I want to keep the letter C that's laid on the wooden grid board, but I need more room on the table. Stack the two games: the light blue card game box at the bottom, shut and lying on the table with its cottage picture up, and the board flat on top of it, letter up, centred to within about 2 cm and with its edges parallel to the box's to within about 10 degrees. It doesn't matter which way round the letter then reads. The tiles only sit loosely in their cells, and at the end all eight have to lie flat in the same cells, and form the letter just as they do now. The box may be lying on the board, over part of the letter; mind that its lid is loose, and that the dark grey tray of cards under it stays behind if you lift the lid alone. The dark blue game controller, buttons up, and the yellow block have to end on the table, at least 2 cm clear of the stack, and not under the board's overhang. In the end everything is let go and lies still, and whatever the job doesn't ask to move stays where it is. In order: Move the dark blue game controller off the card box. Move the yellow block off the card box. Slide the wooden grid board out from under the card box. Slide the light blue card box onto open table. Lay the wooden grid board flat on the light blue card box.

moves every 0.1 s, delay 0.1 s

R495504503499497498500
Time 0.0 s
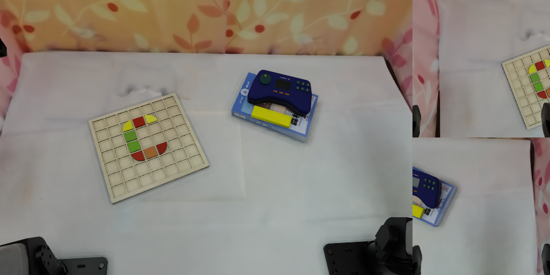C561 R596578335497588547600500506099 L420576326497587549600500506098

R491509505497494497500
R479520511494486493500
R470532516490480489500
R463540521488473487500
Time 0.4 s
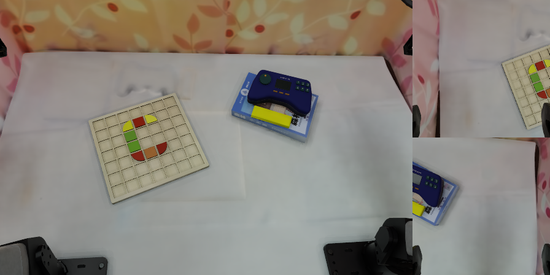C561 R591582338496590543599496517099 L420576326497587549600500506098

R462543524487471485500
R463542525488469485500
R462542524488468486500
R461541523488466488500
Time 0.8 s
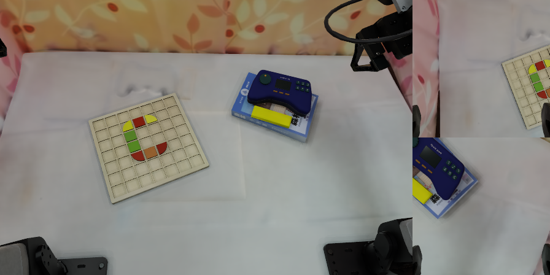C561 R578595345496596529589490544099 L420576326497587549600500506098

R461539524488465489500
R459536525489464491500
R458536524489463493500
R460535520488464495500
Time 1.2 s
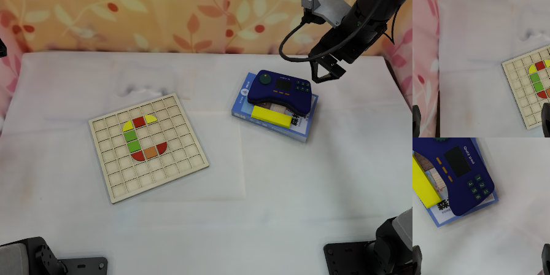C561 R563610355499599513564491576099 L420576326497587549600500506098

R462534518488465496500
R472526510489472497500
R479519502490478498500
R490509493491486499500
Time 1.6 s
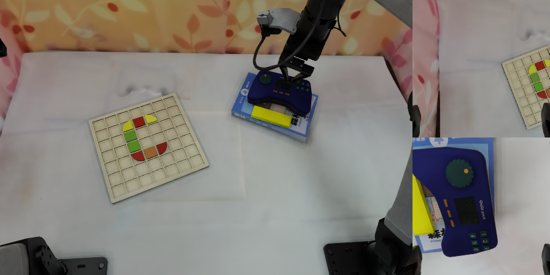C561 R553620363500600507542494591099 L420576326497587549600500506098

R495502490493491499500
R498500488494494500500
R498501488494496500500
R498502489494497500500
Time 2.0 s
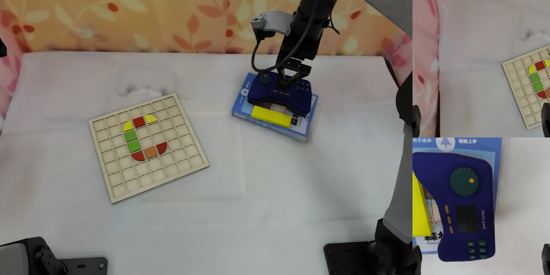C561 R552621364500600505535495594099 L420576326497587549600500506098

R498502489494497500500
R498501490495498500500
R498502493496499500500
R499502496
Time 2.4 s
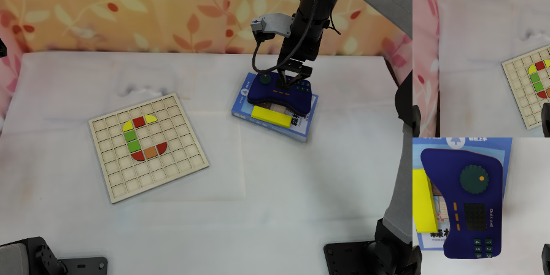C561 R551621362500600501533499594099 L420576326497587549600500506098

hold
hold
hold
hold
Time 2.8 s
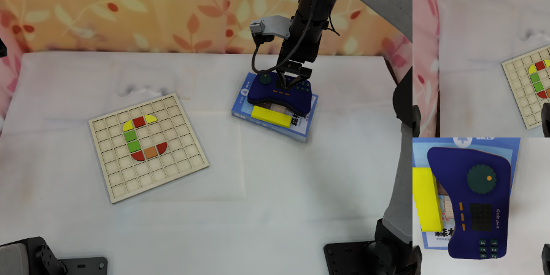C561 R551621361500600499533501594099 L420576326497587549600500506098

hold
R501504501501499500500
R501509501
R501521500501498500500
R502530500501497500500
R501522501502497500500
R499518505504498501500
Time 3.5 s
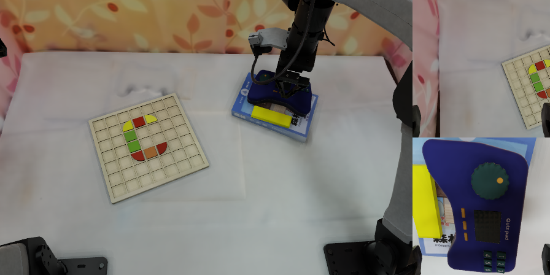C561 R552629359501600496531504595099 L420576326497587549600500506098

R499515507505499501500
R500517505504499501500
R500515504504499501500
R500513505504499501500
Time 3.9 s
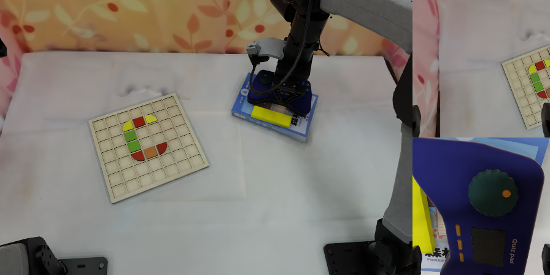C561 R552635359501600496530503595099 L420576326497587549600500506098

R500511504504500501500
R500509504503500501500
R500509503
R500508503
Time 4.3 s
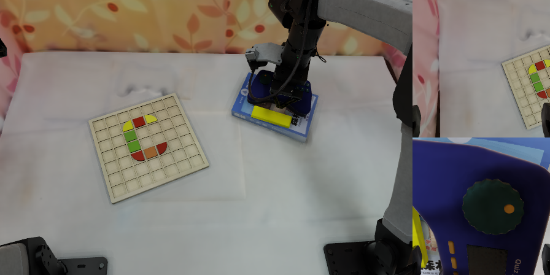C561 R551638360500600498529501596099 L420576326497587549600500506098

R501511501
R501510500
R501508500
R501505501
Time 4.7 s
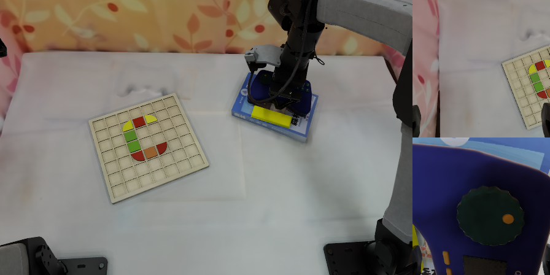C561 R551640360500600499529501596099 L420576326497587549600500506098

R501504500
R502504500
R502504500
R502504499
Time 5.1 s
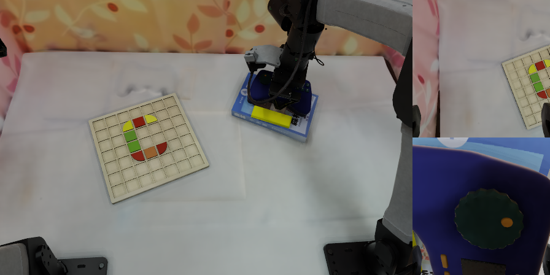C561 R551640360500600499529501596099 L420576326497587549600500506098

R502502500
hold
R501498501
hold
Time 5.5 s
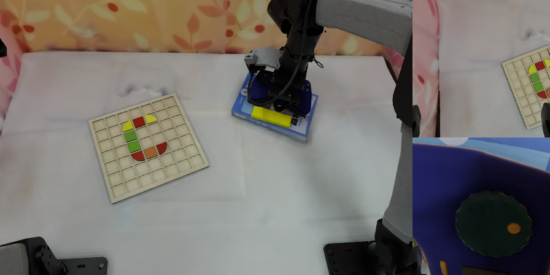C561 R551641360500600499529501596099 L420576326497587549600500506098

hold
R500499500501500499460
R500499500501500499460
R501499500501500499460
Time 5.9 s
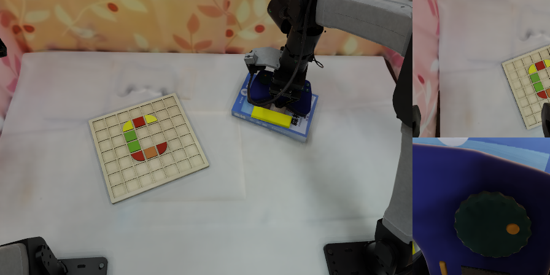C561 R551641360500600499529501596073 L420576326497587549600500506098

R501498501501500499460
R501498501501500499460
R501498500501500500460
hold
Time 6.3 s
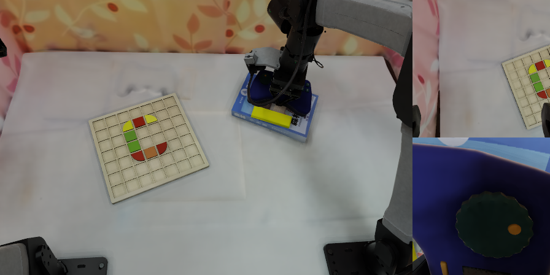C561 R551641360500600499529501596067 L420576326497587549600500506098

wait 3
R500494500
R500491500
R503481498
R505472496
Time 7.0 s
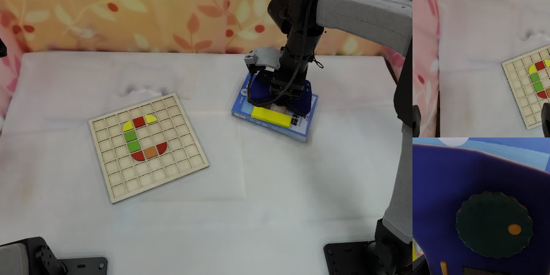C561 R551641360500600499529500596067 L420576326497587549600500506098

R516469487
R524468481501500501490
R523474482
R527484479
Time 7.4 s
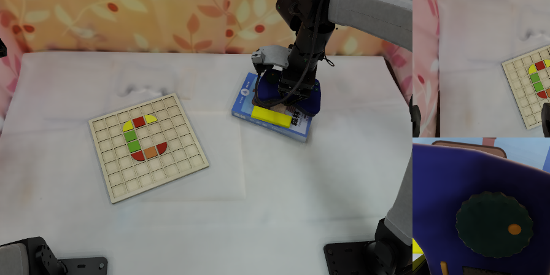C561 R556635356501600500529500596067 L420576326497587549600500506098

R528493477500500500490
R532497471
R525494482
R524491487504500502490
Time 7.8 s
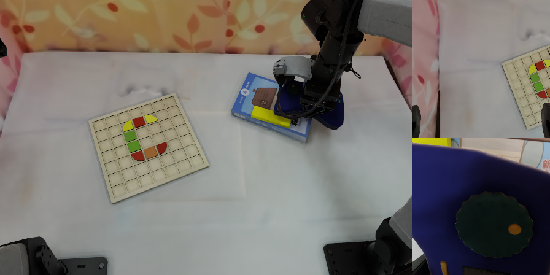C561 R566634346502600497531503595067 L420576326497587549600500506098

R524493487504499502490
R530496479
R523495484
R523495485
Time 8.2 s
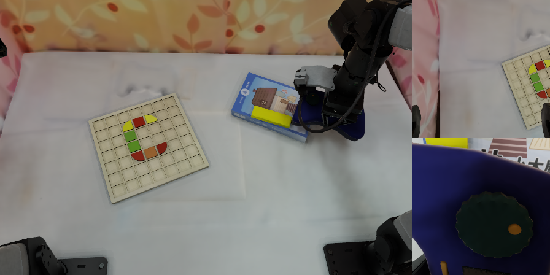C561 R575634339501600498532502595067 L420576326497587549600500506098

R525496484502499501490
R530497477
R524495483
R523496483
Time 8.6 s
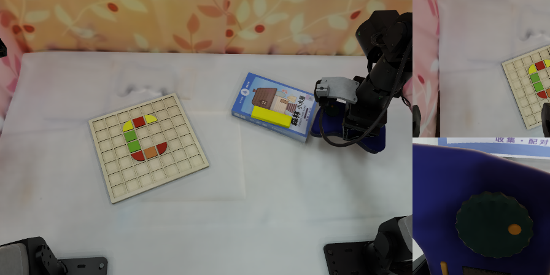C561 R584634332501600498534501594067 L420576326497587549600500506098

R525497481501497501490
R531499474
R523497482
R520505484501497501490
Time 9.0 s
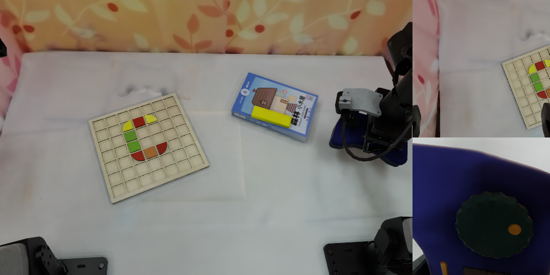C561 R595634324501600500535500594067 L420576326497587549600500506098

R518512484500497501490
R515513485
R511514494
R504515503503497501490
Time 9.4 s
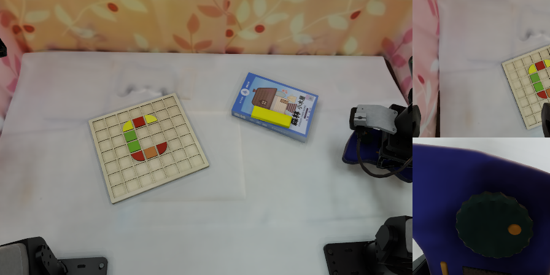C561 R599638318501600497535502594067 L420576326497587549600500506098

R502517505503497501490
R501516505
R501510507
R501509506
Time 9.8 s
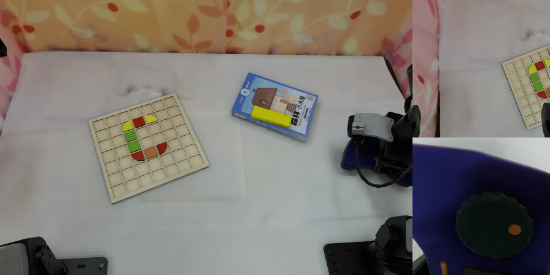C561 R600643317501600500532500595067 L420576326497587549600500506098

R500509505
R499511503
R499512502
R499510503
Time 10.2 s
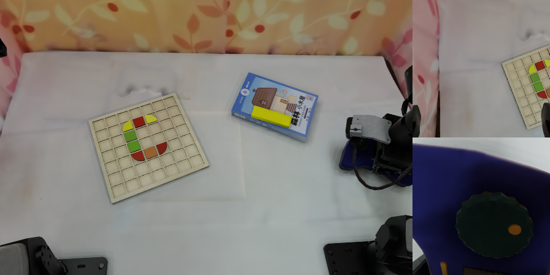C561 R600646318502600501532499595067 L420576326497587549600500506098

R499509503
R499507503
R499506502
R499504502
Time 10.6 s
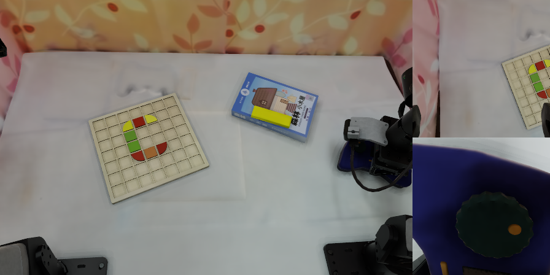C561 R600647318502600501532498595067 L420576326497587549600500506098

R499503501
R499502501
R499503501
R499502501
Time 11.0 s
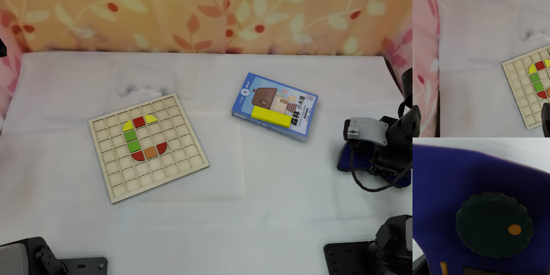C561 R600648318501600501532498595067 L420576326497587549600500506098

R499502501
hold
R499501501499501500520
R499501501499501500520
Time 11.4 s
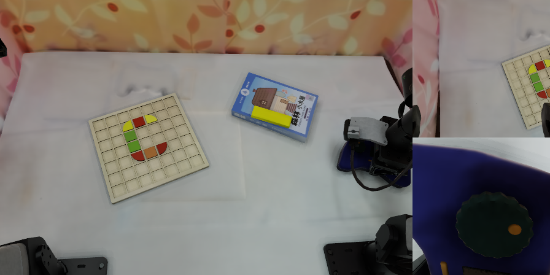C561 R600648318500600501532499595067 L420576326497587549600500506098

R499501501499501500518
hold
R500498502
R500498502
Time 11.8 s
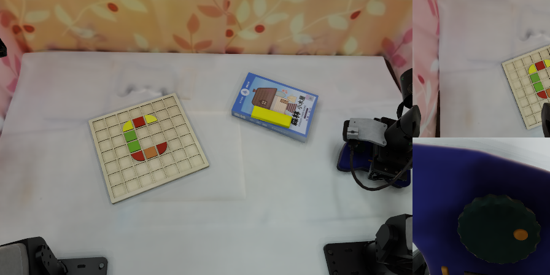C561 R600649318500600499532501595085 L420576326497587549600500506098

R501498502
R501498502
R500498501
hold
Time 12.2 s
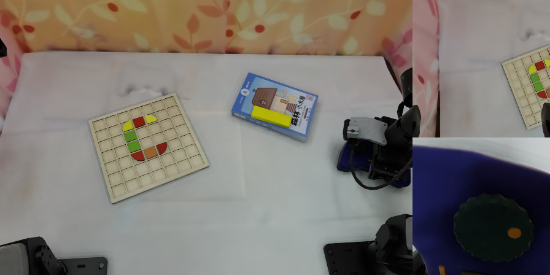C561 R600648319500600500533500594085 L420576326497587549600500506098

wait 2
R500493499
R500487499
R500472499
R499459498
R489456499
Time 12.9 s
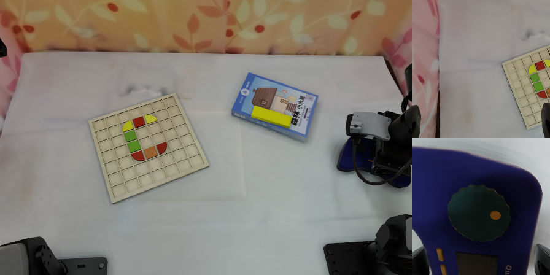C561 R601642321501600502533498594086 L420576326497587549600500506098

R478460499
R457476503495500501491
R443488508495502501491
R432497514495504501488
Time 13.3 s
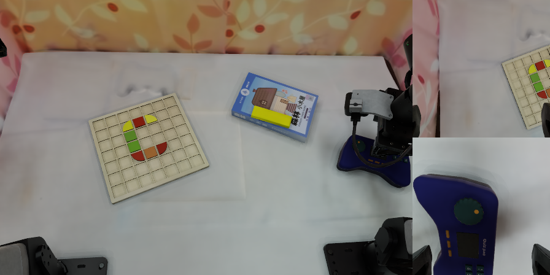C561 R589630326501600505528495596077 L420576326497587549600500506098

R430502519495507501492
R430502524496508500488
R430501527498509500492
R432501526498509500489
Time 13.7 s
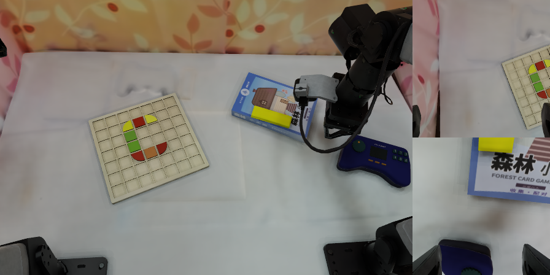C561 R567630333500600502526498596065 L420576326497587549600500506098

R435501524498508500493
R452502517497507499494
R467503511497506499500
R486504502496506498500
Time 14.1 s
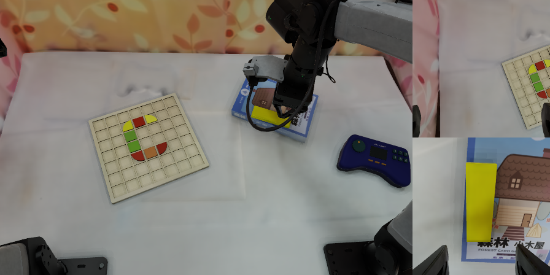C561 R546629343499600503530497595055 L420576326497587549600500506098

R497504498496504498500
R501505495497502499500
R501505496497501499500
R501505497
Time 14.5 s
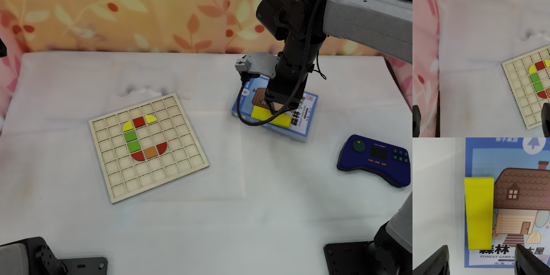C561 R544629344500600502533498594054 L420576326497587549600500506098

R501505496
R500505497
R500505498
R500504498
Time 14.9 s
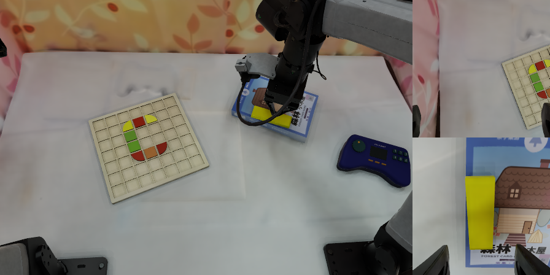C561 R544630343500600501534499594054 L420576326497587549600500506098

R500502498
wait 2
R500505499
R500509500
R500517500
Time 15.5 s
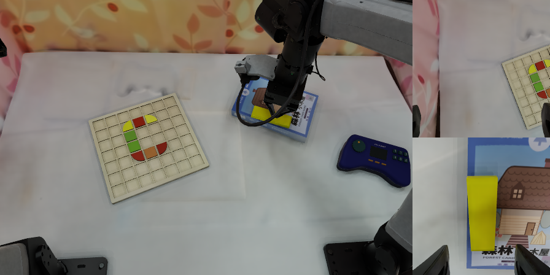C561 R544631343501600500534500594054 L420576326497587549600500506098

R499521503
R498521505502501501500
R497518507
R496514508503501502500
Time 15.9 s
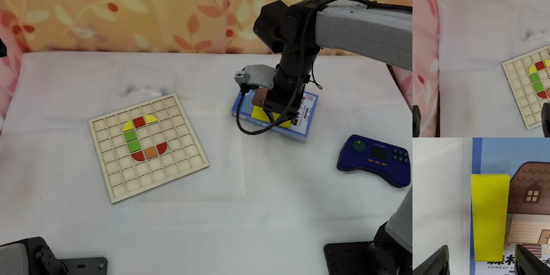C561 R545636341502600497534502594054 L420576326497587549600500506098

R496512507503500502500
R497512506
R498511505
R498511505
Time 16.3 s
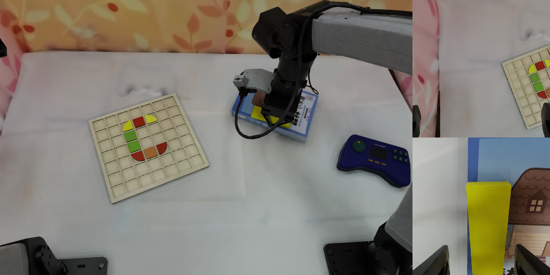C561 R545640342501600498534501594054 L420576326497587549600500506098

R498510505
R498508505
R498505505
R498503505
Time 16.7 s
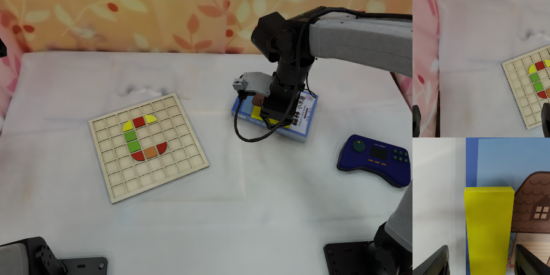C561 R544642342501600499534501594054 L420576326497587549600500506098

R499502504
R499502504
R499502503
R499502503
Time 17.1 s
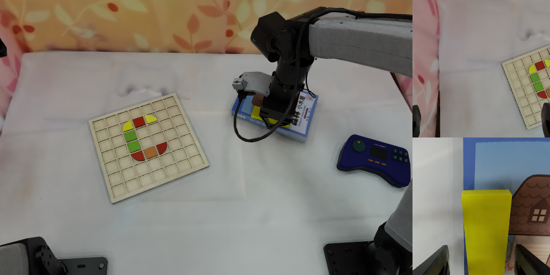C561 R544642343500600499534500594054 L420576326497587549600500506098

R500502502
hold
hold
hold
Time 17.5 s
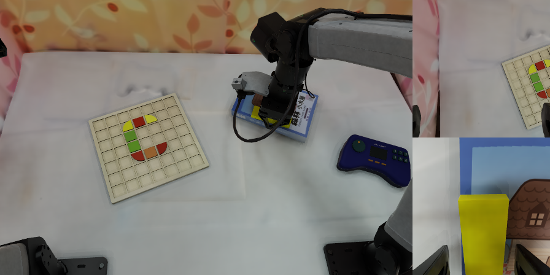C561 R544643343500600500534500594054 L420576326497587549600500506098

R501500500500500499460
R500500500500500499460
R500500500500500500466
R501499500500501500472
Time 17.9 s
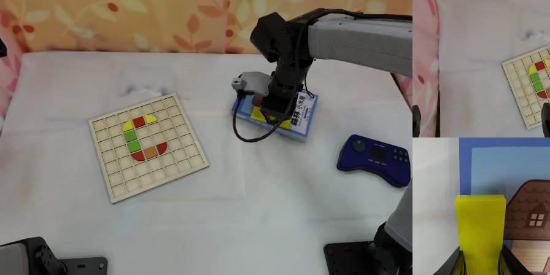C561 R544643343500600500534500594029 L420576326497587549600500506098

R501499500500501500472
R500499500500500500472
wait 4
R500496500
R500492500
R500483497
R499475494
R494471483501497500490
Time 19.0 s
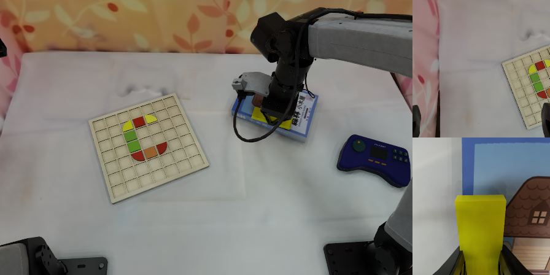C561 R544642342501600498534501594029 L420576326497587549600500506098

R490470471502494501490
R486474460502492501490
R488481454502492501490
R490489453501493500490
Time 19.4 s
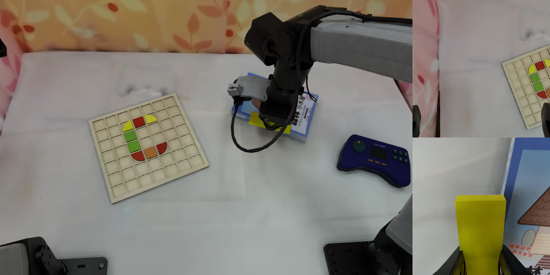C561 R540636332501600499526501597029 L420576326497587549600500506098

R494492469501496500490
R492492471502496501490
R491492470502496502490
R490492461502494502490
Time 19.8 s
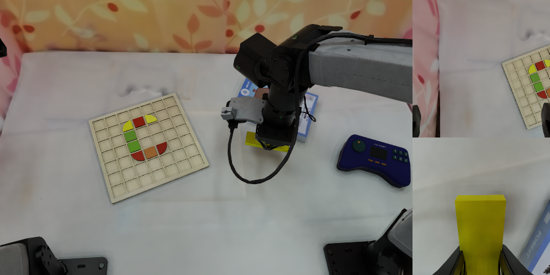C561 R538637322503600497521502598029 L420576326497587549600500506098

R489491472503495503490
R489492472503496503490
R489494470503496503490
R489496464503495503490
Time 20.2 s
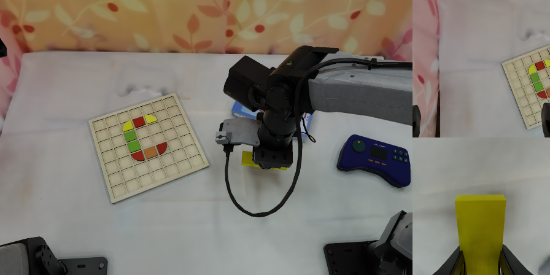C561 R535637310504600497513502599029 L420576326497587549600500506098

R487503465503495503490
R488509473503497504490
R491510484503499504490
R492512493503501505490
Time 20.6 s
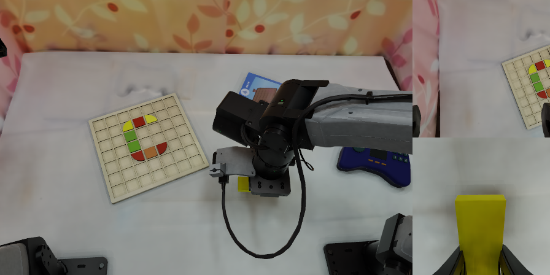C561 R533640299505600497506502600029 L420576326497587549600500506098

R491512500503501505490
R492513502503501505490
R492512501503500504490
R493510501502500503490
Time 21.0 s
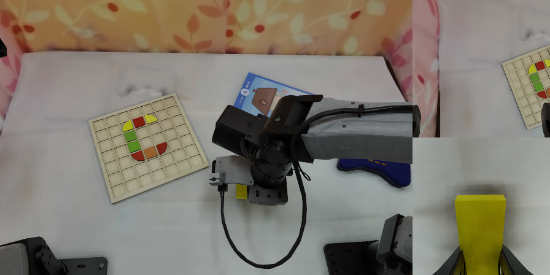C561 R532645298503600499506501600029 L420576326497587549600500506098

R494509501
R495508501
R496509501
R497510500
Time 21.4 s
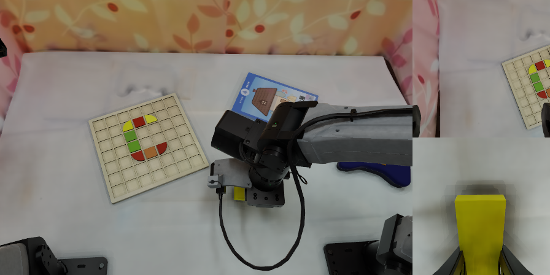C561 R531647298502600499506501600029 L420576326497587549600500506098

R496507500
R496506500
R496504501
R497504500
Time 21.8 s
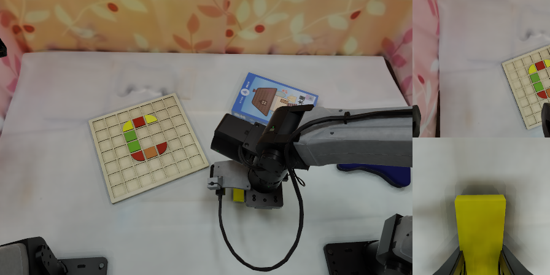C561 R531649298501600499506501600029 L420576326497587549600500506098

R498503500
R498502500
R498502500
R498502500
R498502500
R498501500
R499501500
R499501500
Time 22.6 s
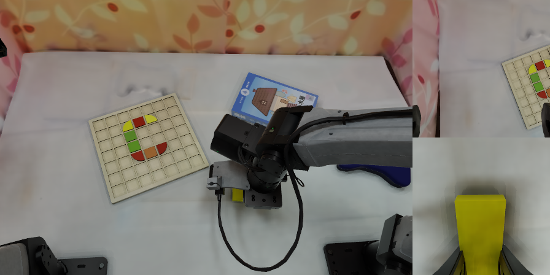C561 R531650298501600500507500600029 L420576326497587549600500506098

hold
R500501499500500500521
R499501500500500500521
R499501500500500500519
hold
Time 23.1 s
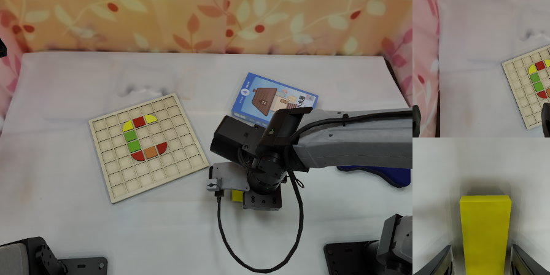C561 R531650297501600499506501600048 L420576326497587549600500506098

R500500502
R500500502
R500500502
R500500502
R500500502
R500500502
hold
R499495501
R499490501
R495480501500498501500
R490469502
R474467504500493501500
R462470504500488500500
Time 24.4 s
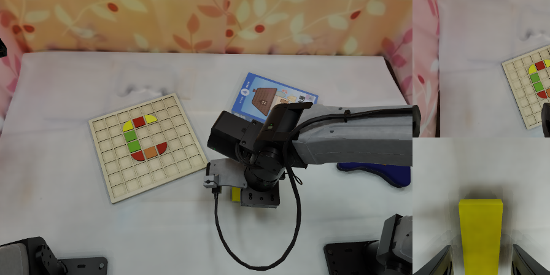C561 R528646299499600500506500600048 L420576326497587549600500506098

R448482503499482498491
R442491502499479496491
R439494503499478496490
R438493503499477497495
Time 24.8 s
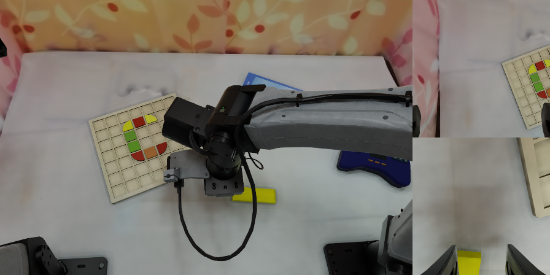C561 R508642302498600501491499600039 L420576326497587549600500506098

R442491503499478497493
R446491503499478496495
R464492500499482495500
R480493497498485495500
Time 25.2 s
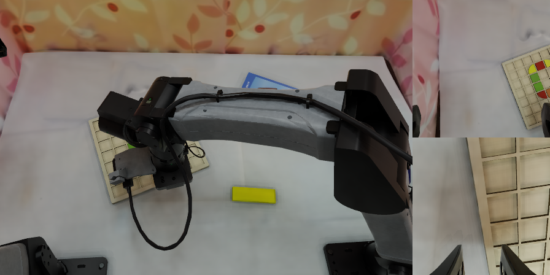C561 R481642306495600502469496595032 L420576326497587549600500506098

R500493494498490494500
R506492494498493495500
R508492494498496495500
R506493495499497496500
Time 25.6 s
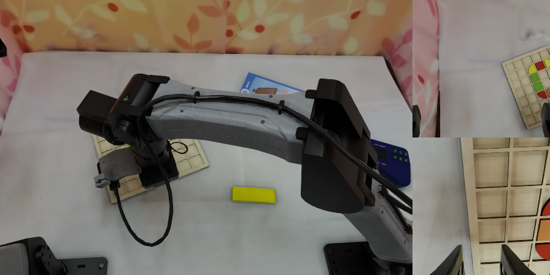C561 R480642306498600501463498593032 L420576326497587549600500506098

R504494495499497497500
R505494495499497498500
R504495496499498498500
R502496497
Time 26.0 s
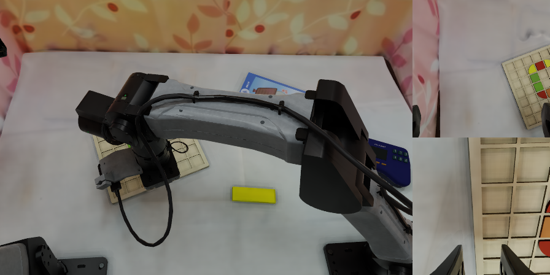C561 R481641306500600500462500593032 L420576326497587549600500506098

R500496499
hold
hold
hold
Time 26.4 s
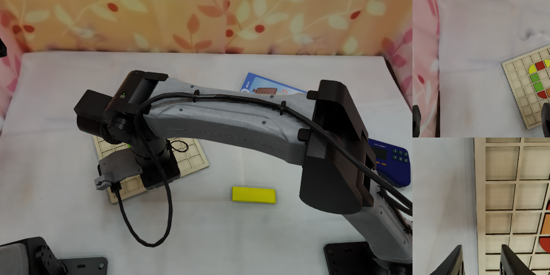C561 R481640305501600500461500592032 L420576326497587549600500506098

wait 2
R499506500
R499510500
R499515500
R499519500
R499520500
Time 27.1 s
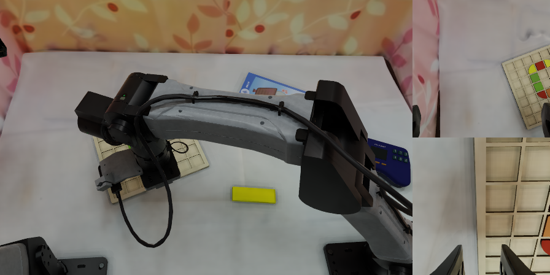C561 R482642305502600500461501592032 L420576326497587549600500506098

R498516501
R498514501
R498512501
R499513500
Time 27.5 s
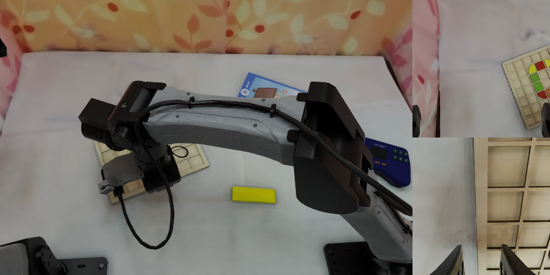C561 R481646305502600500461501592032 L420576326497587549600500506098

R499512500
R499513500
R499512500
R499510500
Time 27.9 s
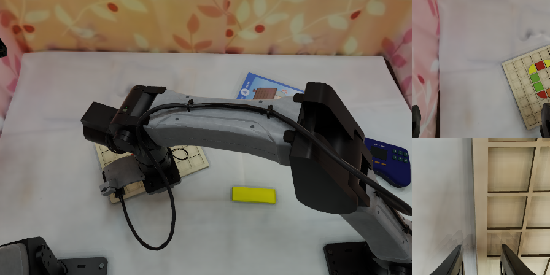C561 R481648305501600500461500592032 L420576326497587549600500506098

R500508500
R500506500
R501506500
R501505500
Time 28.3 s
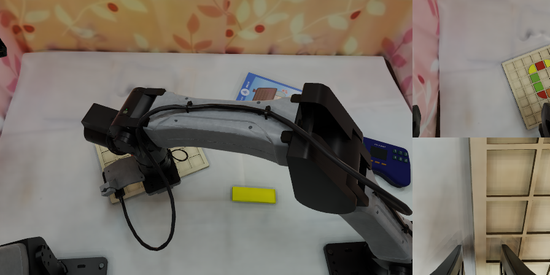C561 R481649305501600500461500592032 L420576326497587549600500506098

R501505499
R500504500
R500504500
R500503500500501501469
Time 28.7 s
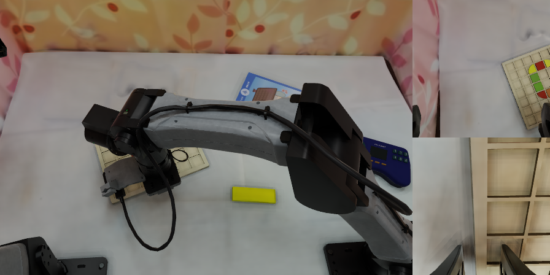C561 R481649305501600500461500592032 L420576326497587549600500506098

R500503500500501501469
R500500500500500500500
R500500500500500500505
R500500500500500500505
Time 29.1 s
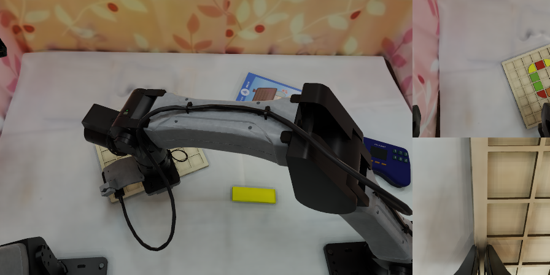C561 R480649305500600501461499592008 L420576326497587549600500506098

hold
hold
hold
R500501500
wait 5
R500501500500500500488
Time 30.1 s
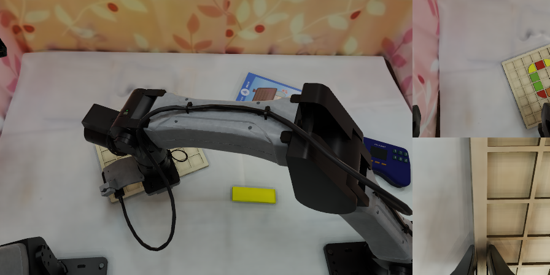C561 R480649305500600501461499592012 L420576326497587549600500506098

R500501500500500500488
R501501500500500500493
R501501500500500500493
R500501500500500500493
R501501500
R501501500
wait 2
R501498500
R501495500
R501487500
R501478500
R502470500499501499493
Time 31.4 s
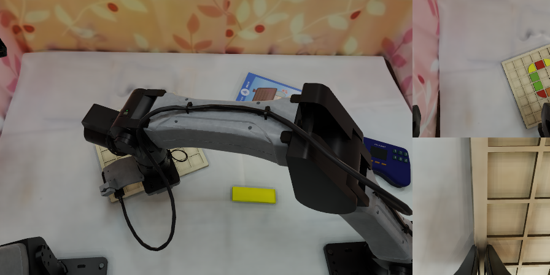C561 R481649305500600501461499592008 L420576326497587549600500506098

R503462501
R512465506500506501493
R525471509500511500493
R538476512500516500493
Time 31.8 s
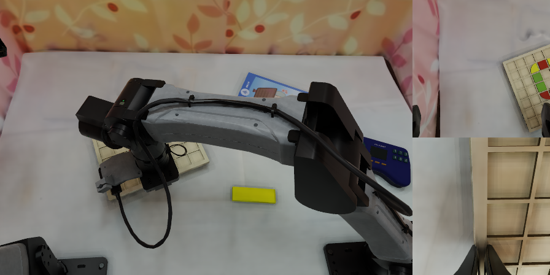C561 R482645305503600499462502592008 L420576326497587549600500506098

R540470519502520504493
R534469521503519506493
R530472523504519507493
R526475523505519508493
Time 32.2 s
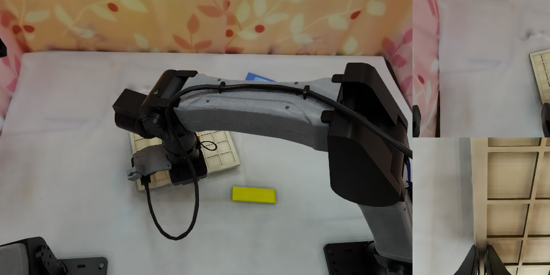C561 R497644308508600496477506597008 L420576326497587549600500506098

R524477520505517508493
R527477522505519507493
R530477526506520506493
R528479524505519506493
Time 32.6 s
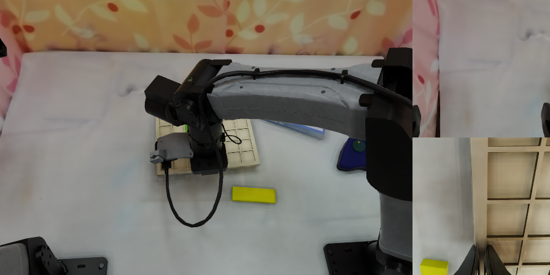C561 R507643312505600495492505600008 L420576326497587549600500506098

R531479525505519505493
R532479526506519505493
R530480524506518504493
R531480526506518504493
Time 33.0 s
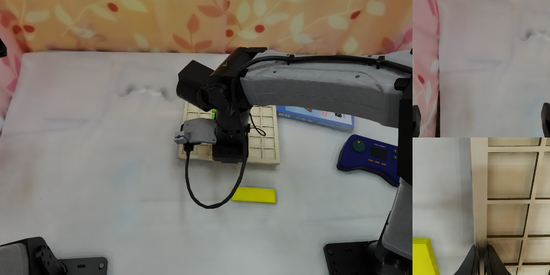C561 R518643317504600495510505599008 L420576326497587549600500506098

R529480526506517504493
R528481524506516503493
R521481519506513503493
R517483516506511503493
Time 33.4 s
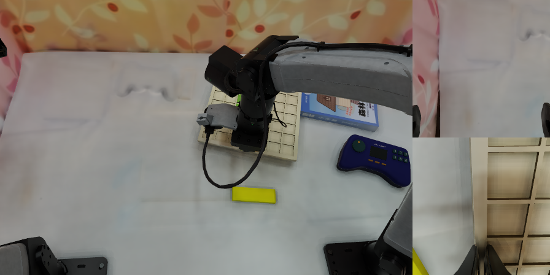C561 R528642323503600495525504597008 L420576326497587549600500506098

R515484515506509503493
R515484515505509502493
R514483515505509502493
R512483513505508502493
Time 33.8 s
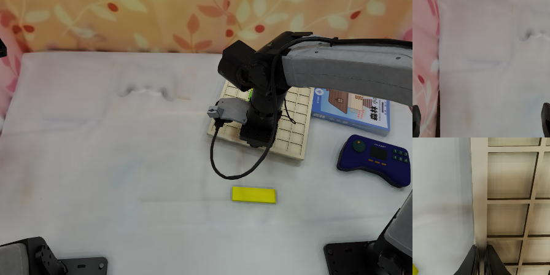C561 R532643326502600495531504595008 L420576326497587549600500506098

R511484511505507502493
R510484509505506502493
R509485509505506502493
R509485510505506502493
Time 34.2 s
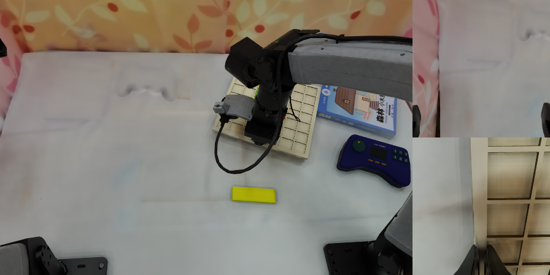C561 R535643327502600495535504594008 L420576326497587549600500506098

R507485510505506502493
R506484509505505502493
R504484507505504502493
R503484506505504502493
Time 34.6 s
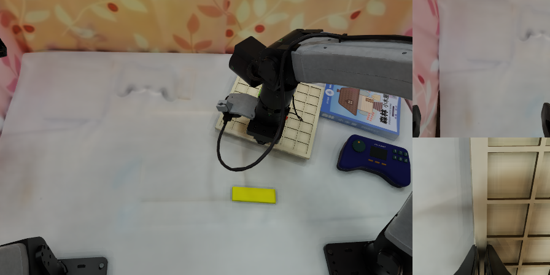C561 R536644328502600495537504593008 L420576326497587549600500506098

R503483506505504502493
R503483507505504502493
R503484506505503501493
R503490504503502500493
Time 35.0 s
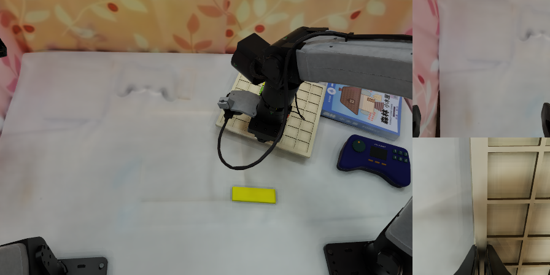C561 R536641329499600498539502592008 L420576326497587549600500506098

R502495502
R502499501
hold
hold
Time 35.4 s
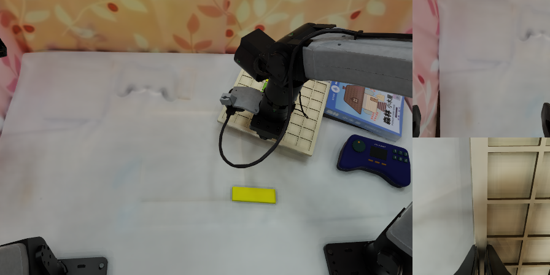C561 R537640329500600499539501592008 L420576326497587549600500506098

R499499502
R499500502
hold
hold
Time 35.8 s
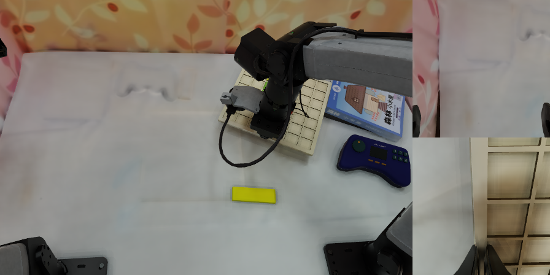C561 R537639330500600499540500592008 L420576326497587549600500506098

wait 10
R499502500
R499504500
R499507500
R499509500
R500509498
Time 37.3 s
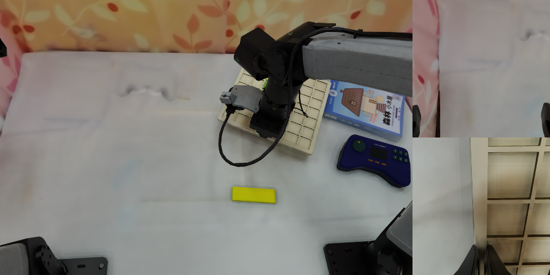C561 R537640330500600500540500592008 L420576326497587549600500506098

R501509497
R502509496
R502509495
R503508494
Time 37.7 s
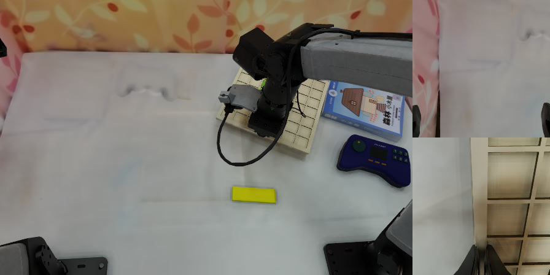C561 R536641332499600501540499592008 L420576326497587549600500506098

R503507493
R503507493
R503506493
R503505494
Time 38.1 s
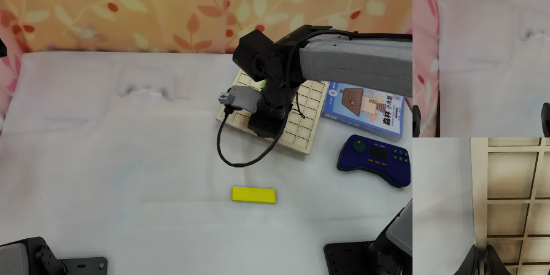C561 R536642331499600501540500592008 L420576326497587549600500506098

R501502497
R500501498
hold
hold
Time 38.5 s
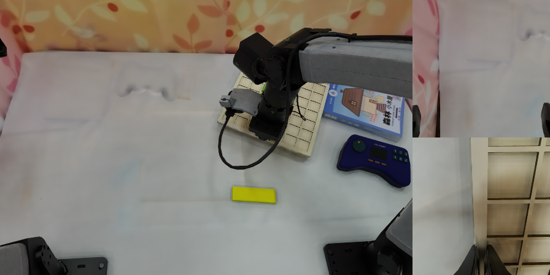C561 R537643330500600500540500592008 L420576326497587549600500506098

R496500496500499500493
R491499494500497500493
R481496487500493500493
R470494481500489500493
R463491478500487500493
R460487479500486501493
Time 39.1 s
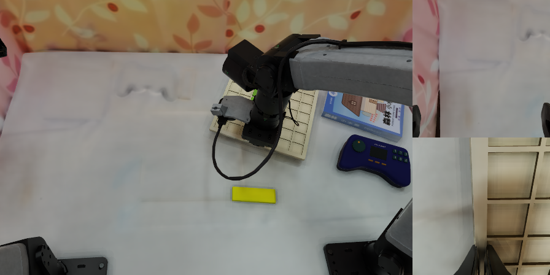C561 R531643326500600500532500595008 L420576326497587549600500506098

R471488487500491501493
R472490486500491500493
R470492483499489499493
R475494485499491499493
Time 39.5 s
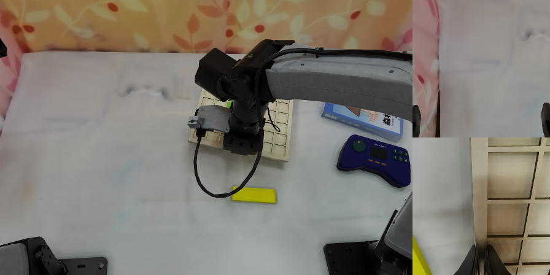C561 R521641321500600500520500598008 L420576326497587549600500506098

R470494483499489500493
R469494482499489500493
R474495487500491500493
R470496484500488501493
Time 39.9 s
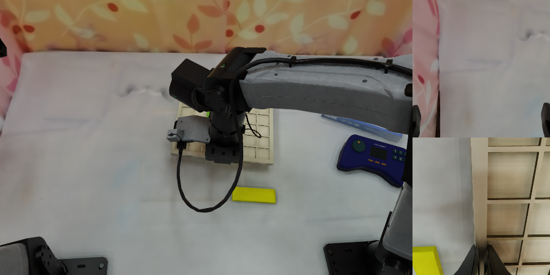C561 R511640316500600500509500600008 L420576326497587549600500506098

R468497482499486500493
R473496487500489500493
R469499485500487500493
R471501484499487500493
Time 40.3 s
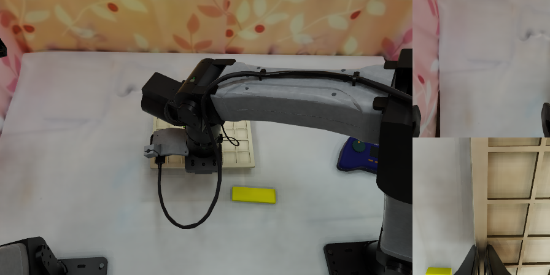C561 R502641311500600500497500600008 L420576326497587549600500506098

R474501488499489500493
R476503488500490500493
R481503489499491500493
R481503491500491500493
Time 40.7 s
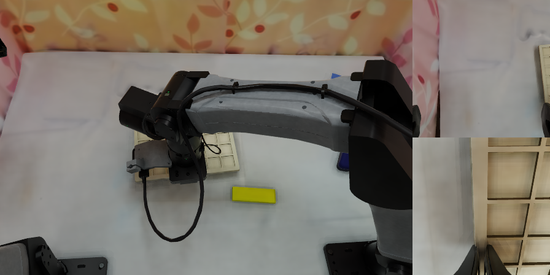C561 R494644307501600500486500599008 L420576326497587549600500506098

R484502493500493501493
R488503494500494501493
R491503496500496501493
R491504497500497501493
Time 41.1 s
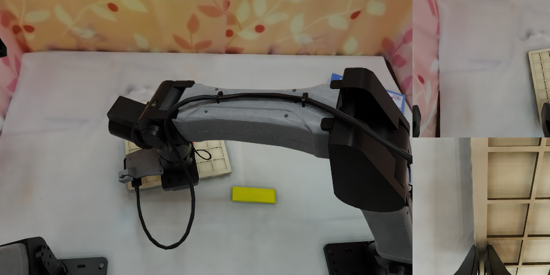C561 R491646306501600500481501598008 L420576326497587549600500506098

R491503498500497502493
R491503498500497502493
R491503498500498502493
R492504498
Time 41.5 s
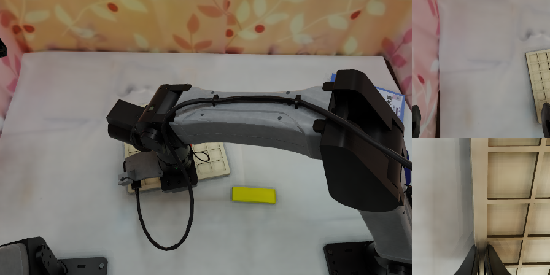C561 R490648305502600499480501598008 L420576326497587549600500506098

R493504498
R494503498
R495503497
R495502497
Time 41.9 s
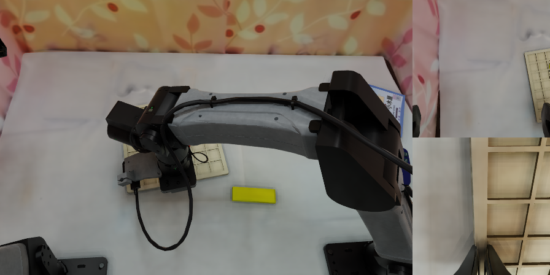C561 R490649306501600500480500598008 L420576326497587549600500506098

R496502496
R496502496
R496502497
R496501497
R497501497
R498500497
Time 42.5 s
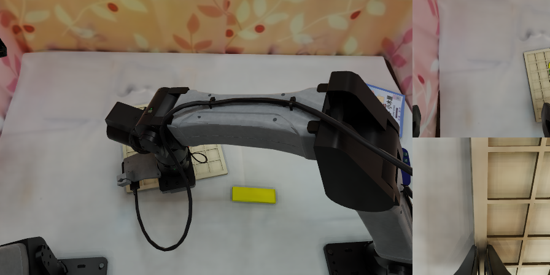C561 R489649306501600501480500598008 L420576326497587549600500506098

R498500497
R498500497
R498500498
R498500498
hold
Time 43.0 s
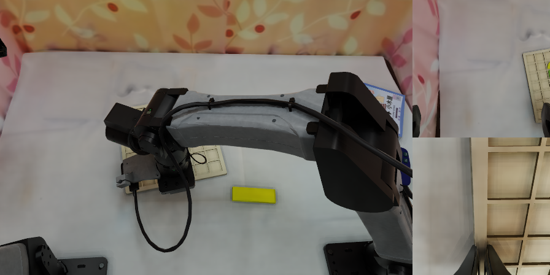C561 R489649305501600501479500598008 L420576326497587549600500506098

hold
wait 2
R500500499500500501514
R500500499500500501514
R500500500500500501512
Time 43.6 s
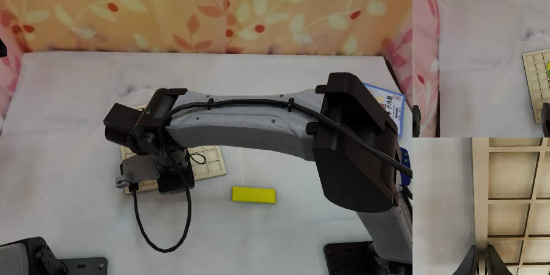C561 R489649305501600500478501598015 L420576326497587549600500506098

R500501504
R500501504
R500500504
R500501504
R500500504
R500496504
R500492504
R502481505
R504470507
R515463516501501500511
R530458522501502498510
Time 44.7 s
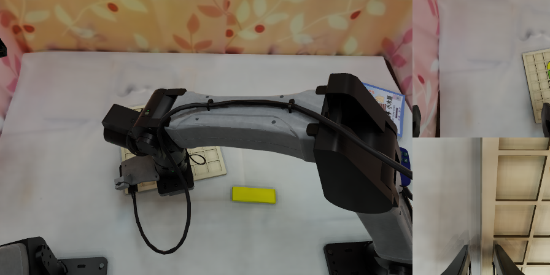C561 R488648304501600499477501597023 L420576326497587549600500506098

R552459534501504495519
R566461541501504494514
R576467542501504492521
R578472541501502490514
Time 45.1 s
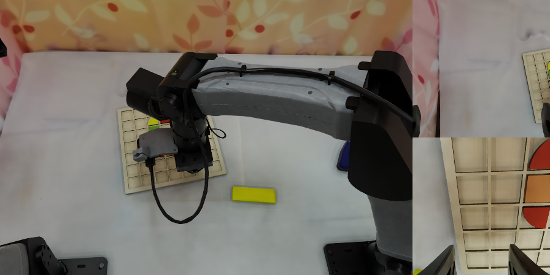C561 R503639317503600499483501599051 L420576326497587549600500506098

R576474539501501490521
R575475538501501490515
R576474537501500490521
R577473536501500489514
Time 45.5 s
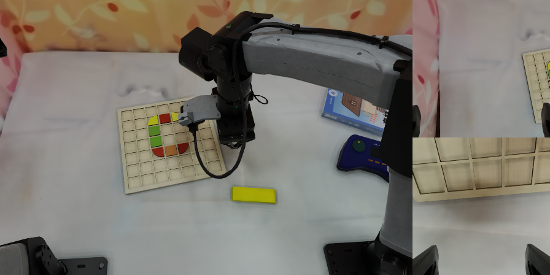C561 R521635331508600499488502599075 L420576326497587549600500506098

R579474533501500489518
R579475529500500489511
R582477522500499490508
R584480515500499491500
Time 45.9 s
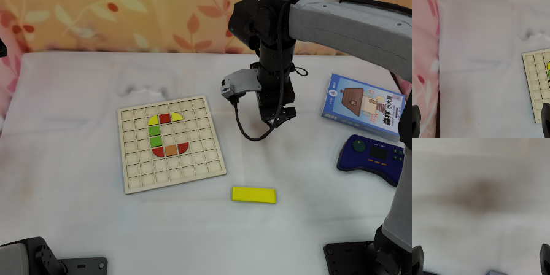C561 R543632344515599499493502600096 L420576326497587549600500506098

R586483507500499491500
R585486505501498492500
R584488507501498492500
R583490508502498492500
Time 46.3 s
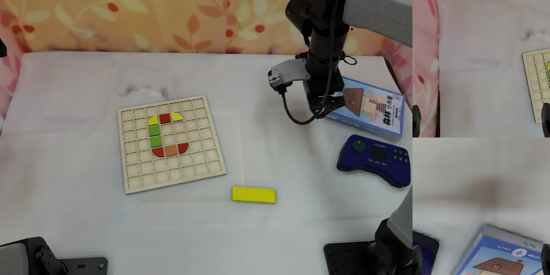C561 R569631348520598498497503600097 L420576326497587549600500506098

R582490509502498492500
R582490508502498492500
R580489508502498493500
R580490507502498493500
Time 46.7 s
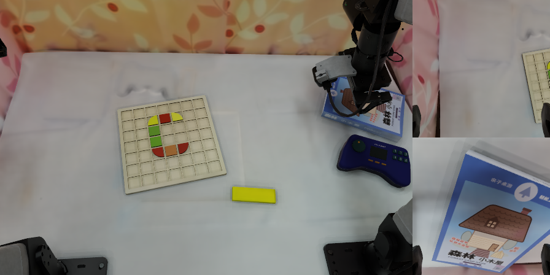C561 R595632353525597498500502600097 L420576326497587549600500506098

R571495505501497493500
R564500505500496493500
R551508503499496495500
R542515502497496496500
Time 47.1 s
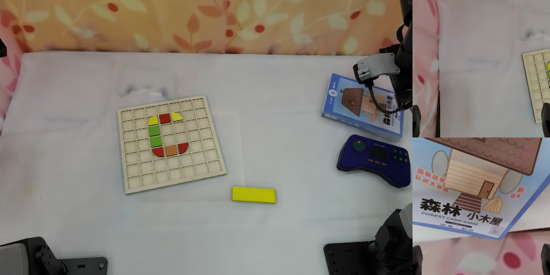C561 R617632355529596501502498600097 L420576326497587549600500506098

R530514500497497497500
R522511497497497497500
R514505494497499497500
R509502492497499498500
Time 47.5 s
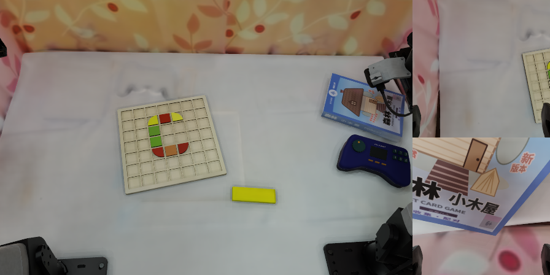C561 R625636357530595503498497600097 L420576326497587549600500506098

R506501492496500498500
R505501490496501498500
R505501490496501498500
R505501489495501498500
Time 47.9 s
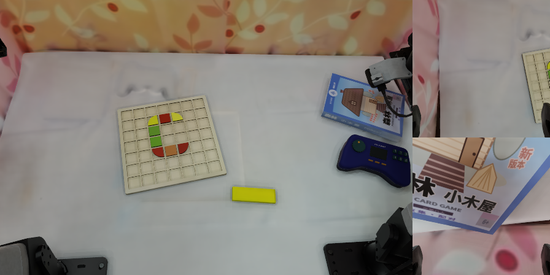C561 R626636358530595504497497600097 L420576326497587549600500506098

R505501490496501499500
R504500491496501499500
R502501493497501500500
R499501495
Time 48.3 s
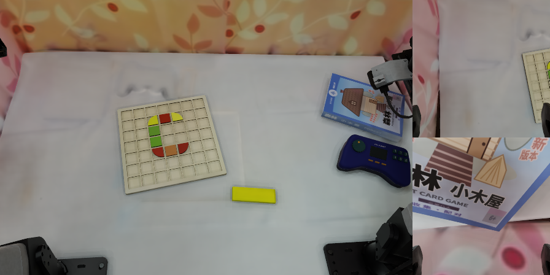C561 R628636356532595501498499600097 L420576326497587549600500506098

R499501498
hold
hold
hold
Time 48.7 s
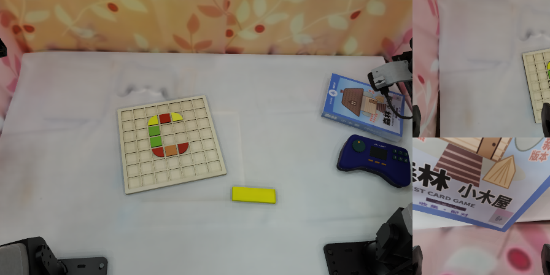C561 R627636355531595500498500600097 L420576326497587549600500506098

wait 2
R501501500
R502503500
R504508499
R506513499
R506516501
R506518504
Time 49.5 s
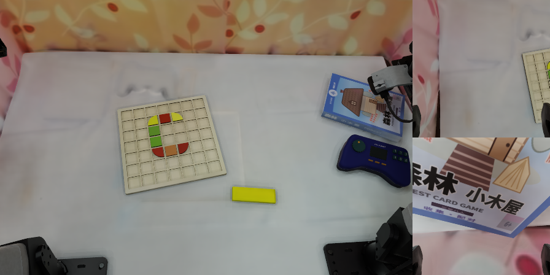C561 R628639353531595498499502600098 L420576326497587549600500506098

R504517506503499499500
R503517507503499499500
R500514507503499499500
R499511507504499499500
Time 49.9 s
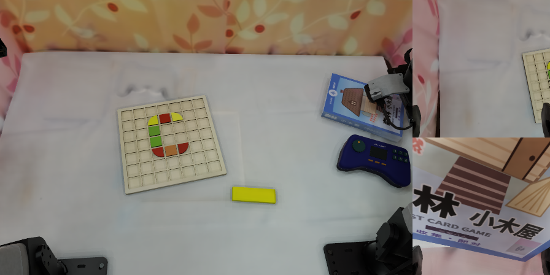C561 R629645353531595497499503600098 L420576326497587549600500506098

R494506506504499499500
R490503505503499499500
R484500506
R477498507
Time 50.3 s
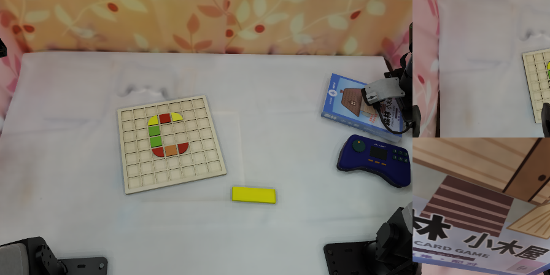C561 R628648353532595498499502600098 L420576326497587549600500506098

R472498507
R468498507
R466499508502501502500
R464499508503502503500
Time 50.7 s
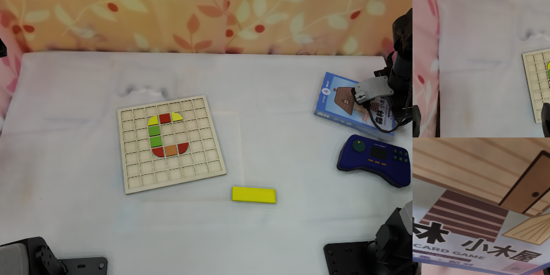C561 R623647354535594498497503600098 L420576326497587549600500506098

R465499509503502504500
R465499510503502504500
R465500511503502504500
R464500512503502504500
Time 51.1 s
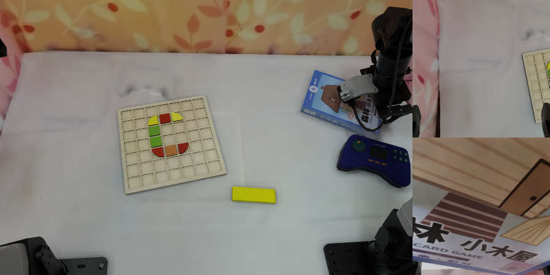C561 R614647355536593498497503600098 L420576326497587549600500506098

R464500512503502504500
R464500512503502504500
R465501511502503504500
R468501510502503504500
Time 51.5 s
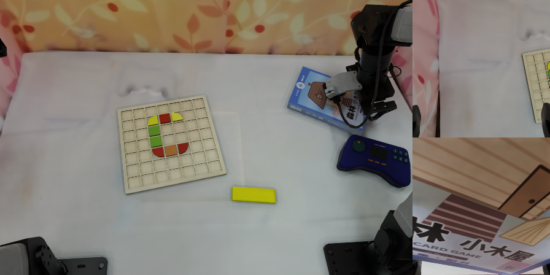C561 R606647358536593499497503600098 L420576326497587549600500506098

R473501509502502504500
R476500508503502505500
R477500508503502505500
R477501508503502505500
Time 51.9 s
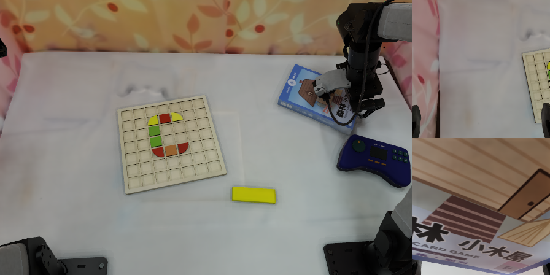C561 R601647359536593498497503600098 L420576326497587549600500506098

R478501508503501504500
R479501508503501504500
R480501508502501504500
R479502509502501505500
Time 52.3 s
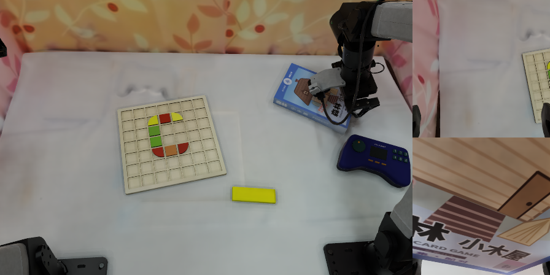C561 R598646359536593498498503600098 L420576326497587549600500506098

R482502508502501505500
R484502507503501505500
R485502507503501505500
R486502507503501505500
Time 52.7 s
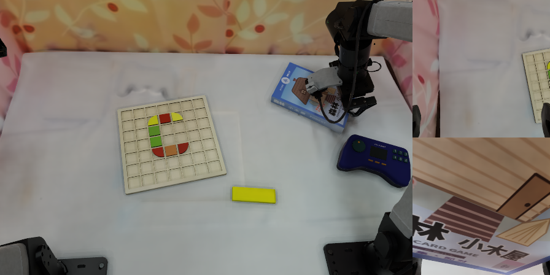C561 R596646360536593498498503600098 L420576326497587549600500506098

R486502507503500505500
R486502507503500505500
R487502507503500505500
R489502506503500504500
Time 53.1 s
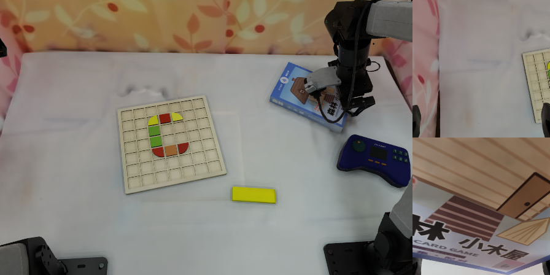C561 R595646360536593498498503600098 L420576326497587549600500506098

R492503506502501503500
R493502505502501503500
R494502505502500503500
R496502504
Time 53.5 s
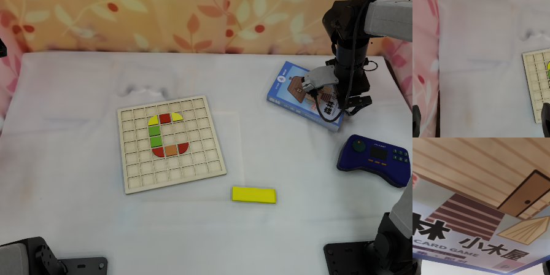C561 R593646361533594499499502600098 L420576326497587549600500506098

R498501503
R499501502
R499501502
R496501501
R494501500501498501500
R488501498501496501500
R481501496501494501500
R475502494500492501500
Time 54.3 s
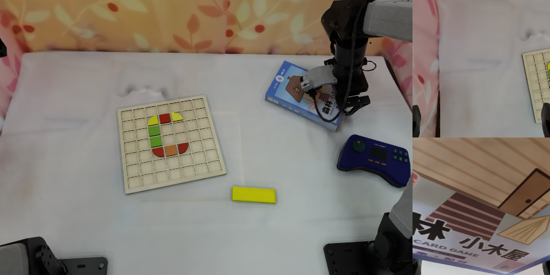C561 R591647361533594500497501600098 L420576326497587549600500506098

R473501491500491501500
R473501488499492501500
R473501486499492502500
R474500485498492501500
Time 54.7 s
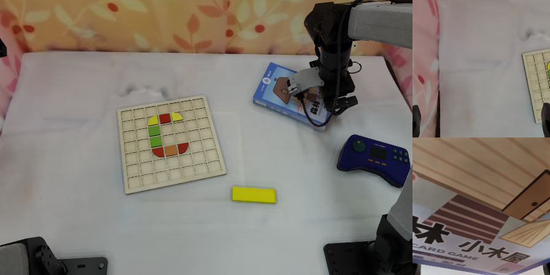C561 R584647361533594505489499599099 L420576326497587549600500506098

R476499484498492501500
R477498483498492501500
R482497483498493500500
R487496484497494499500
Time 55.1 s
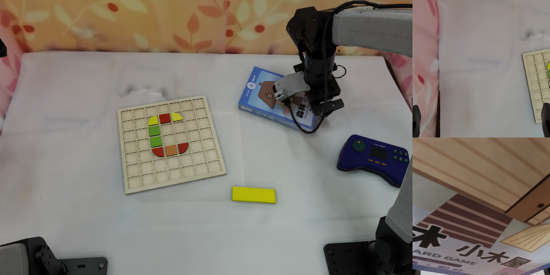C561 R575648360531595508481498598099 L420576326497587549600500506098

R491496486497495499500
R495495486497495498500
R496495487497496498500
R497495487498496497500
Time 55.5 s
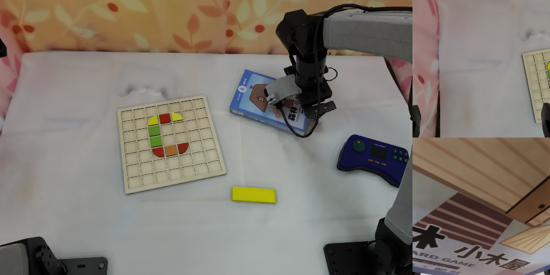C561 R570648359530595510476498597099 L420576326497587549600500506098

R499495487497496497500
R500495487497496497500
R500495487497496497500
R503495488497497497500
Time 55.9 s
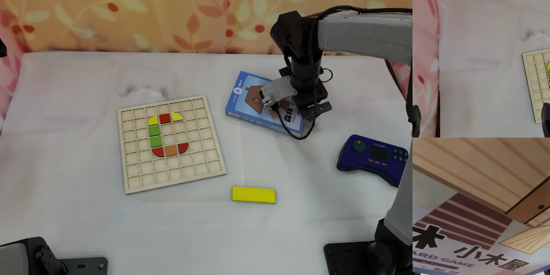C561 R567648358529595510474497596099 L420576326497587549600500506098

R504495488497497497500
R506494489497498497500
R508494489497498497500
R508494489497498497500
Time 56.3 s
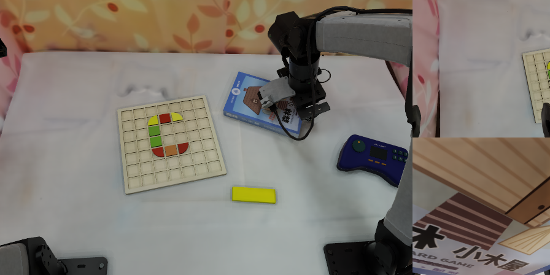C561 R566649358529595511473497596099 L420576326497587549600500506098

R508494489497498497500
R508495489497498497500
R508494490497499496500
R507494493498499496500
R506495496499499497500
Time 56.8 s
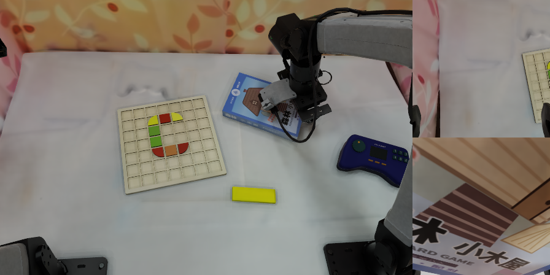C561 R566648356529595509472499596099 L420576326497587549600500506098

R506496498
R504497500
R503497502
R502498504
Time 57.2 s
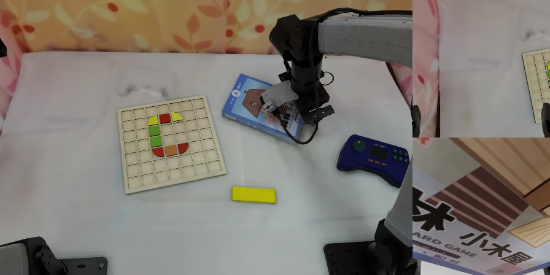C561 R567648354530595508471501596099 L420576326497587549600500506098

R502498504
R501498504
R501498504
R500499504
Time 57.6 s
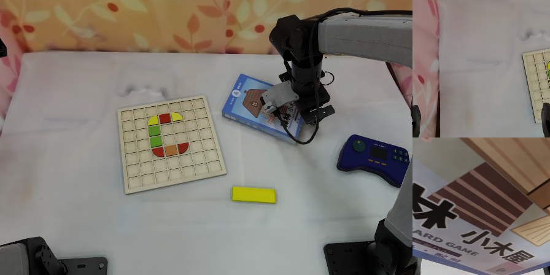C561 R567648354531595508471502596099 L420576326497587549600500506098

R500499504
R499499504
R499499504
R498499503
R498499503
R499499503
R499500503
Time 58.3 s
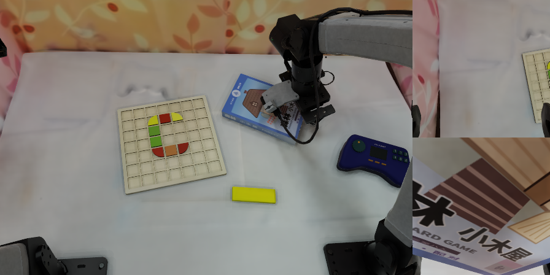C561 R567647354531595508471501596099 L420576326497587549600500506098

R499500502
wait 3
R500495501
R501490501
R502478501
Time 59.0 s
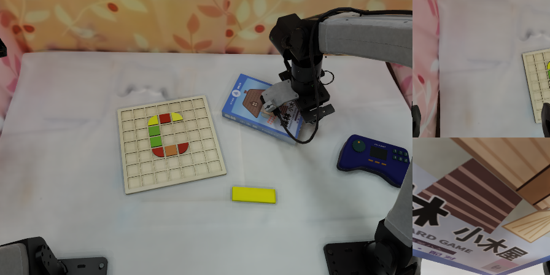C561 R567647355530595510471500596099 L420576326497587549600500506098

R503467499
R497462493
R493462487497501501500
R475474474494501502484
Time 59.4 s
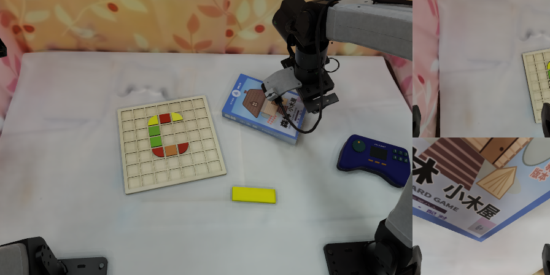C561 R566637357529595513471496596099 L420576326497587549600500506098

R458485463493502505484
R441494453492502507477
R434497449492504509485
R433496451493506510478
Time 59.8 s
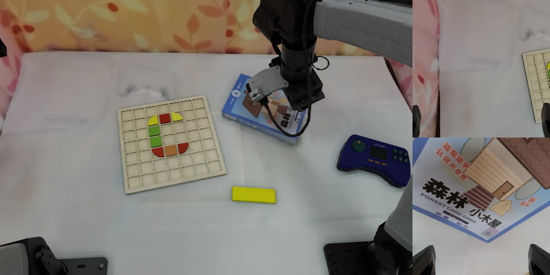C561 R553632349525596511469497595073 L420576326497587549600500506098

R433496452494508511486
R433499452493508511479
R434502452492509510486
R435509451492508508485
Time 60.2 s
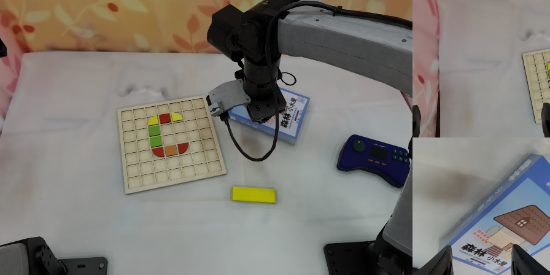C561 R527628335512599510471493596042 L420576326497587549600500506098

R436517450491508506492
R439528447491507504494
R440532448491506503500
R442533451492506504500
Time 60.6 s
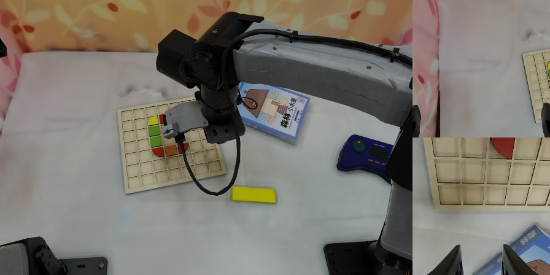C561 R507631319505600506473496596033 L420576326497587549600500506098

R441532455494505505500
R453528464495505504500
R464524473495505503500
R480518485496504501500
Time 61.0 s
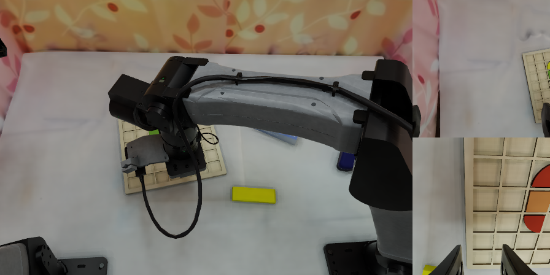C561 R491637307500600503475497597033 L420576326497587549600500506098

R489515492496504500500
R495513496497503499500
R496514497497502499500
R497514497497501499500
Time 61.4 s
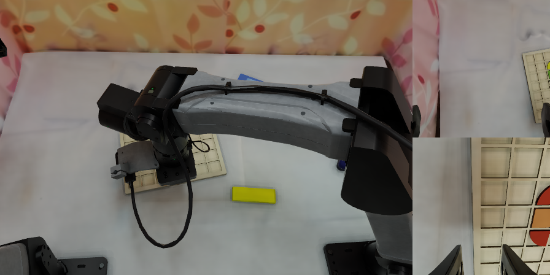C561 R489637306499600503477497597033 L420576326497587549600500506098

R497514497496501499500
R498513497497500498500
R498509498
R498503498
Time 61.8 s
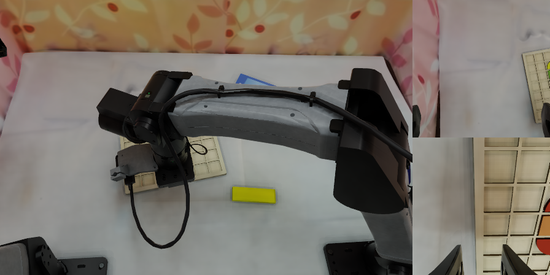C561 R489640306501600501478499597033 L420576326497587549600500506098

R499498500
R500497500
R500498500
R500498500
R501498500
R501498500
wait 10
R502503501500501500493
R503507501500502500493
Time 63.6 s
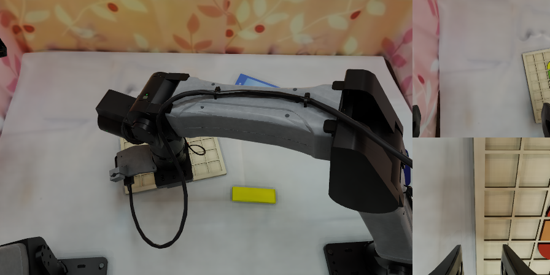C561 R488641305501600500478500597030 L420576326497587549600500506098

R503512501500502500492
R502515500500502501495
R499514501
R497509502
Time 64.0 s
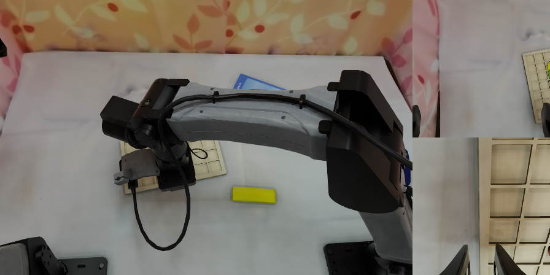C561 R490645305503600499478501598022 L420576326497587549600500506098

R495507502501501503500
R495508502
R497510501
R498510501
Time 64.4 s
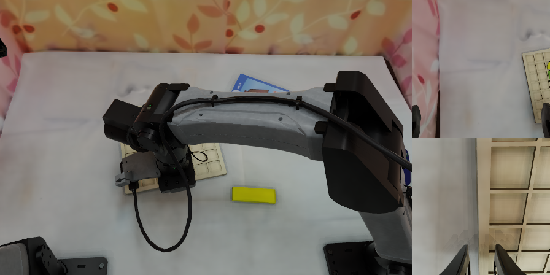C561 R490646305501600500479500598022 L420576326497587549600500506098

R498510501
R498510501
R498508501
R499507501
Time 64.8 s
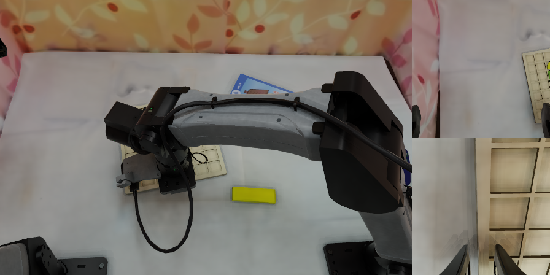C561 R489648305501600500479500598022 L420576326497587549600500506098

R499507501
R500507500
R500507500
R500506500
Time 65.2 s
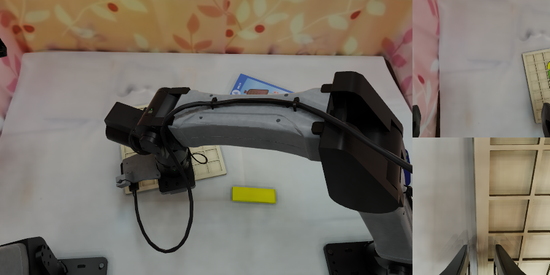C561 R489648305500600500479500598022 L420576326497587549600500506098

R499504501
R500503500
R501503500
R501503500
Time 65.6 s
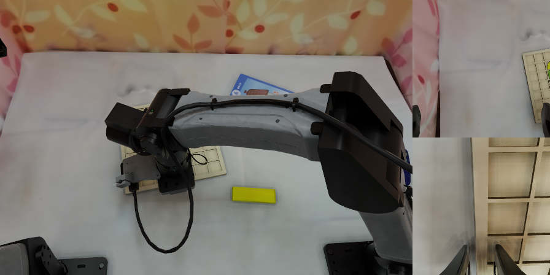C561 R489649305499600501479499598022 L420576326497587549600500506098

R501502500
R501502500
R501502500
R501502500
R501502500
R501502500
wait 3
R500501499500500499478
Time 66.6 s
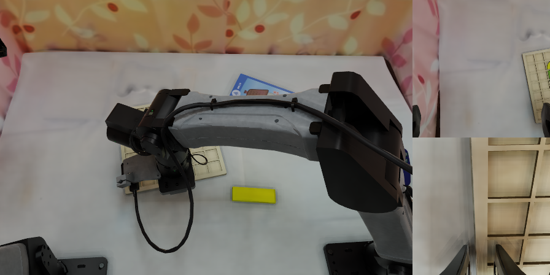C561 R489649305500600501479499598022 L420576326497587549600500506098

R500501499500500499478
R500501498499500499493
R501501498499500499493
R501501498499500499493
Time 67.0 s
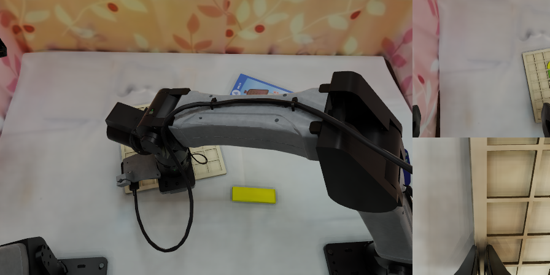C561 R489649306500600501480499598008 L420576326497587549600500506098

R501501498
R501501498
R501501499
R501501499
hold
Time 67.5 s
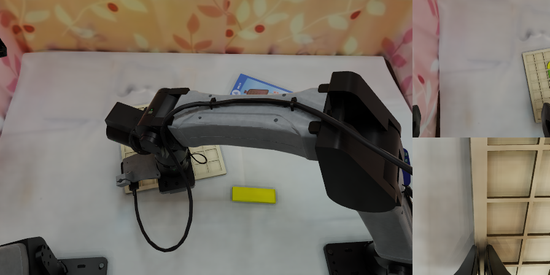C561 R489649306500600501479499598008 L420576326497587549600500506098

R501501499
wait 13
R501498499
R501495499
R501488499
R501480500
R501471500
R502463500
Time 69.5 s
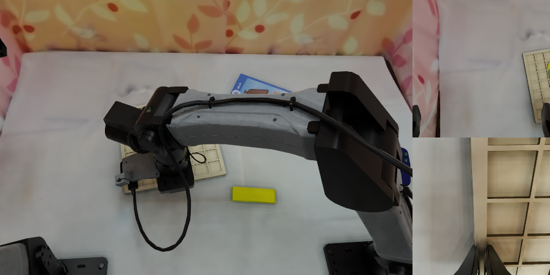C561 R489648305501600499480501598008 L420576326497587549600500506098

R499458502
R496455505504499503493
R494454507505498505493
R494455508505498505493
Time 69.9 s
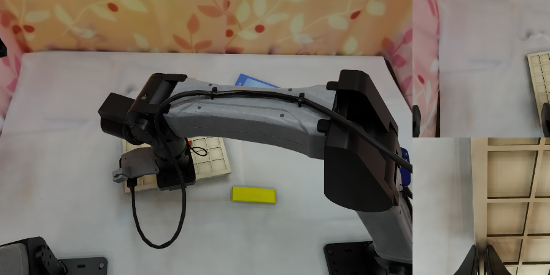C561 R490640304505600495481505598008 L420576326497587549600500506098

R496461507505498505493
R495465507505498505493
R496473507505498505493
R495477507506498505493
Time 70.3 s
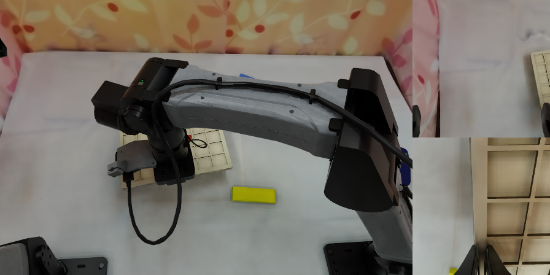C561 R490635303506600495482506598008 L420576326497587549600500506098

R493480508506498506493
R492480508506498507493
R492480510506498507493
R491480509506498507493
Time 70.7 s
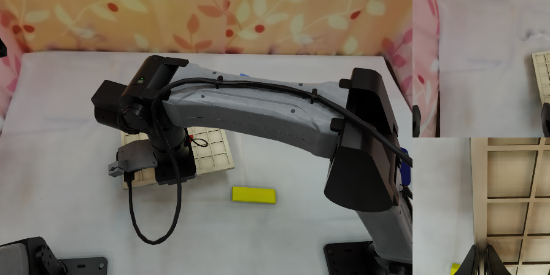C561 R491634303507600494482507598008 L420576326497587549600500506098

R491481509506498507493
R493483507505498506493
R496486506504498505493
R496487504504498504493
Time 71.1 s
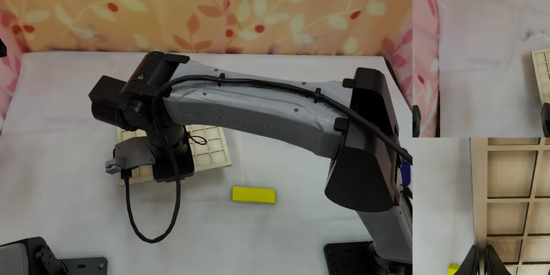C561 R490632304504600496481504598008 L420576326497587549600500506098

R496490503503499504493
R497495502
R499500501
R500503500
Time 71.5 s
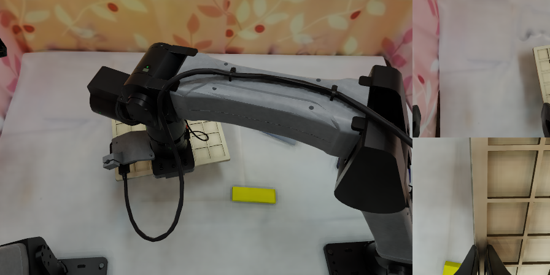C561 R489629305500600500480500598008 L420576326497587549600500506098

R501504499
R502504499
R502503499
R503503499
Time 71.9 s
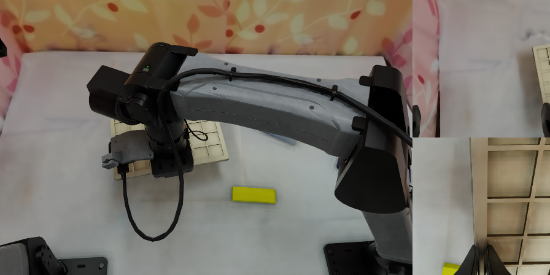C561 R488629306499600500480500598008 L420576326497587549600500506098

R503503499
R502503499
hold
hold
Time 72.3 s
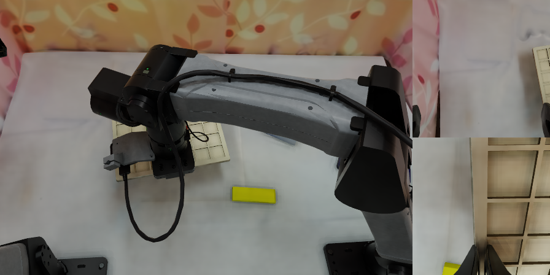C561 R489629305500600500480500598008 L420576326497587549600500506098

hold
R504500501500502499493
R508500503500504499493
R518500508500508500493
R527498514500512500493
R532495520500516502493
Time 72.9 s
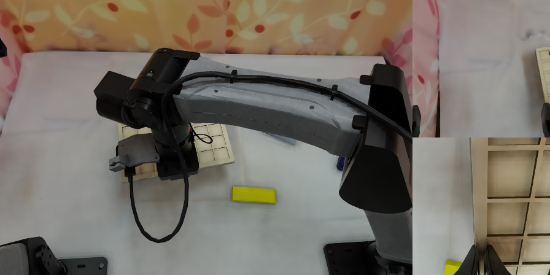C561 R493631305503600499482502598008 L420576326497587549600500506098

R532494523501518503493
R531496522501519503493
R530498521501518502493
R529500521501518502493
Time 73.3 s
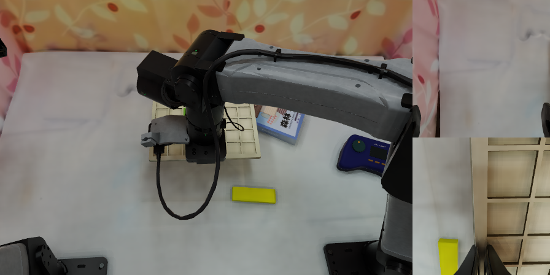C561 R505630312502600499499501600008 L420576326497587549600500506098

R530500521501518501493
R531500522501518501493
R531499523501518501493
R532499523501517501493
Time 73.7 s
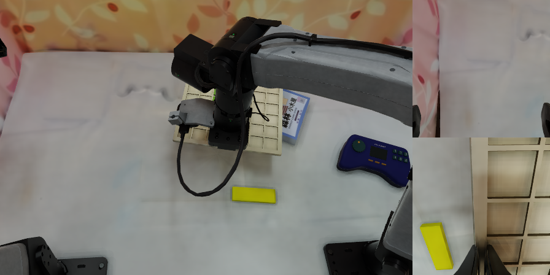C561 R518630320501600499520501598008 L420576326497587549600500506098

R530500522501516501493
R520500515501512501493
R516501513501510501493
R514502512500508501493
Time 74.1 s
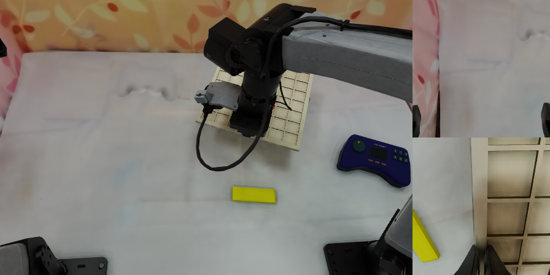C561 R526630326501600499533501595008 L420576326497587549600500506098

R514502511500508500493
R510501508500506500493
R507504505500505500493
R505506503500504500493
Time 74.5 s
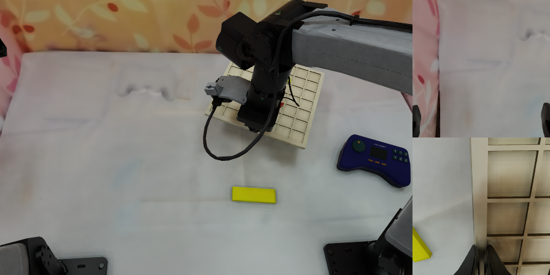C561 R530630329501600499539501592008 L420576326497587549600500506098

R504507503500503500493
R502507503501503501493
R501508503
R500509502
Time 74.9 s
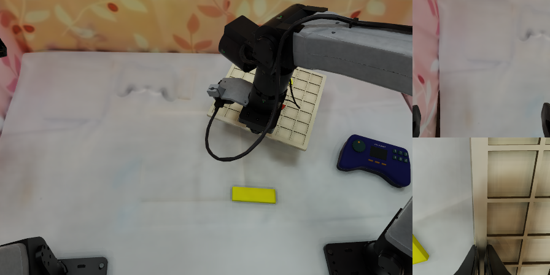C561 R531633328501600499539501592008 L420576326497587549600500506098

R499507503
R499505503
R500504503
R500503502
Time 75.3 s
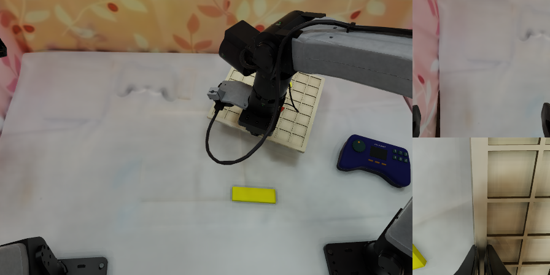C561 R531634329500600500539500592008 L420576326497587549600500506098

R500502502
R500501502
hold
hold
hold
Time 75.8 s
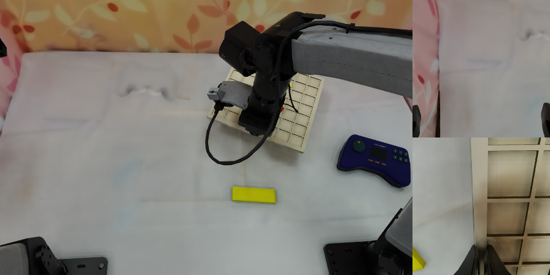C561 R531635329500600500540500592008 L420576326497587549600500506098

hold
hold
hold
hold
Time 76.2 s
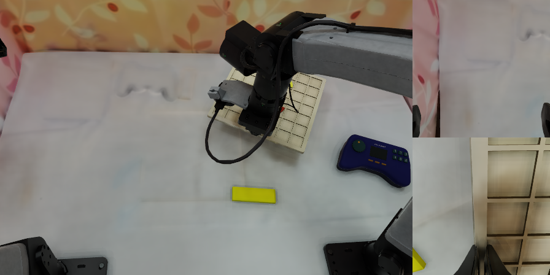C561 R531635329500600500541500591008 L420576326497587549600500506098

hold
R500503500
R500505500
R500509500
R501514499
R502513499
R501513499
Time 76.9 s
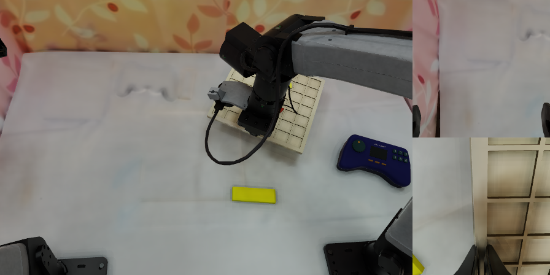C561 R531636329499600501541500591008 L420576326497587549600500506098

R500513500
R501515499
R501516499
R501517498498500498493
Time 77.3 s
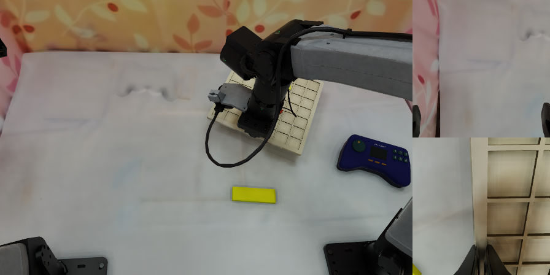C561 R531638330499600501541499591008 L420576326497587549600500506098

R501515499498500498493
R501514498497500498493
R502513498497500498493
R502511498498500498493
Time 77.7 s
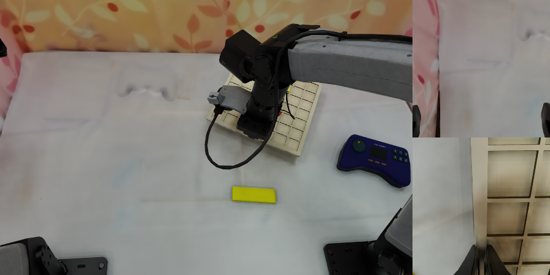C561 R531640330499600501542499591008 L420576326497587549600500506098

R502510497
R502510497498500498493
R502509497498500498493
R502508497498499498493
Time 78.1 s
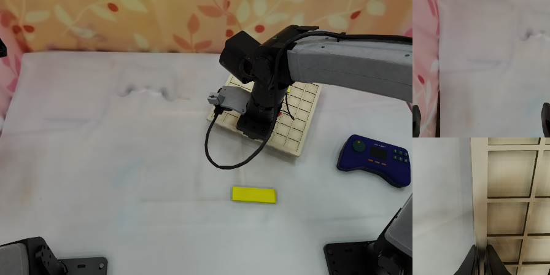C561 R531641330499600501542499591008 L420576326497587549600500506098

R502508497498499498493
R501506497
R500503498
hold
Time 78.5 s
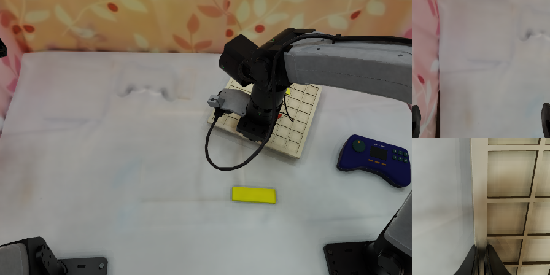C561 R531642330500600500542500591008 L420576326497587549600500506098

hold
R501501499499500500514
R501501499499500500514
R501501499499500500512
hold
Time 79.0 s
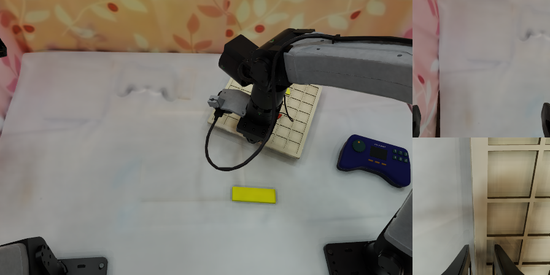C561 R531642330500600500542500591021 L420576326497587549600500506098

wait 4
R501497499
R500493499
R501482499
R501472500
R509461502502502502500
R518456503505503505500
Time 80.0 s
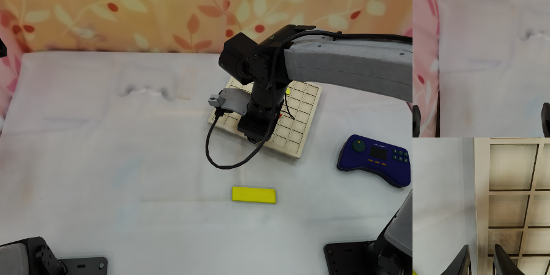C561 R532639329501600499542501591021 L420576326497587549600500506098

R538453502508507509500
R552451502510509512500
R561455501511510514500
R561459502511509516500
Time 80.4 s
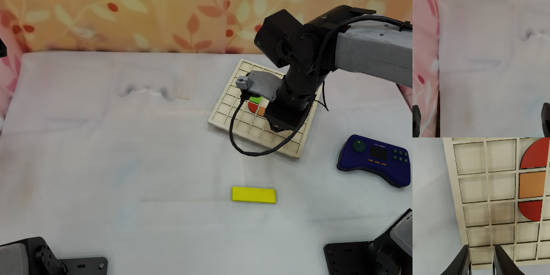C561 R545629331495600506551498586021 L420576326497587549600500506098

R560462501511508517500
R557462502512507518500
R552463501512505518500
R547465499511503518500
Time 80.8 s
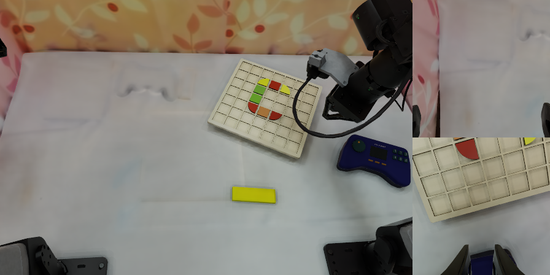C561 R569618332483597519565497576021 L420576326497587549600500506098

R532473497509499515500
R518478497507497513500
R501481498506494509500
R494482499506494507500
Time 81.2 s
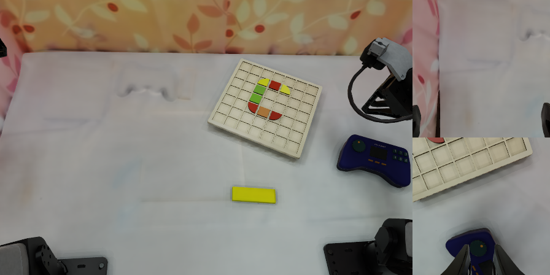C561 R583614332474593525571501570021 L420576326497587549600500506098

R492483501506495504500
R493484502506497503500
R494484503506498503500
R495484503506499503500
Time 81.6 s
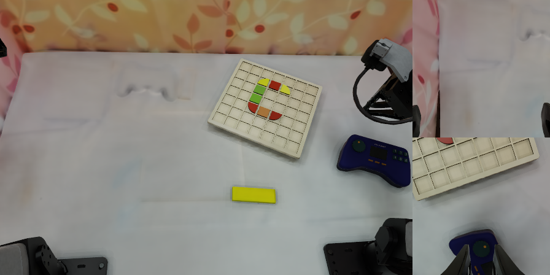C561 R582613331471592524568503573021 L420576326497587549600500506098

R496486503505499502500
R497490501504499502500
R498496500
R500500500
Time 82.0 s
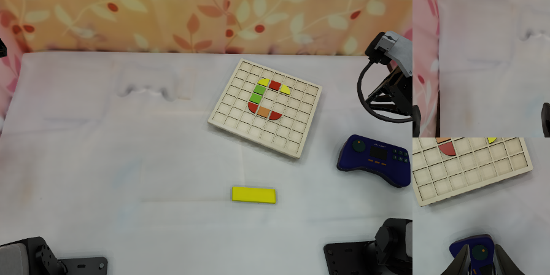C561 R581609332468590528567500574021 L420576326497587549600500506098

hold
hold
hold
hold
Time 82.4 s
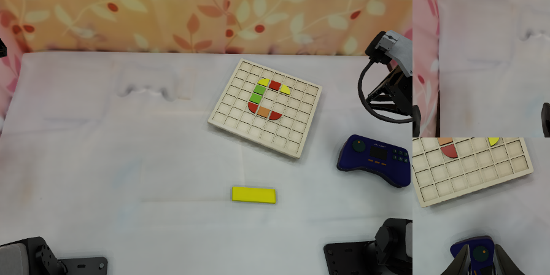C561 R581609332467590529567500574021 L420576326497587549600500506098

hold
hold
hold
hold
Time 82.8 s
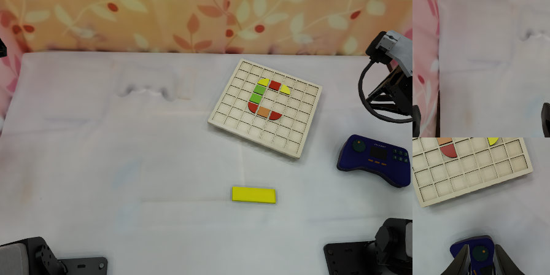C561 R581609332468590529567500574021 L420576326497587549600500506098

hold
hold
hold
hold
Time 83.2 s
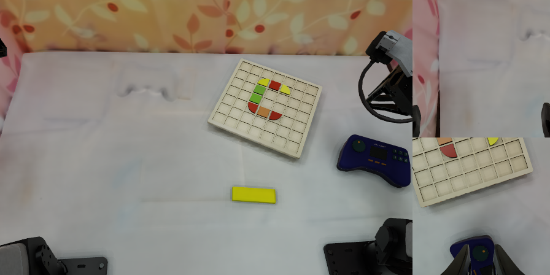C561 R581609332468590529567500574021 L420576326497587549600500506098

hold
hold
hold
hold
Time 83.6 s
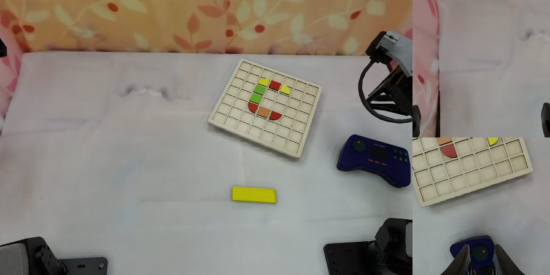C561 R581609332468590529567500574021 L420576326497587549600500506098

done
